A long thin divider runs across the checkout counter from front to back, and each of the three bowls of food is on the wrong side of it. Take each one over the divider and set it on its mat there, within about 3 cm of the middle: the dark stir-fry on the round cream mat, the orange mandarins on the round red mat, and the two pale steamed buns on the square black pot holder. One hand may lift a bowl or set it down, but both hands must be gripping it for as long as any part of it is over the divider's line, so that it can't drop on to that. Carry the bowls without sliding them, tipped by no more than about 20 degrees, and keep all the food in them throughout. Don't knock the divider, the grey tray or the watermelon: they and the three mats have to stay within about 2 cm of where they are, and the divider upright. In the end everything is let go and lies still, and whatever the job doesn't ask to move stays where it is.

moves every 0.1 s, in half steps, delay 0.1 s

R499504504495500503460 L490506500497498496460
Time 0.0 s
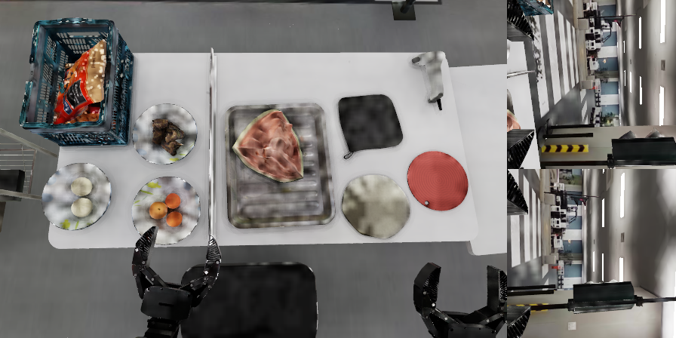C577 R595629248506476597600500494097e578600124 L472637264516498599599503484097e433611125

R496508509491498506460 L479512498493496493460
R487512517482496512460e560456496 L455526497485494485460e449486502
R481520526473494518461e579438497 L434534495479490478464e435480503
R461526532462488524478 L415544492472488471479
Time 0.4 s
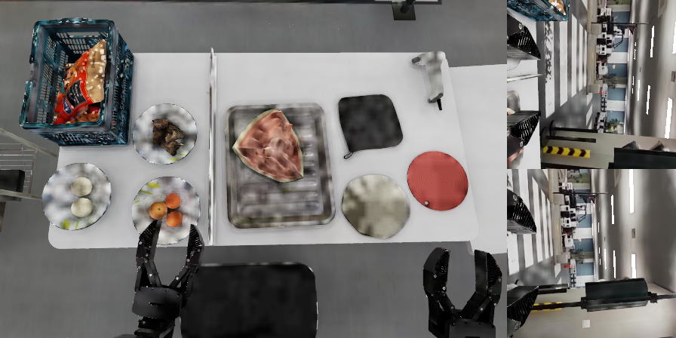C577 R594632252506490599600507495052e586593123 L463642263512506599599490489053e429608124

R456530535454490527488 L398554491466484464488
R444526536451488530500 L388556491464484464500
R436524535451488530500 L384556492464484464500e451466498
R422524530453488530500 L382554493464484464500e444468505
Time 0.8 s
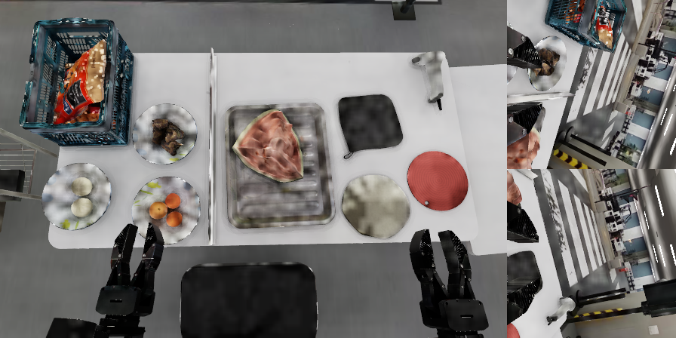C577 R585640259498526596596528494041e601582127 L442654262505530595591460508041e419603124

R414522527455488529500 L380556493462484465500
R401522524455486529500 L378554491462484465500
R391518524456486527500 L376554494464484464500
R380516522458488527500 L374558492465482466500
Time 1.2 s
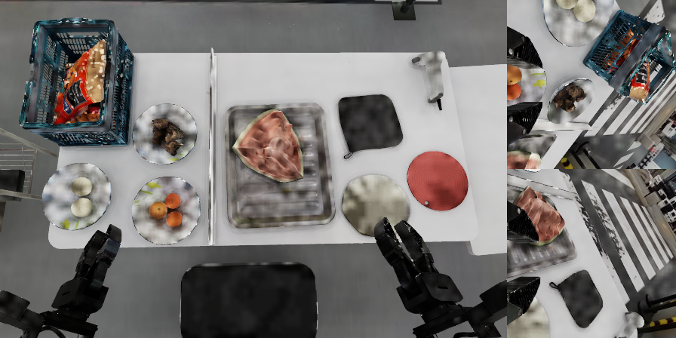C577 R566648262483557580588546486041e616582142 L420667259508554584573440532041e407598128

R374514521462488526500 L373558495463482467500
R368516514466488523500 L373556495462482465500
R368518512468490523500 L369556497464482464500
R365520508471492520500 L381552497468484470500
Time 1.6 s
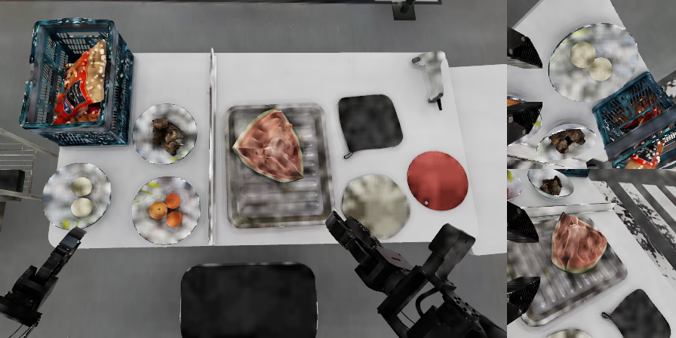C577 R540653264467573560579556476041e622597167 L397679258518571568549434557041e393594140

R365518508473492520500 L393548495470486473500
R357516508477492519500 L422536495478488480500
R362516511481494516500 L442528495483492485500
R360516505481496516500 L473518495490496492500
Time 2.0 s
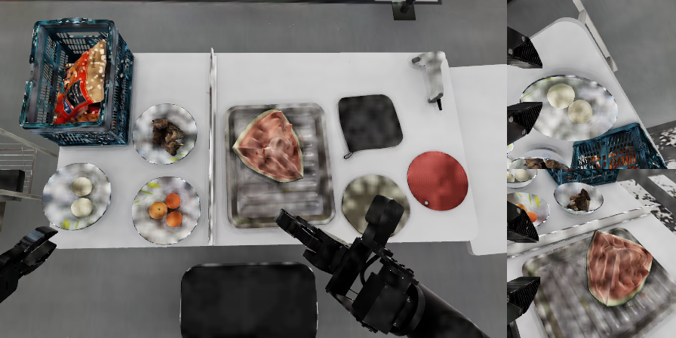C577 R514657265456578545574560468041e608619183 L381686257525578557533438571041e383592152

R365518506482496514500 L485508499
R365520508486496511500 L500504498
R367524510487496509500
R372524511491496506500
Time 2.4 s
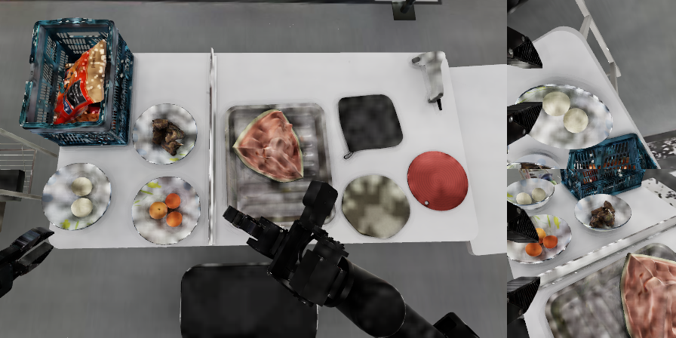C577 R487662266449579535570562463041e586632193 L379687257525579556533439572041e381591155

R380522513493498504500
R404518511495498503500e436506549
R424516509496498503500e459498551
R457512509
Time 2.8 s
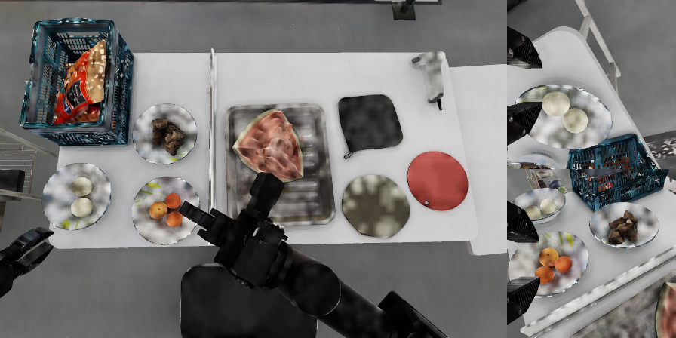C577 R468666269447579531568562461041e571636200 L379687257525579556533439572041e381591155

R472504501
R490502502
R494498501e505496515
Re507496515
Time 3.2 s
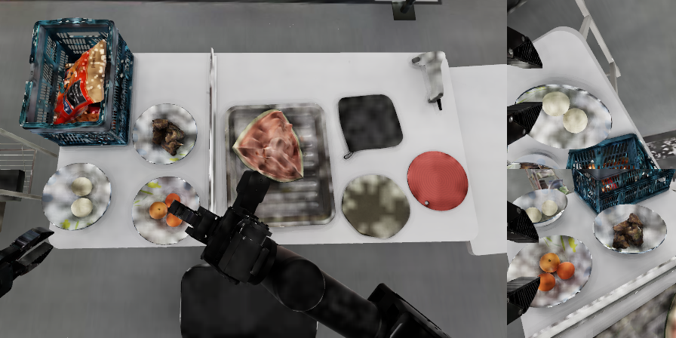C577 R464666269446579531568562461041e568636204 L379687257525579556533439572041e381591155

hold
hold
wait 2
L500510508
L502522518
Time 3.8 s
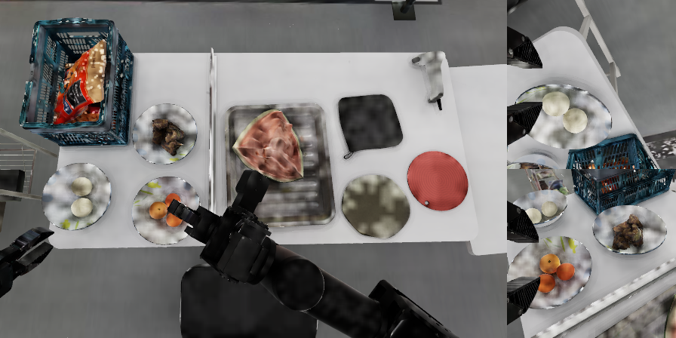C577 R464666269447579531568562461041e569635205 L379688257525579556532439572041e381592157

L502538532
L504550542
L508550539
L511542533
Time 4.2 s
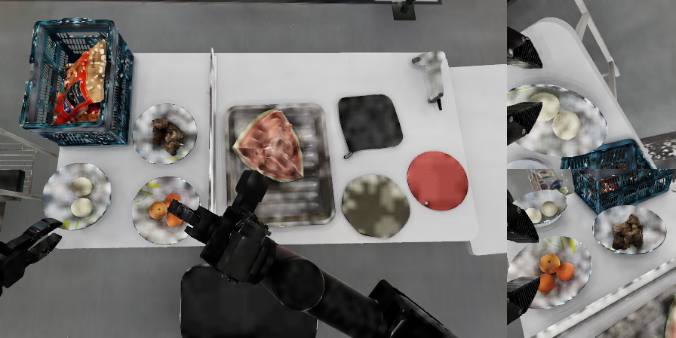C577 R464666269447579531568562461041e569635205 L380697264525579556532439572041e380596164

L509528523
L505518515
L501508506500500500460
L502500500500500500460
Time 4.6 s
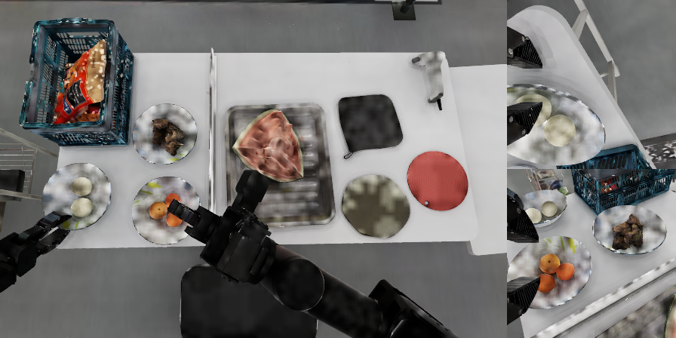C577 R464666269447579531568562461041e569635205 L381701268525579556532439572032e381599169

L502498498500500500469
L500500500500500500488
L500502498500502500495
L500502498500502500495
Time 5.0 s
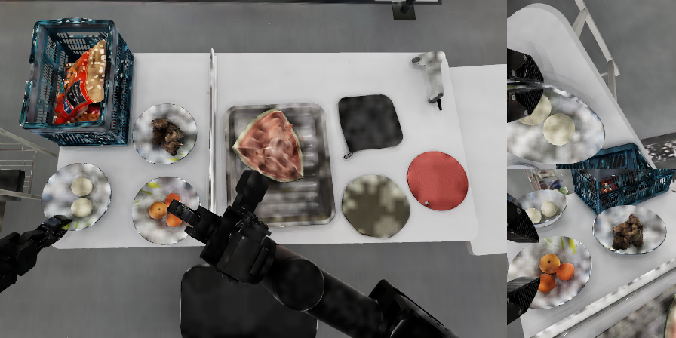C577 R464666269447579531568562461041e569635205 L381700268525579556532439572006e381599169

L500502498500500500495
hold
L500496498
L500490498
L504474499500502500495
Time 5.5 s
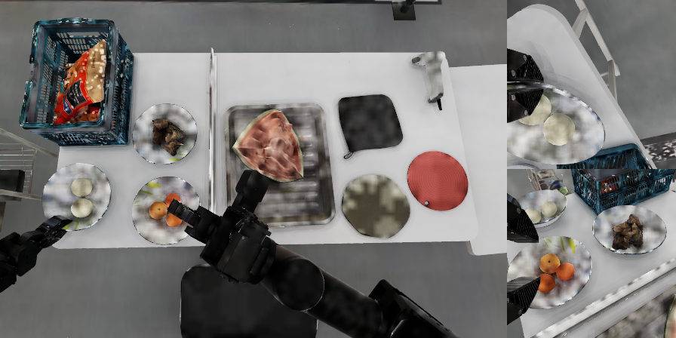C577 R464666269447579531568562461041e569635205 L381700267525579556532439572006e381598168

L507458505
L523440514504510499495
L534428520506516499495
L555426522505524497495
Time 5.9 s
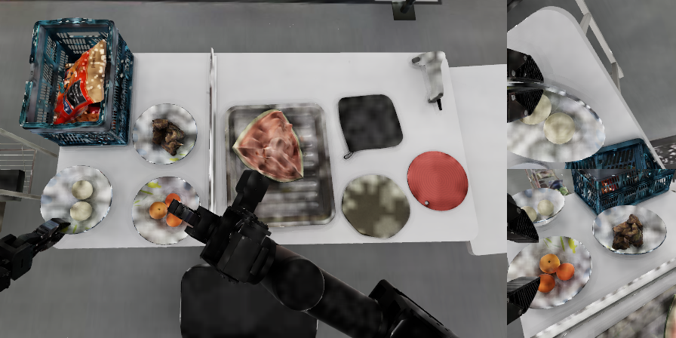C577 R464666269447579531568562461041e569635205 L385693266528580553538441571006e379594167

L570430523504530497495
L582434525504534497495
L585438526505534497495
L589448527505534497495
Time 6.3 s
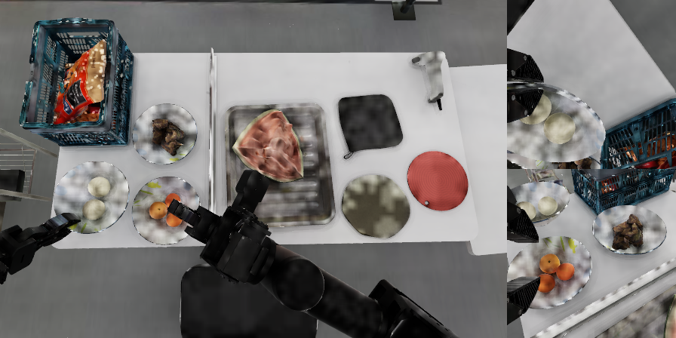C577 R464666269447579531568562461041e569635205 L399682268539580545552440561006e376588171

L595458526504536497495
L592468525504534497495
L588474523503532495495
L571482521503524495495
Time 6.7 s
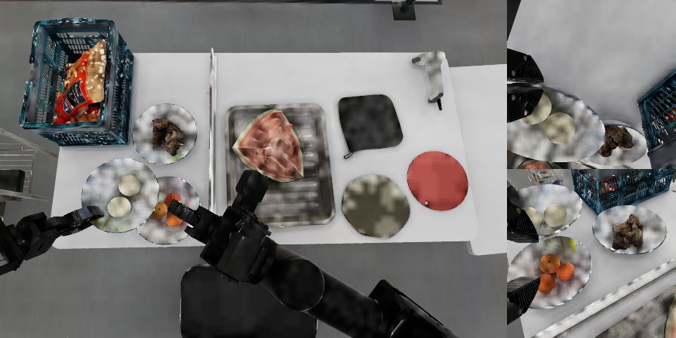C577 R464666269447579531568562461041e569635205 L416678270549580534565440547006e374586180

L553484522504516497495
L532486518504508497495
L519486513503504495495
L508488511
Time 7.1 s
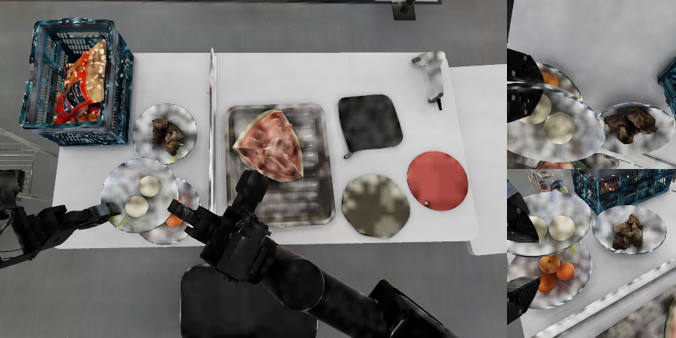C577 R464666269447579531568562461041e569635205 L423678272552580530569440542006e375590184

L508488511
L508488509
L506488509
L506488509
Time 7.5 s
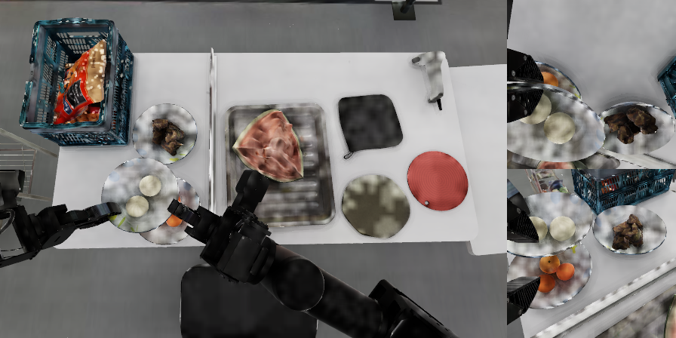C577 R464666269447579531568562461041e569635205 L423678272552580530569440542006e375590184

L506488509
L505490507
L505492505
L503494504
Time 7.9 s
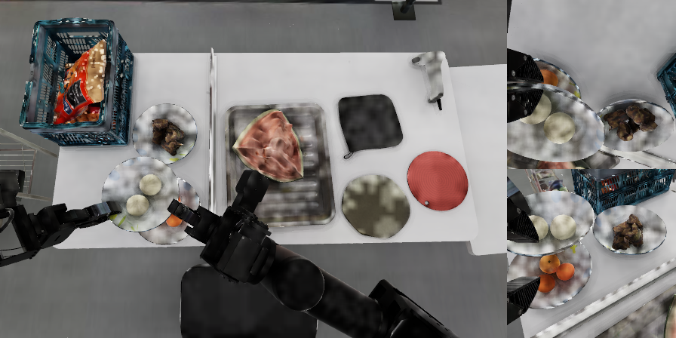C577 R464666269447579531568562461041e569635205 L423677273553579530568439541006e375590184

L503496504
hold
hold
hold
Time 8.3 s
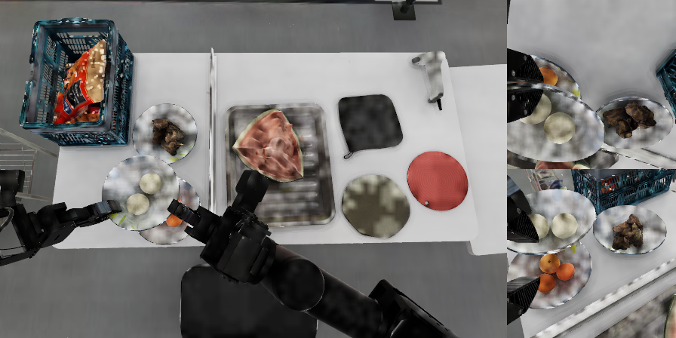C577 R464666269447579531568562461041e568635205 L423676273553579531568439541006e375590184

hold
R488510500
R474522503
R454538505
R445548509e467494531
R455544509e476490535
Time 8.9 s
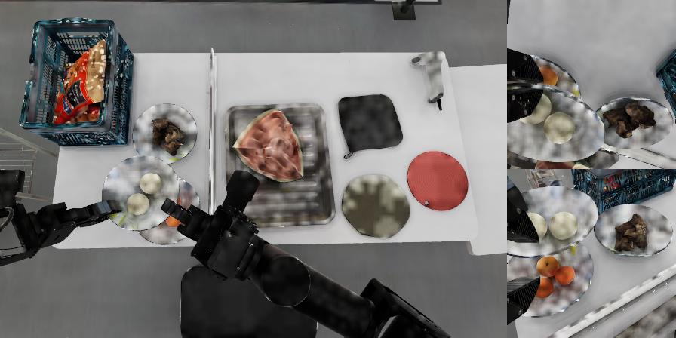C577 R456673271446578531568562461041e565635207 L423676273553579531568439541006e375590184

R471536510
R483520505498500500460
R492508500498500500460
R496498501500500500469e505494517
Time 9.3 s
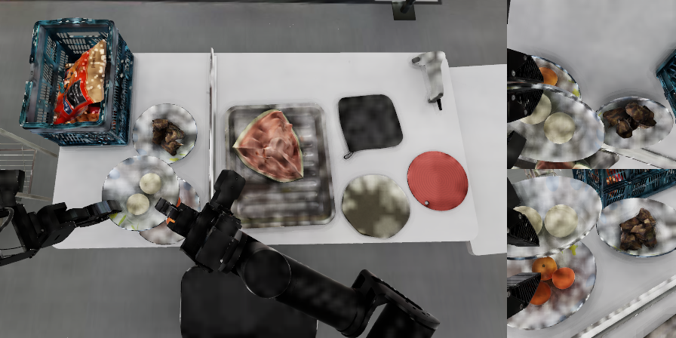C577 R453678272446579531568562461012e562634211 L424676273553579531568439541006e375590184

R498498500500500500489e505494517
hold
hold
hold
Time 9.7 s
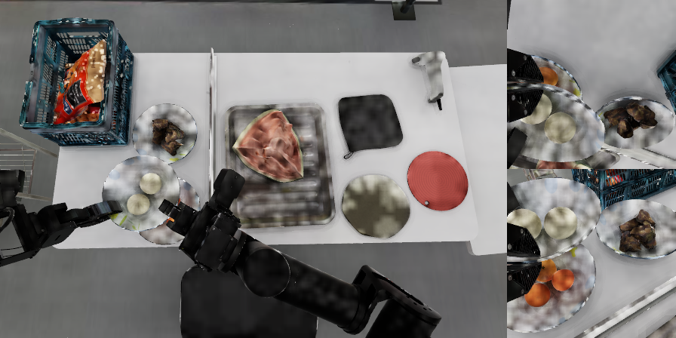C577 R452678273446579531568562461005e563633212 L424676273553579531568439541006e375590184

hold
hold
R514500497 L512500500
R528500497 L528500499
R564502494 L562500496
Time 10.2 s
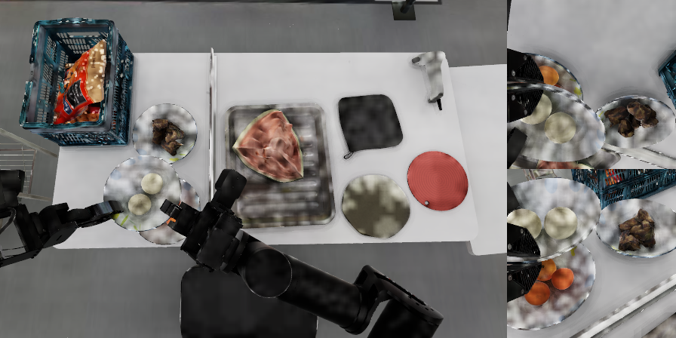C577 R454678272446579531568562461005e565633212 L425676273553579531568439541006e376591184

R590502490 L590500492
R616500489e609484476 L615498492
R628500487e619474471 L626498489
R634500488 L633498490
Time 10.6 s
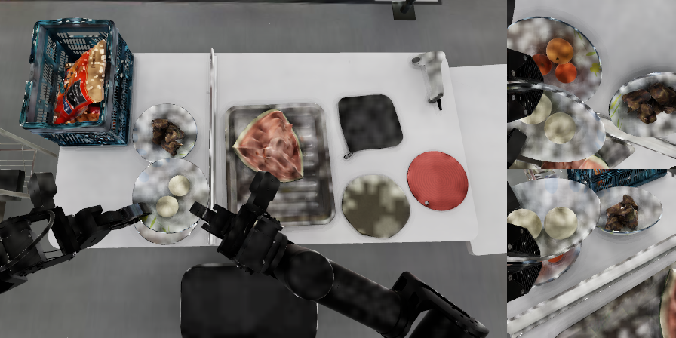C577 R477678270446579530568562461005e585630207 L448677271553579530568439541006e380600182

R633500490 L633498492
R633498490 L633496492
R633498490 L633496492
R631498491 L631496493
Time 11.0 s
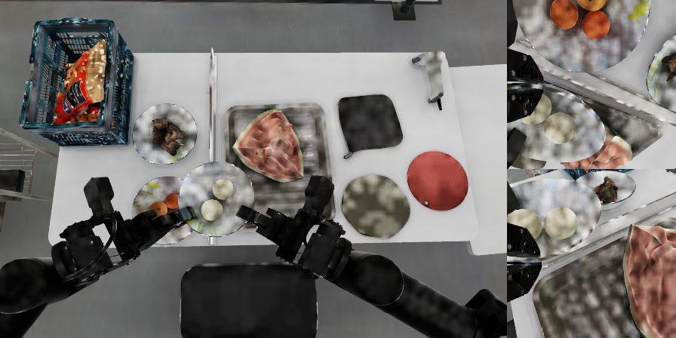C577 R503678268446578530568562461005e607618200 L475677269553579531568439541006e391615182

R629498491e586416461 L629496493
R609498493e567426468 L607496495
R591500494 L589498497
R564500495 L565498497
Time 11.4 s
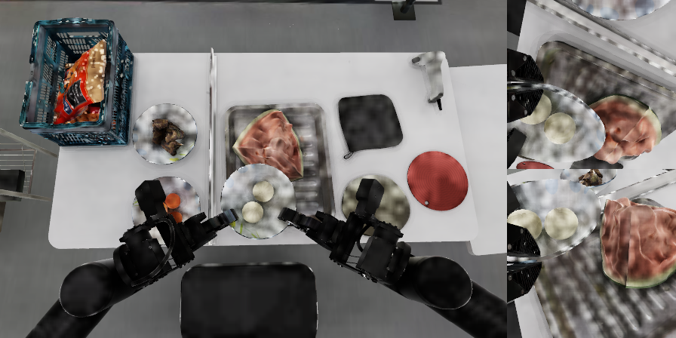C577 R526678267446578531568562461005e622604195 L497676267553579531568439541006e405626184

R548500497 L549498499
R538500499 L532488498502500502535
R537500501 L524480495502500502535
R543496510502504500496 L506462489500500500529
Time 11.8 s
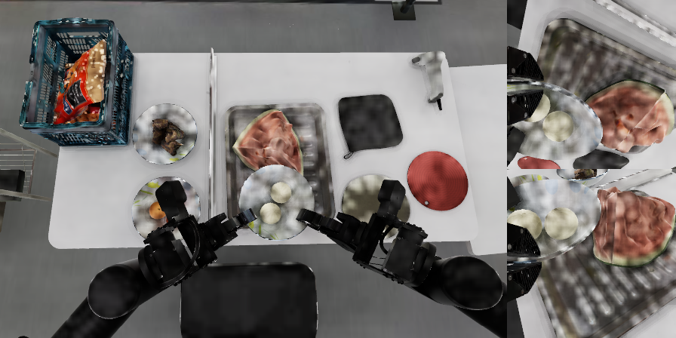C577 R535679265447580529569561460005e627595194 L504674268553579532567438541028e410629185

R547486523502508502496 L493454483498502500512
R563478543504516501496 L454462485
R573474551504520499496 L428474486500498502500
R583470559504522499496 L395500484501496504500
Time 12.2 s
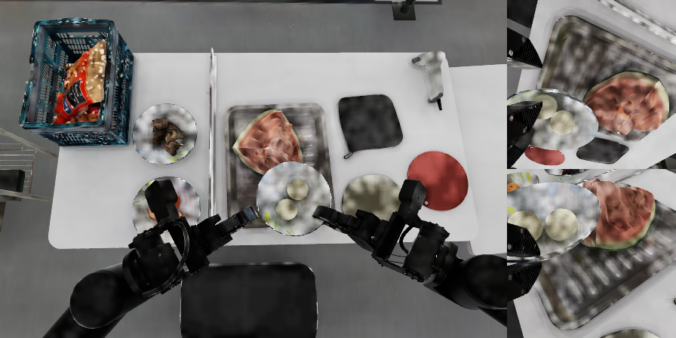C577 R547677270450580534564560453005e631586194 L497665266554578532567438541039e404625183

R583470561504524501496 L382516478
R581478568506524499496 L367532477497496505500
R575488571504524499496 L367538479497496505500
R566500577504526501496 L369548475497496507500
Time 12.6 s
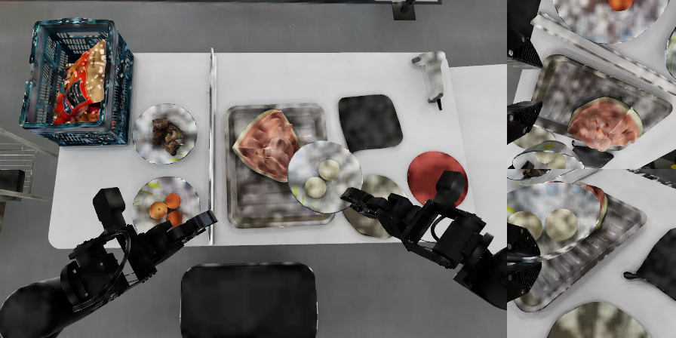C577 R563675280457580541556560442005e632580195 L473667263554577534565436542039e389611175

R564506587506526501496 L367550475497496507500
R558512588504526501496e478574494 L370552473495496505500
R557514593506526501496e473578499 L367556475495496505500
R556512597506528501496 L373560474495496503500
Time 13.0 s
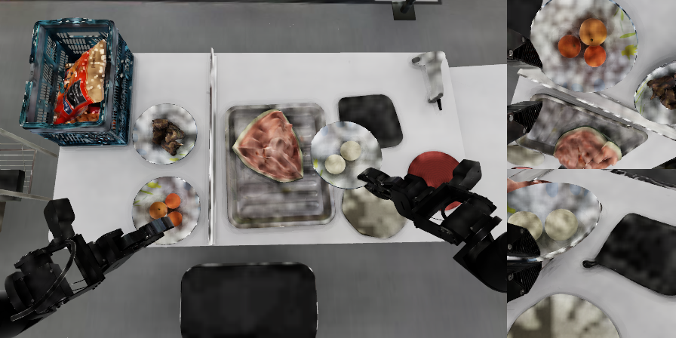C577 R575681295465580549545560434005e629589195 L448674261552577536564436543039e380597169

R558514597506528501496 L373566474495496505500
R557514595506528501496 L395560476495496505500
R559516592504526501496 L414554476495498505500
R555516591504526501496 L445538480
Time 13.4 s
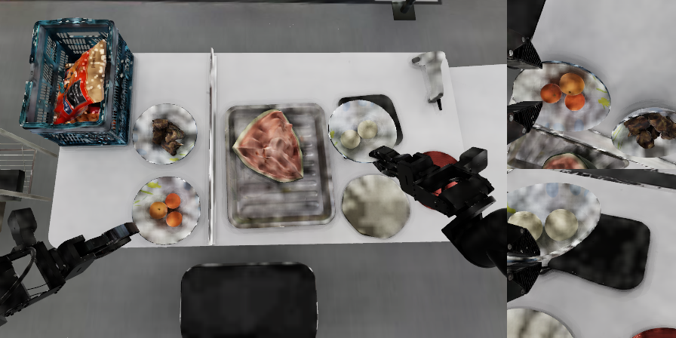C577 R587687311475580554532560426005e622602199 L428684259551578537563437545039e378592167

R552516590504524501496 L466526484
R539518572504520501496 L489516486
R530518557506514501496 L495514487
R515518536504508501496 L497512486
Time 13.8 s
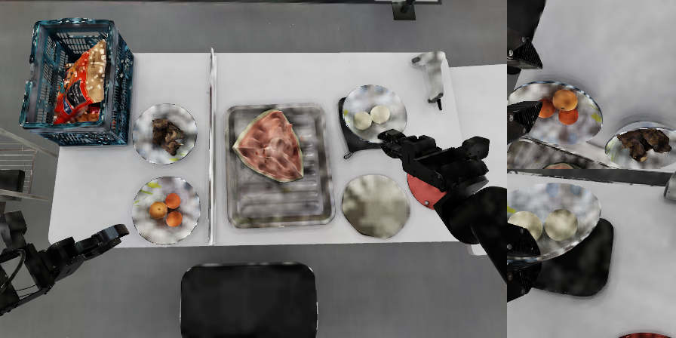C577 R595694323483580558522560423005e616609207 L424686258550578537564438545039e377591168

R508516521 L497510486
R502510512 L497510486
R499506506 L498510488
R500504502 L498508490
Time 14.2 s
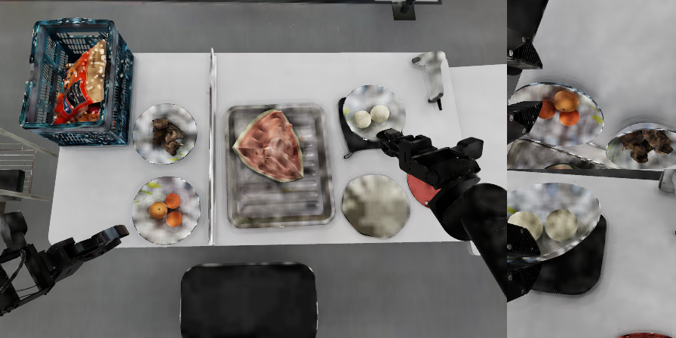C577 R596698324484580558521561423005e613611209 L424686258550579536564438546039e377591168

R500506498 L498506492
Re495510493 L499504496
hold
hold
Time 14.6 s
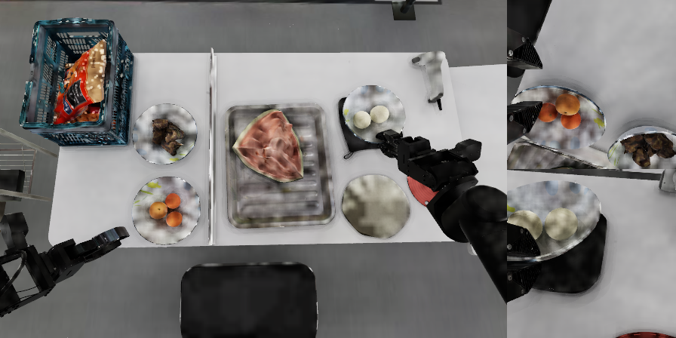C577 R596699323484579559521561424005e612612208 L424687257550579535564439546039e377591168

hold
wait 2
R502496500502500500536 L509512506
R501492496502500500536 L519524513
R508472480500500500530 L533542522
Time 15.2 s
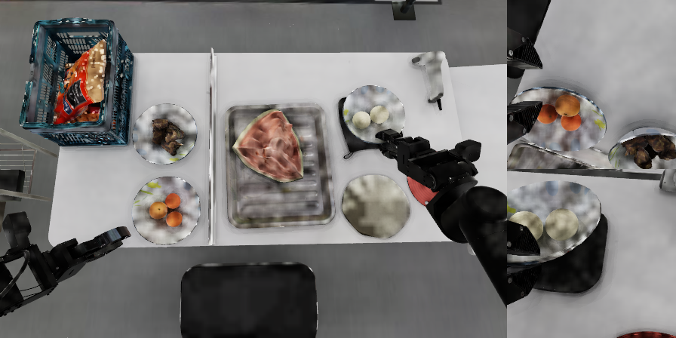C577 R595698323483579559521562424028e614611206 L425689258550579535565439546039e378594170

R515452464500500498513 L542556528
R519444460 L540550527
R510448459 L531540524
R507468474 L518522517502498498461
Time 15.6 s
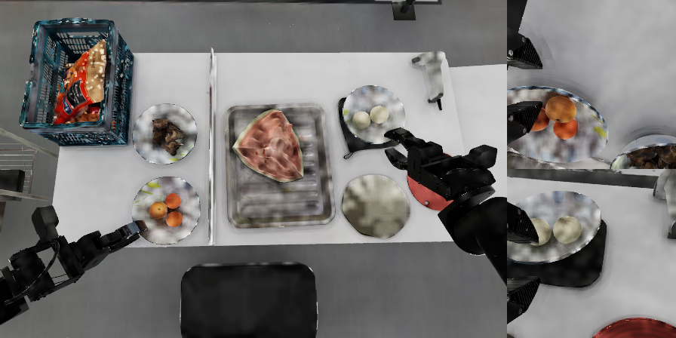C577 R598688316484579559521562424040e619607200 L432700262549579535565439546039e382603173

R506486489 L511510506500498498461
R503498495 L503504504500500500470
R506498499 L502502502500500500489
R504498499 L500504498
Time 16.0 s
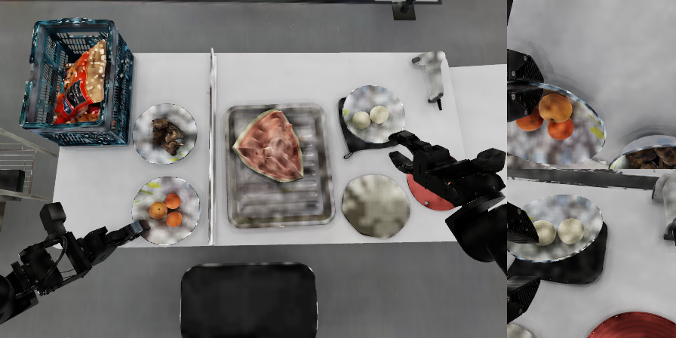C577 R598687314483579559521562424040e622604198 L434700264550579536564438546006e384605174

L500504498
L500504498
L500504498
L500504498
L500504498
R489498498 L500498498
R478496494 L500492498
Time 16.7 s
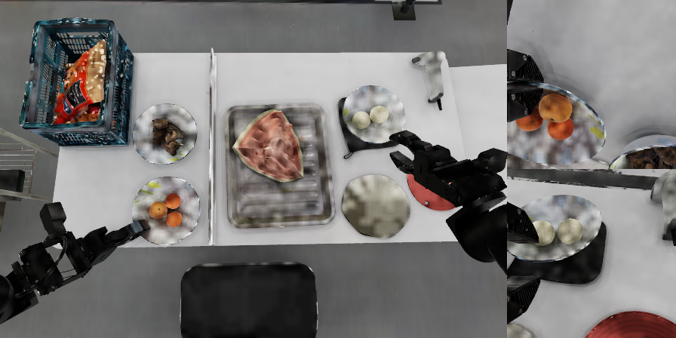C577 R598686314484579559521561424040e622604197 L434700264550579536564439546006e383605174

R449488488 L498474500
R427484482 L496456503
R395478474 L487432517504504497496
R379478467500496502500 L481416526504506497496
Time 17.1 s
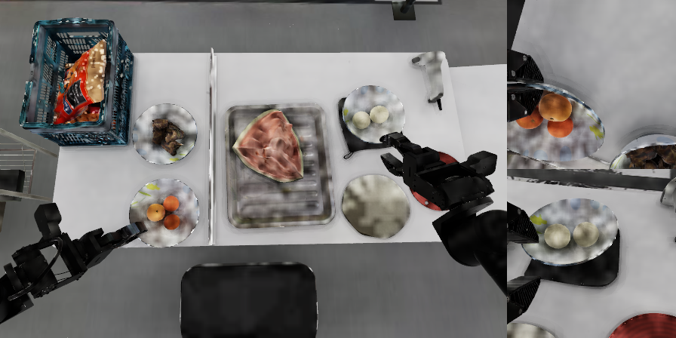C577 R587683311486579560521561424040e620606195 L432695262550580533565440546006e381600175

R362478462501494504500 L470414536504508499496
R362476462501494504500 L470420534504510497496
R362476460499492504500 L474438532504508497496
R362476462501490504500e449554498 L478450533506504499496
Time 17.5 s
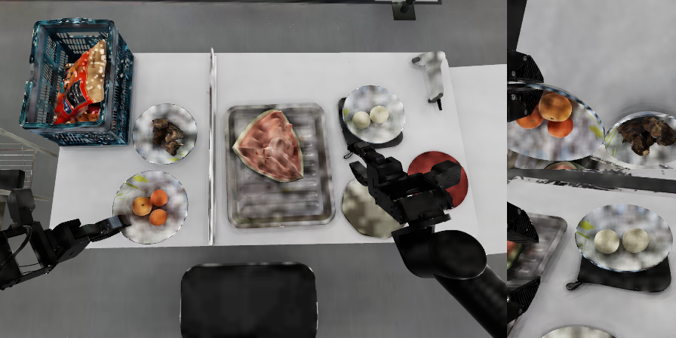C577 R561679303483579559523561424040e614614194 L425681267551580530568440542006e377593178

R364476464500488502500e441556499 L494468520
R364480460499488504500 L503478514
R366478461501486504500 L506484509
R366480459500484502500 L506486509
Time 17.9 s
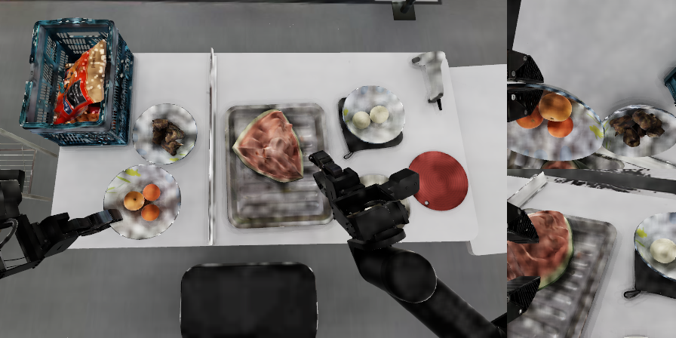C577 R536674296478579557529561427040e604623195 L423679268551580531569440541006e376591180

R365482457500482502500 L508486509
R363482456501480504500 L508486509
R366484453500478502500 L504490509
R368484451500474502500e433530509 L503494505
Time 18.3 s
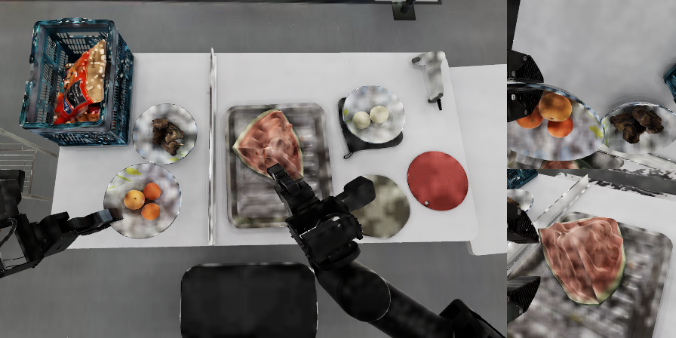C577 R510671287471579554538561431040e592630198 L424678269552579531568439541006e376591180

R370488450500470502500e437524512
R374490449498468500500
R373490447500462500500
R373486447502458502500
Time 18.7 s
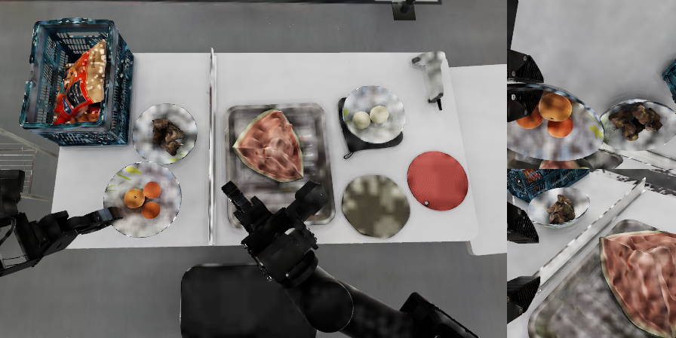C577 R484669276459579545553561441040e581633202 L424677269552579532568439540006e376591180

R390490450500460500500
R402490458500462500500
R429494471502472500500
R449494479502478502500
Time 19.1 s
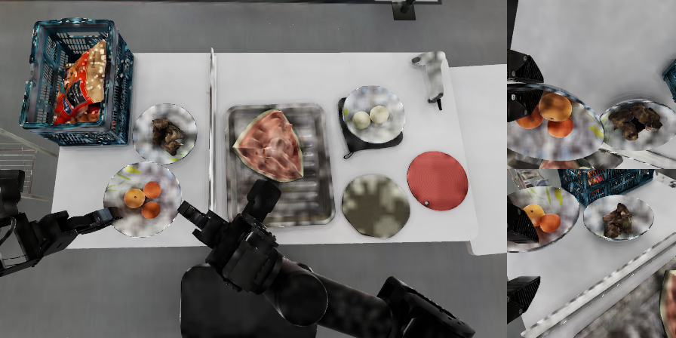C577 R466668267449579533566561457040e574633208 L424677269552579532568439540006e376591180

R471496487500488502500
R487496498
R494498499
R496498499e502496512
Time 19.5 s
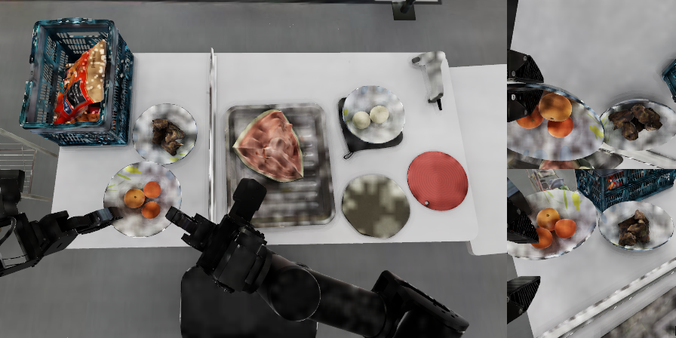C577 R462668266447579530568561460040e573633210 L424677269552579532568439540006e376591180

R496498499e502496512
hold
hold
hold
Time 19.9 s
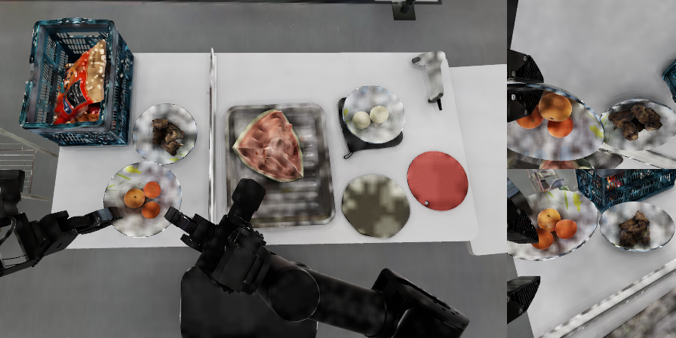C577 R462667265447579530568562460040e572633211 L424677269552579532568439540006e376591180

R490510502
R482522503
R469542508
R462552512
R469546510
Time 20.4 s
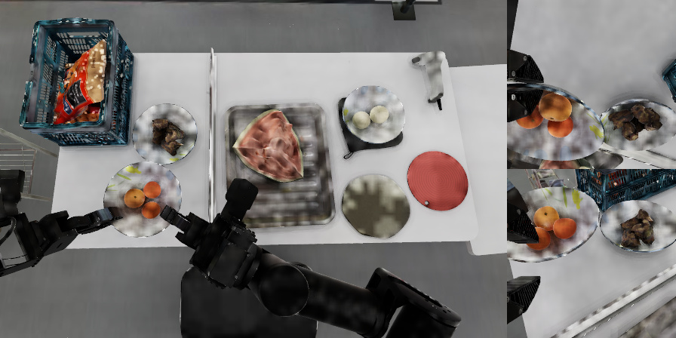C577 R456674267446578531568562460040e569633212 L424677269552579532568439540006e376591180

R479532508e485494519
R491516506502498498461e495494517
R496504503502498498461
R498500498500500500470
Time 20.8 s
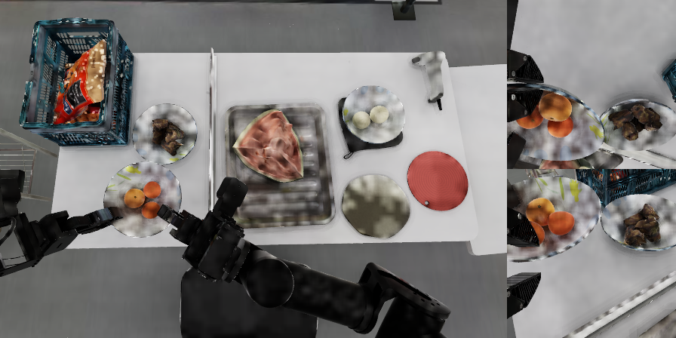C577 R454679268447579531569562461011e567633214 L424677269552579532568439540006e376591180

R498500498500500500489
R500502500500500500495
R500500500500500500495
R500500500500500500495
R500502498
R500500498
R500500500
hold
R516500499 L514500499
R530500498 L528500499
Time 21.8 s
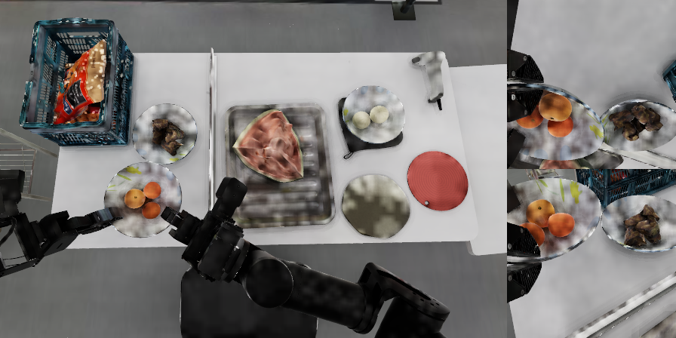C577 R455678268447579531568562461006e569632214 L425677269552579532568439541006e376592180

R565502497 L563500498
R591502496 L589500497
R616500498 L616500498
R628498499 L626498500
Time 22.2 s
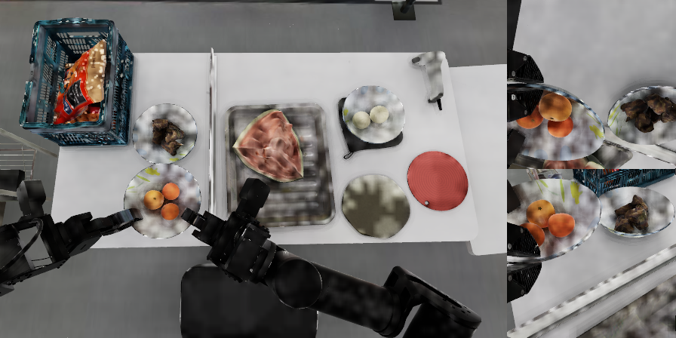C577 R471679268446579530568562461006e583629210 L442678268552579531568439541006e380599178

R634498498 L633496500
R634498498 L632496498
R634498498 L633496500
R634498498e597430456 L633496500
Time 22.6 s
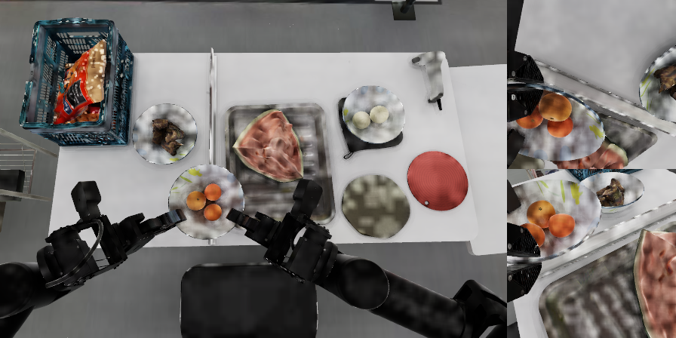C577 R498679267446579530568562461006e605619204 L468678268552579531568439541006e390613179

R630498499e588424458 L628496499
R628498497 L626496500
R608498499 L608496499
R590498501 L590496501
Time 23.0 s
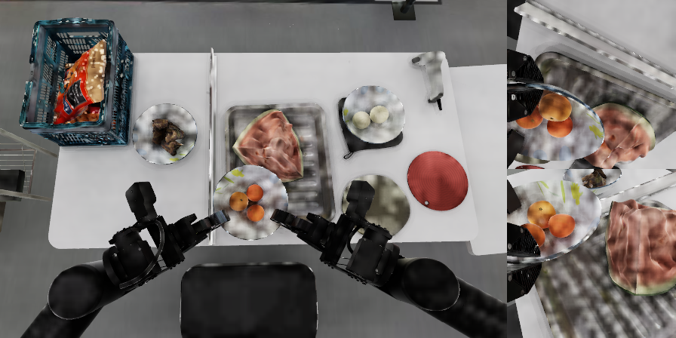C577 R522679266446579531568562461006e621604198 L493678267552579531568439541006e404625182

R565500499 L564498502
R549500501 L547500501
R539500500 L532490498500502500536
R539500500 L523480493500500500536
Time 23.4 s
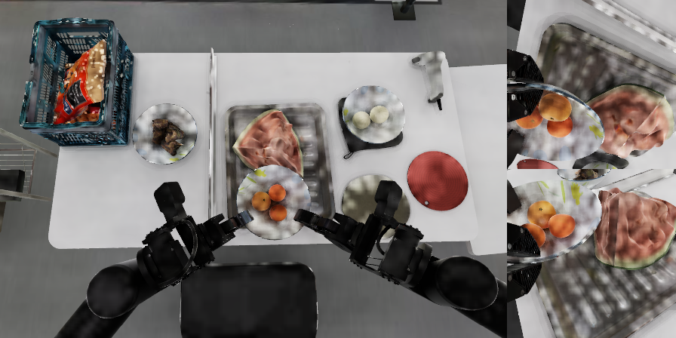C577 R533679266447579530568561461006e628593196 L503677267553579531568439541010e412630184

R548500505500504500495 L509468492500498500530
R553494510502506502495 L496464489500498502513
R576496516502512500495 L462476505500492502500
R591498517502516500495 L437492521498486502500
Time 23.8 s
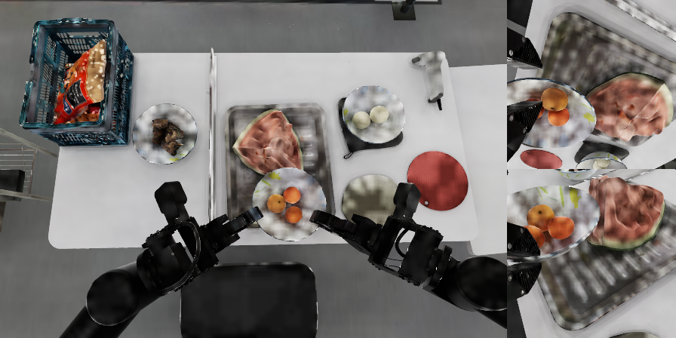C577 R545680266448579532566561457006e631584196 L502669267553578533566437542040e411630183

R603500518502518500495 L403518537499482504500
R605502518502518500495 L389532546498480502500
R607502518502518500495 L376544551499476504500
R607504516502518500495 L377542551499476504500
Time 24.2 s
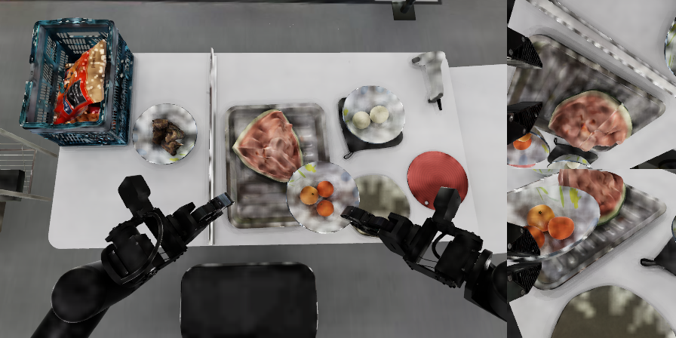C577 R566681269453579539560561449006e634570196 L482672277548578541559437550040e404626181

R607504516502518500495 L377542549496478503500
R607506516502518498495 L375542549497478505500
R607504516502520498495 L375544549497476505500
R605504518502520500495e498472513 L379542548496478503500
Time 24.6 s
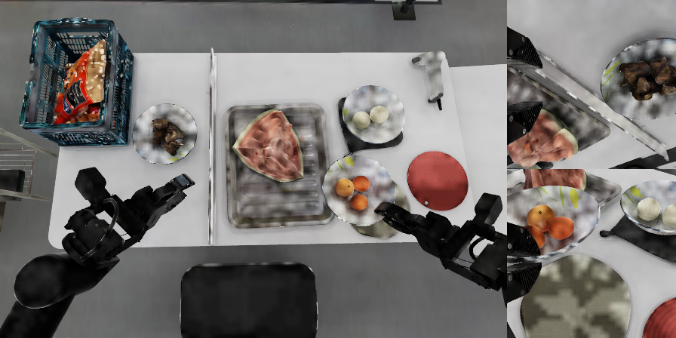C577 R588683271459579545553561441006e634563197 L459678289541578548550437560040e399622180

R605504518502518500495e498482511 L379542548496478503500
R608504521502518498495 L377538551499478504500
R606504522502520500495 L400534540499482504500
R606508522502520500495 L418528530498486502500
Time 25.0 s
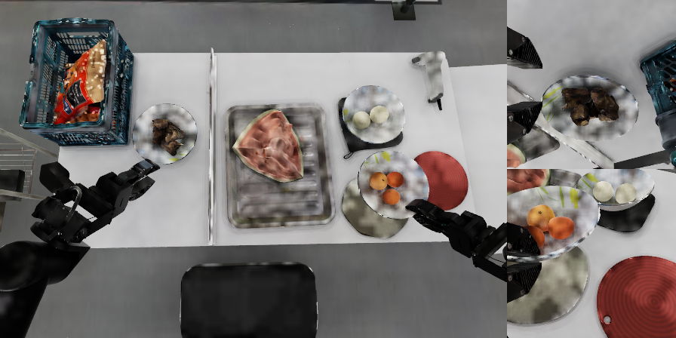C577 R609685273466580550544561434006e634561197 L436685299533578553541438567040e397620183

R604512520502520500495 L452518516498492502500
R604512522504520499495 L471514506496496503500
R605508528506520501495 L490510500
R604508530504520501495 L495508497
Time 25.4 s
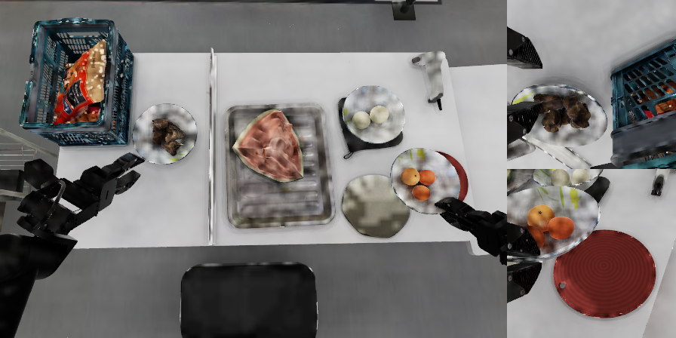C577 R630689274473580553535560428006e634568196 L430686302531578554538438568040e396620185

R590512531504518499495 L498508492
R576514532506514499495 L498508492
R546516526506510501495 L499508494
R527518523506508501495 L499508494
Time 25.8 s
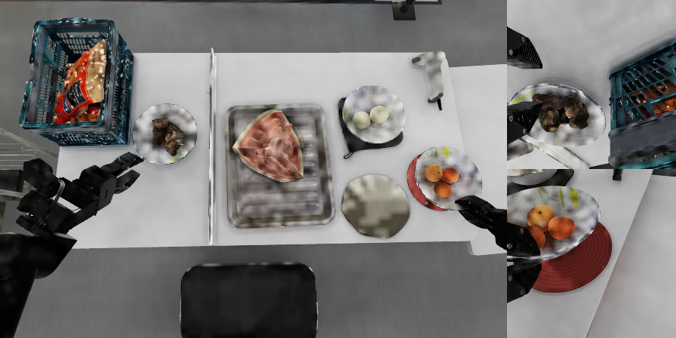C577 R645695276478580555529559425006e632580194 L430686302531578554538438569040e396620185

R510514518506504501495 L499508494
R503512516 L499506496
R500506512 L499504496
R500506508
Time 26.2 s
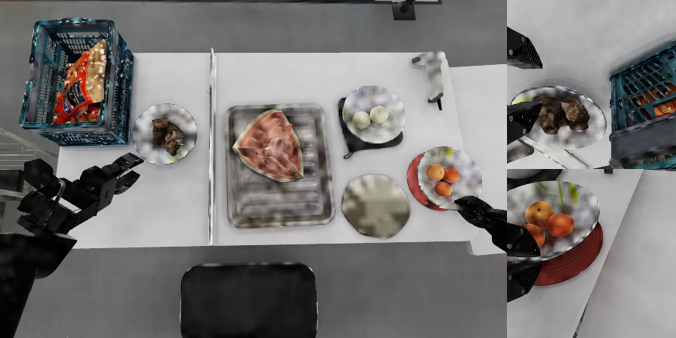C577 R646699277479580557528561425006e631586194 L430687301531579554538438569040e396620185

R500502508
R500502508
R501500506
R501500506
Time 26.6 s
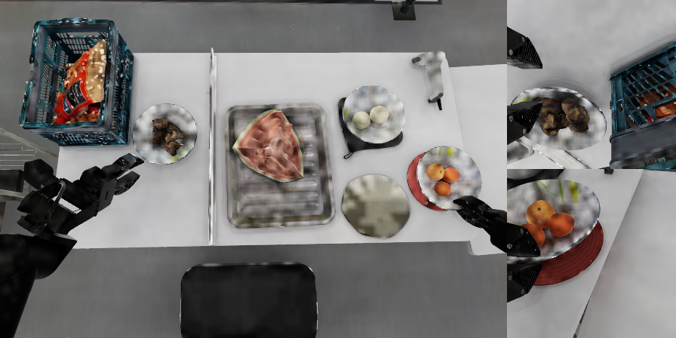C577 R646699277478579557528561426006e631587194 L430687301530579553538439569040e397620186

R501500506
R501500506
R501500506
R501500506
R501500506
R501500506
R501496504502500500536 L506512511
R502494502502500500536 L512524520
R507474484500500500530 L524540538
R515454471500500500512 L526554550
R517452462 L525550544
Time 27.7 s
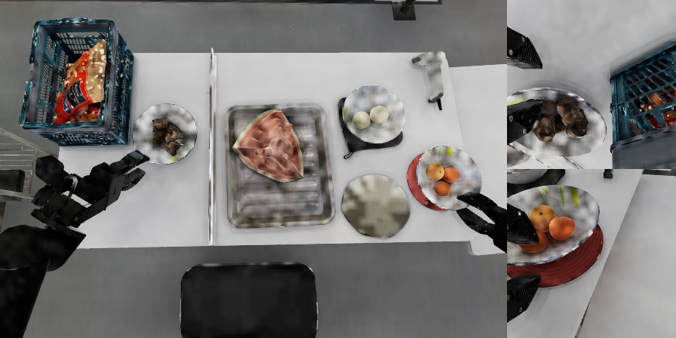C577 R647694275479578559527563427039e632581194 L433696307530579553539439569040e400622191

R508462460 L519540533
R502482471 L510522520500498500460
R501496485 L506510511500500500460
R497500496 L502502508502500500470
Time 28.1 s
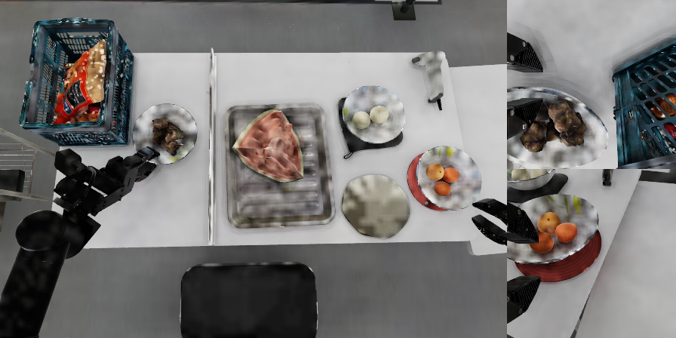C577 R649689270478579558527562426039e634571194 L436701311530579553539439569012e405624197

L499500504500500500489
L498504498498498500496
L498504498498498500495
L498504498500498500495
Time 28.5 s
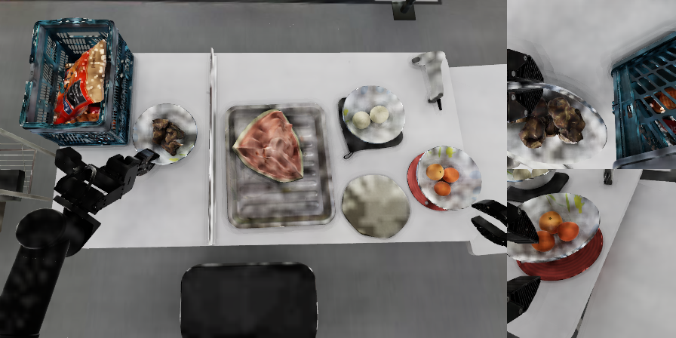C577 R648689270478579558527562426039e634571194 L436700312531579554539438569006e405624198

L498504498
L498504498
L498504498
L498504498
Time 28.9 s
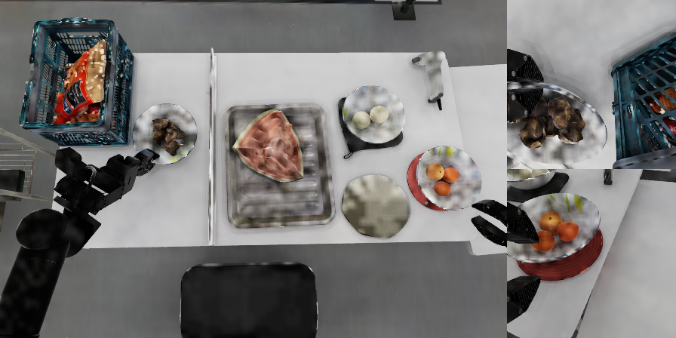C577 R648689270478579558527562426039e634570195 L436700312531578554538438568006e405624198

R491498494 L498498498
R480498490 L498492498
R452502475498494500500 L497478496498502500495
R428502465498490500500 L497462495
R400498459496488501500 L493444483504510499495
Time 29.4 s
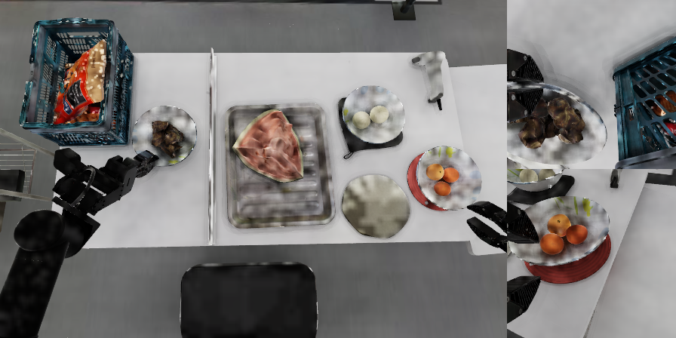C577 R641688268477578558530563428039e634563197 L435699309530581551540441570006e402623196

R379498455496486501500 L492436471505516497495
R366496461498486502500 L483434454506522499495
R361496466498486502500 L480438441504526499495
R361492478498486502500 L480446429504530497495
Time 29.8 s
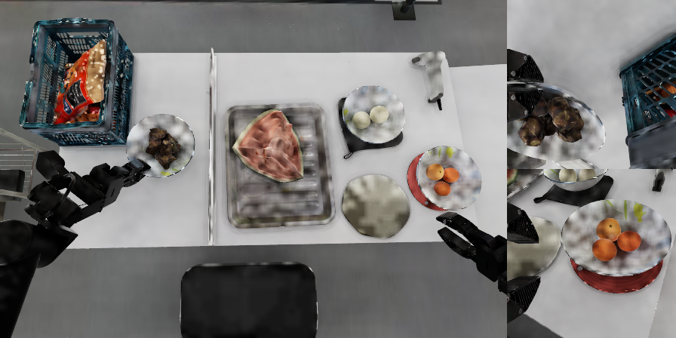C577 R616687261473579555537562430039e634555199 L432689298538580546550441563006e394617190

R361490487498486502500 L477448425504532497495
R359488497500488502500 L475454425504532497495
R358486504501488504500 L476458429504532497495
R356486506501488504500 L481462443504526497495
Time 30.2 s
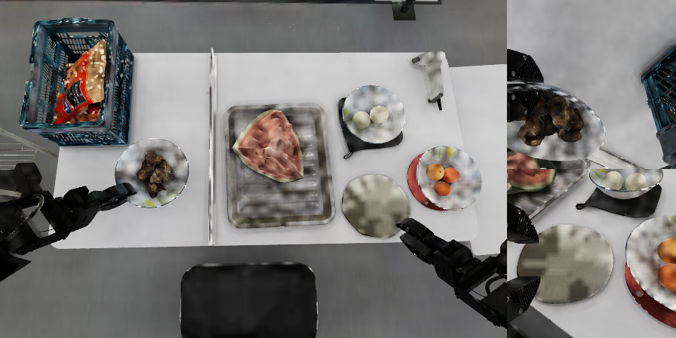C577 R589685259468580551543561433039e634557199 L427682280548580536564440548006e384606184

R361484509501488504500 L483468456504520497495
R357484510501490504500 L491474475504512497495
R360484513501490504500 L496480489502508498495
R360482515501490504500 L500484502
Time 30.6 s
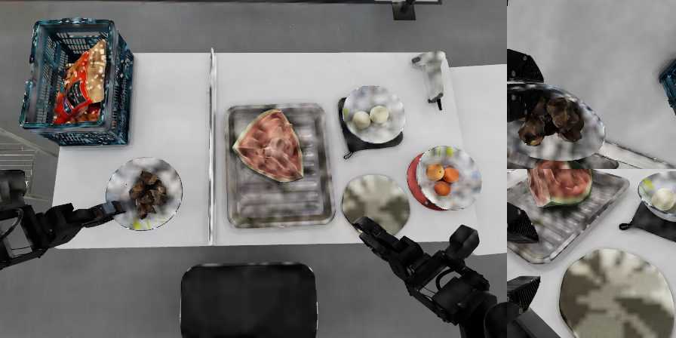C577 R562684260464580548549560437039e633572194 L424680272552580530568440542006e380599182

R365480520503490504500 L502484510
R362478523503490505500 L505486513
R361480521501490504500 L507486513
R361480521501488504500 L506486511
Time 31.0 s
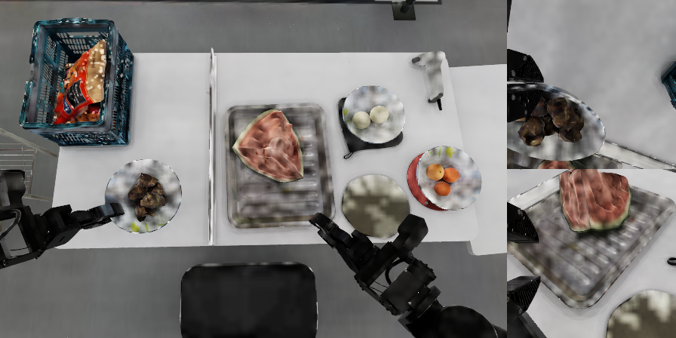C577 R536681263460580545554560441039e625597189 L424680272552580529569440541006e379599182

R363480521501488504500 L506486511
R365480520500488502500e406608521 L506488509
R363480519500486502500e398598528 L504490507
R365478518500486502500 L501494506
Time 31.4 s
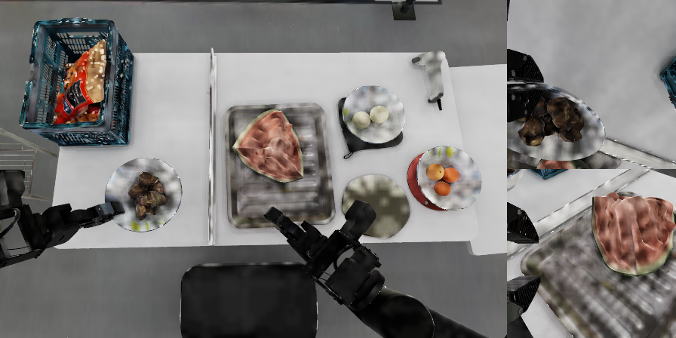C577 R509677266455579541558561446039e608619193 L425678273553579530568439541006e379599182

R365476518502486502500 L501496504
R364474515502484502500
R366474512500482502500
R376472510500482502500
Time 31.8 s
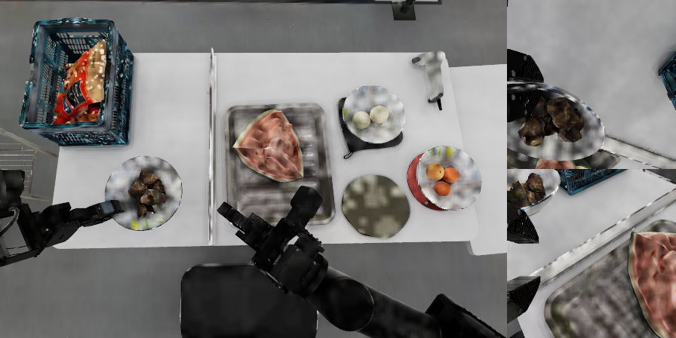C577 R482673269450579536563561453039e588630202 L425678273553579531568439541006e379599183

R387470506502482500500
R414476501502486500500
R435480501502488500500e447502529
R465492501500494498500
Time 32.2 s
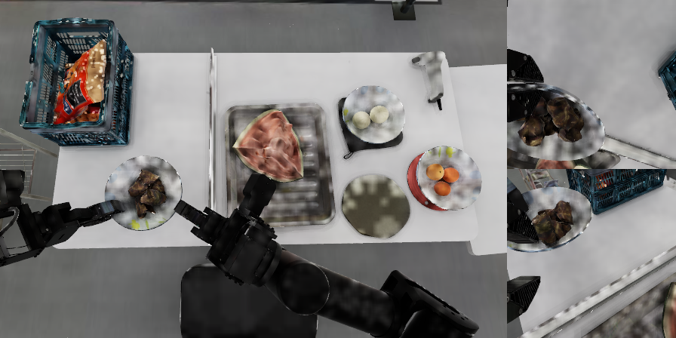C577 R464668269447579531568562460039e575633210 L425678273553579531568439541006e379599183

R480492500
R494498499
R496498501e502496510
Re504496509
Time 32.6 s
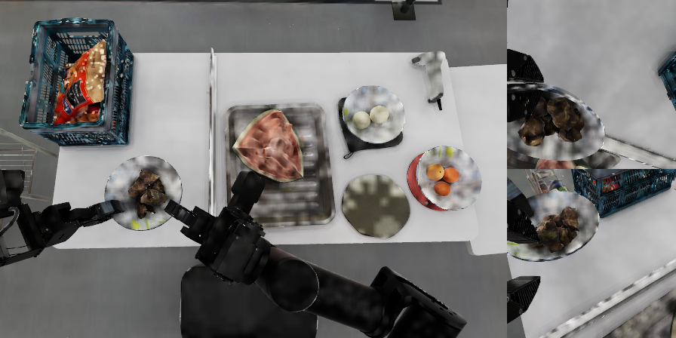C577 R462667269447579530568561460039e572633212 L425678273553579531568439541006e379599183

hold
hold
hold
R490512502
R482526503
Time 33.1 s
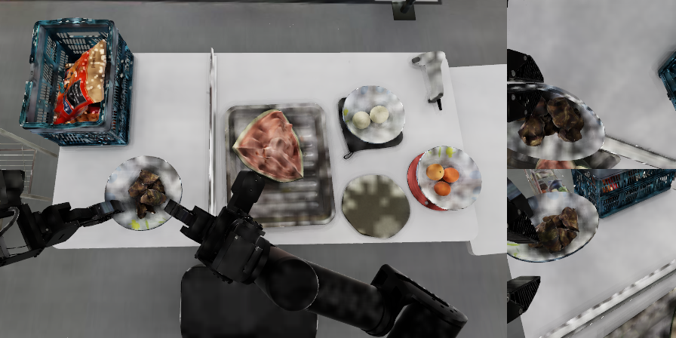C577 R462668270447579531568561460039e571632213 L425678273553579531568439541006e379599183

R469544506
R462556512
R467548511e475496519
R475536509e484492522
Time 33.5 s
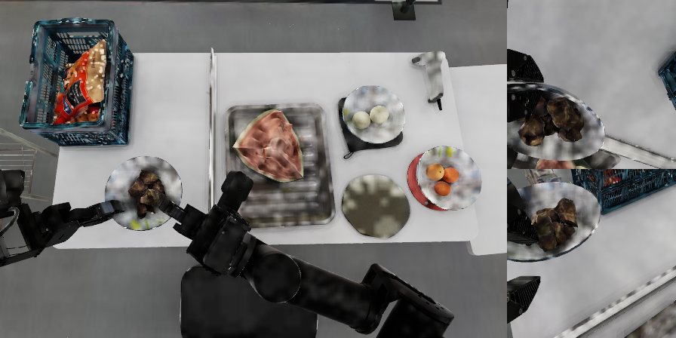C577 R455678271447579531568561460039e567633214 L425678273553579531568439541006e379599183

R487516507502498500461
R494506501500498500461
R496500501500498500470
R498500502500500500490
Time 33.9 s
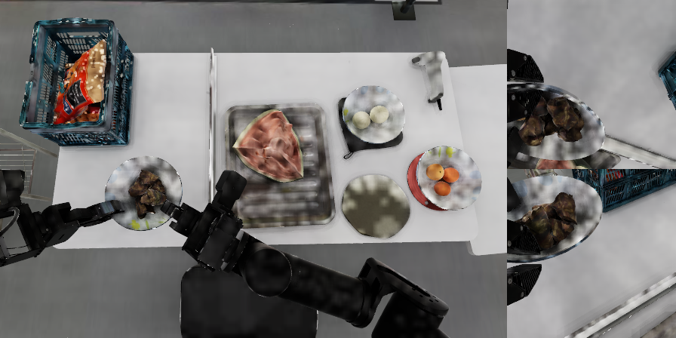C577 R453679272446579531568562461006e566632216 L425678273553579531568439541006e379599183

R502502500500500500495
R502502500500500500495
R516502499500500500495 L514500499
R530502496 L528500497
R566502493 L564502494
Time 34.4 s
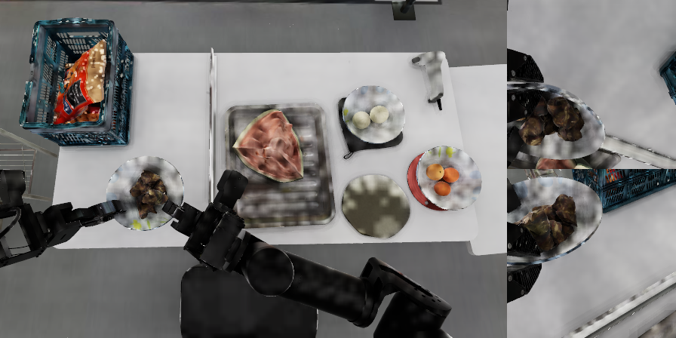C577 R456679272446578531568562461006e570631215 L427678273553579531568439541006e380600182

R592502490 L590500490
R616502487 L614500488
R628502485 L626500485
R634502486 L634500486
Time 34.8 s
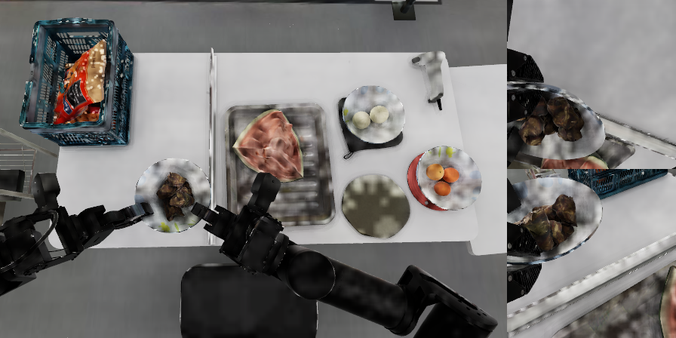C577 R477680270446578531568562461006e588627210 L449678271553579531568439541006e386608179

R634502486 L632500488
R634500488 L633498490
R634500488 L632498488
R630500489e589426454 L630498489
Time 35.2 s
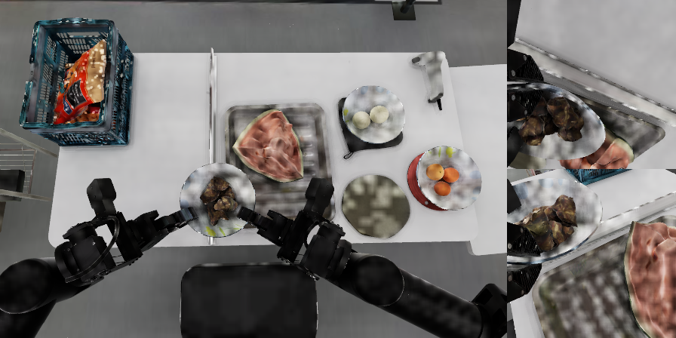C577 R504680267445578530568562461006e609616203 L475678268553579530568439541006e397620179

R628500489e579418458 L626498489
R608500491 L608496491
R592500492 L590496492
R566502495 L565498497
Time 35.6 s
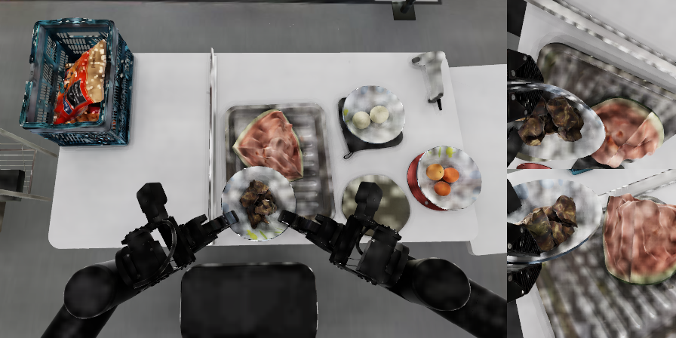C577 R526680266445578531568563461006e623601197 L497678266553579531568439541006e410629180

R551502498 L549498499
R541502500 L532490498502500502535
R539502500 L525480493502500502535
R547502501500502500495 L511462484502502500529
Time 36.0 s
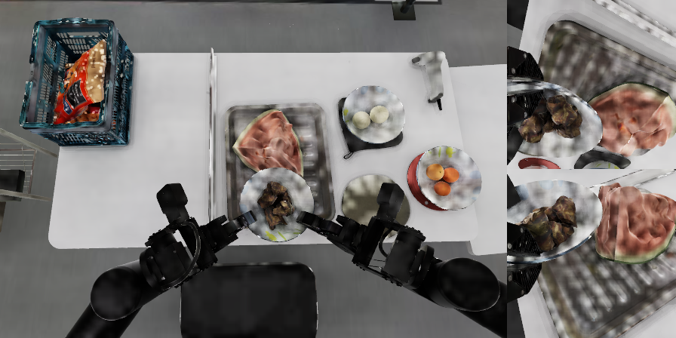C577 R535681265447579530569561460007e628592196 L504675266553579532567438541028e415632181

R552496504500504502495 L501452473500502500513
R578502505502508500495 L471454469
R591502507502510500495 L455458468
R605508504502512500495 L429470471
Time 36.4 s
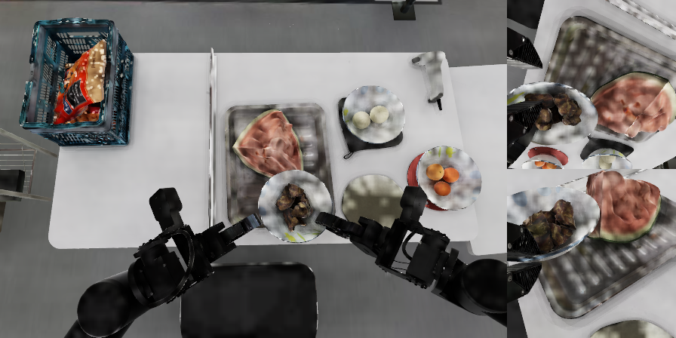C577 R550682264448579532567561457007e632581195 L500665261554578531567438540040e411629177

R607508505502512500495 L419476471
R611510503500512498495 L424484476
R610512501500512500495 L441488479
R610514501500512500495 L465496487
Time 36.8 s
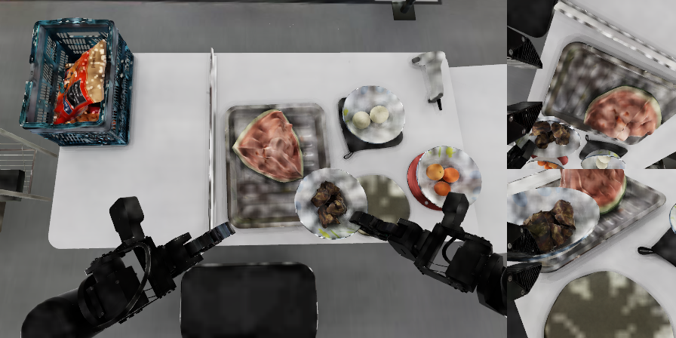C577 R569684265451579537563561452007e634569195 L488660257554578532567437540040e401623172

R612518498500512500495 L480504492
R608522501502512500495 L493506493
R606526501502512500495 L496508493
R588528501500510500495 L498508492
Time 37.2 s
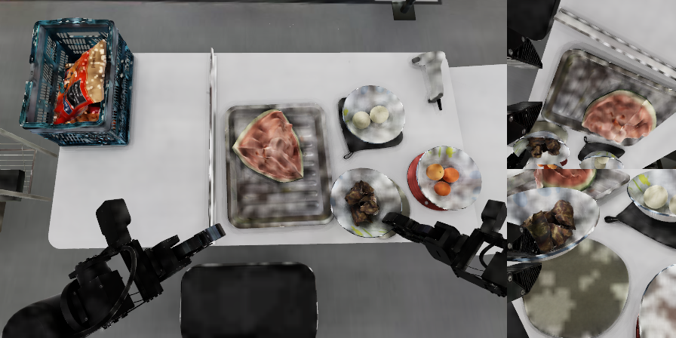C577 R595689264454579541558561447007e634566196 L484659257554578532567438540040e398620170

R569532501500510500495 L499508494
R535532503502506502495 L499508494
R517532505 L499508494
R499524504 L499506494
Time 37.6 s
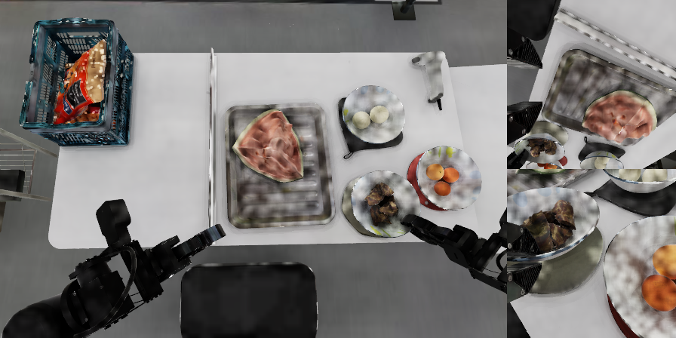C577 R605697263457580542557560444007e634571195 L484659256553578532567438540040e398620170

R498516509 L499504496
R497512507
R496508503
R496504503
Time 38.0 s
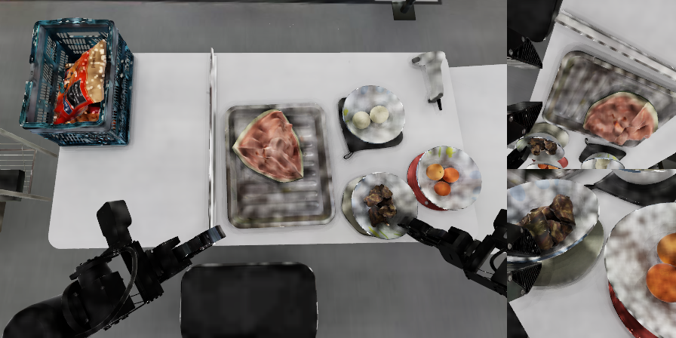C577 R605699263456579543556561445006e634575194 L484659256553579531568438540040e398620170

R496504503
R496504503
R496502501
hold
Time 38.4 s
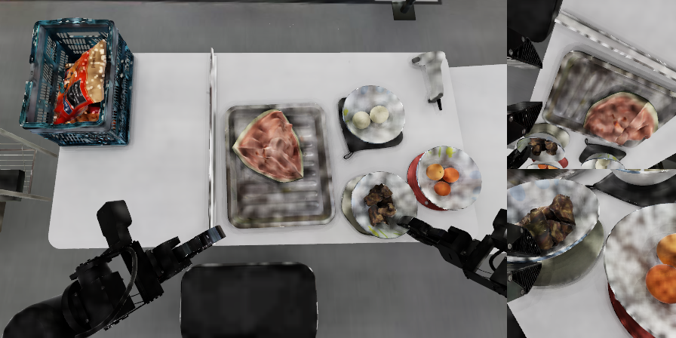C577 R604699263456579544556562445006e634575194 L484659256553579531568438540040e398620170

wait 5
R500500498498500500535
R502498498498500500535
R510480490500500500530
R521462482500500500513
R530450468
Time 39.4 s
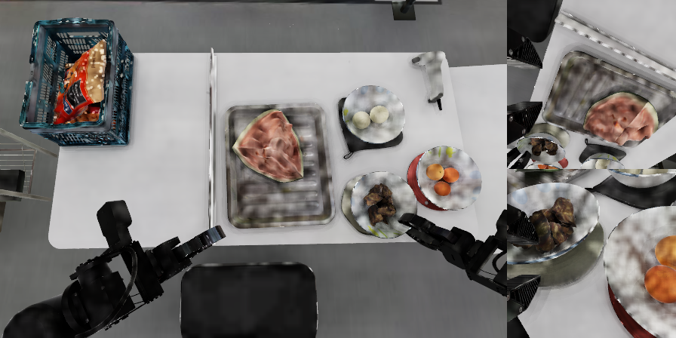C577 R607695262456578544556562445039e634570195 L484659256553579531568438540040e398620170

R533444461
R528456466
R519470474
R505486483
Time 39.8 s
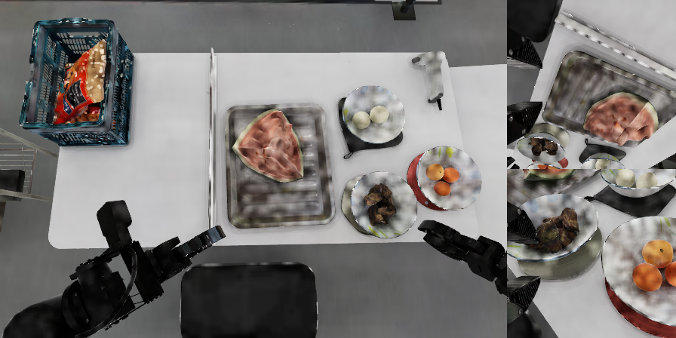C577 R612686257456579543556562445040e634558197 L484659256553579531568438540040e398620170

R503498493
R497502496
hold
hold
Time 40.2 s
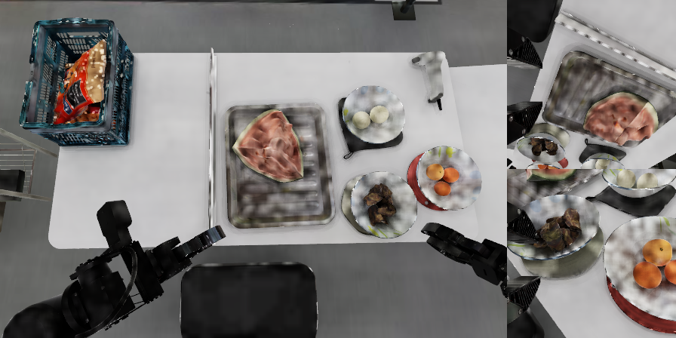C577 R612686256456579543556561445040e634556197 L484659256553579531568438540040e398620170

hold
hold
hold
hold
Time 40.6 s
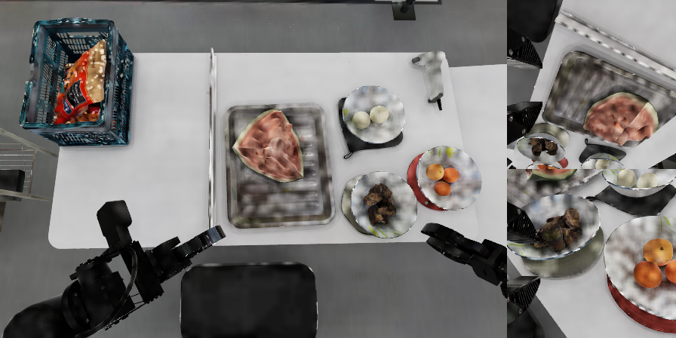C577 R612686256456579543556561445040e634556197 L484659256553579531568438540040e398620170

hold
hold
hold
hold
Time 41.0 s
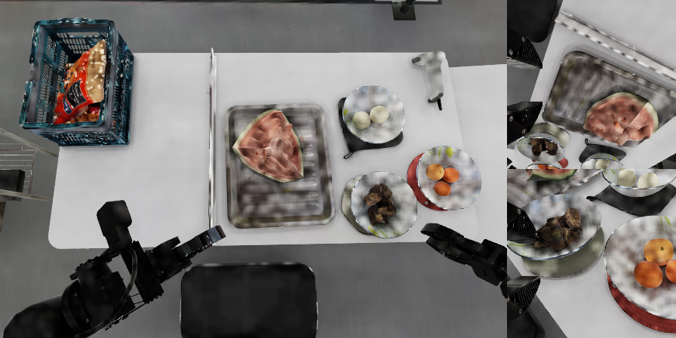C577 R612686256456579543556561445040e634556197 L484659256553579531568438540040e398620170

hold
hold
hold
hold
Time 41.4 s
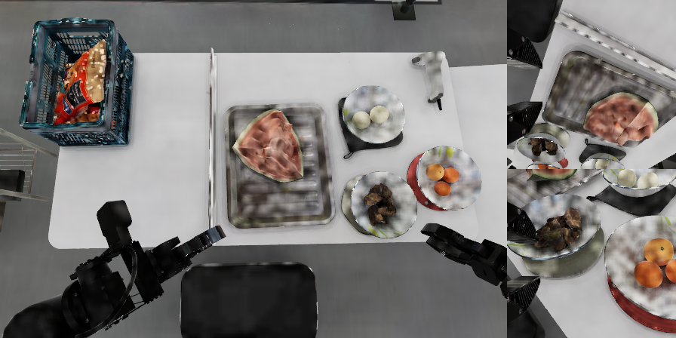C577 R612686256456579543556561445040e634556197 L484659256553579531568438540040e398620170

done
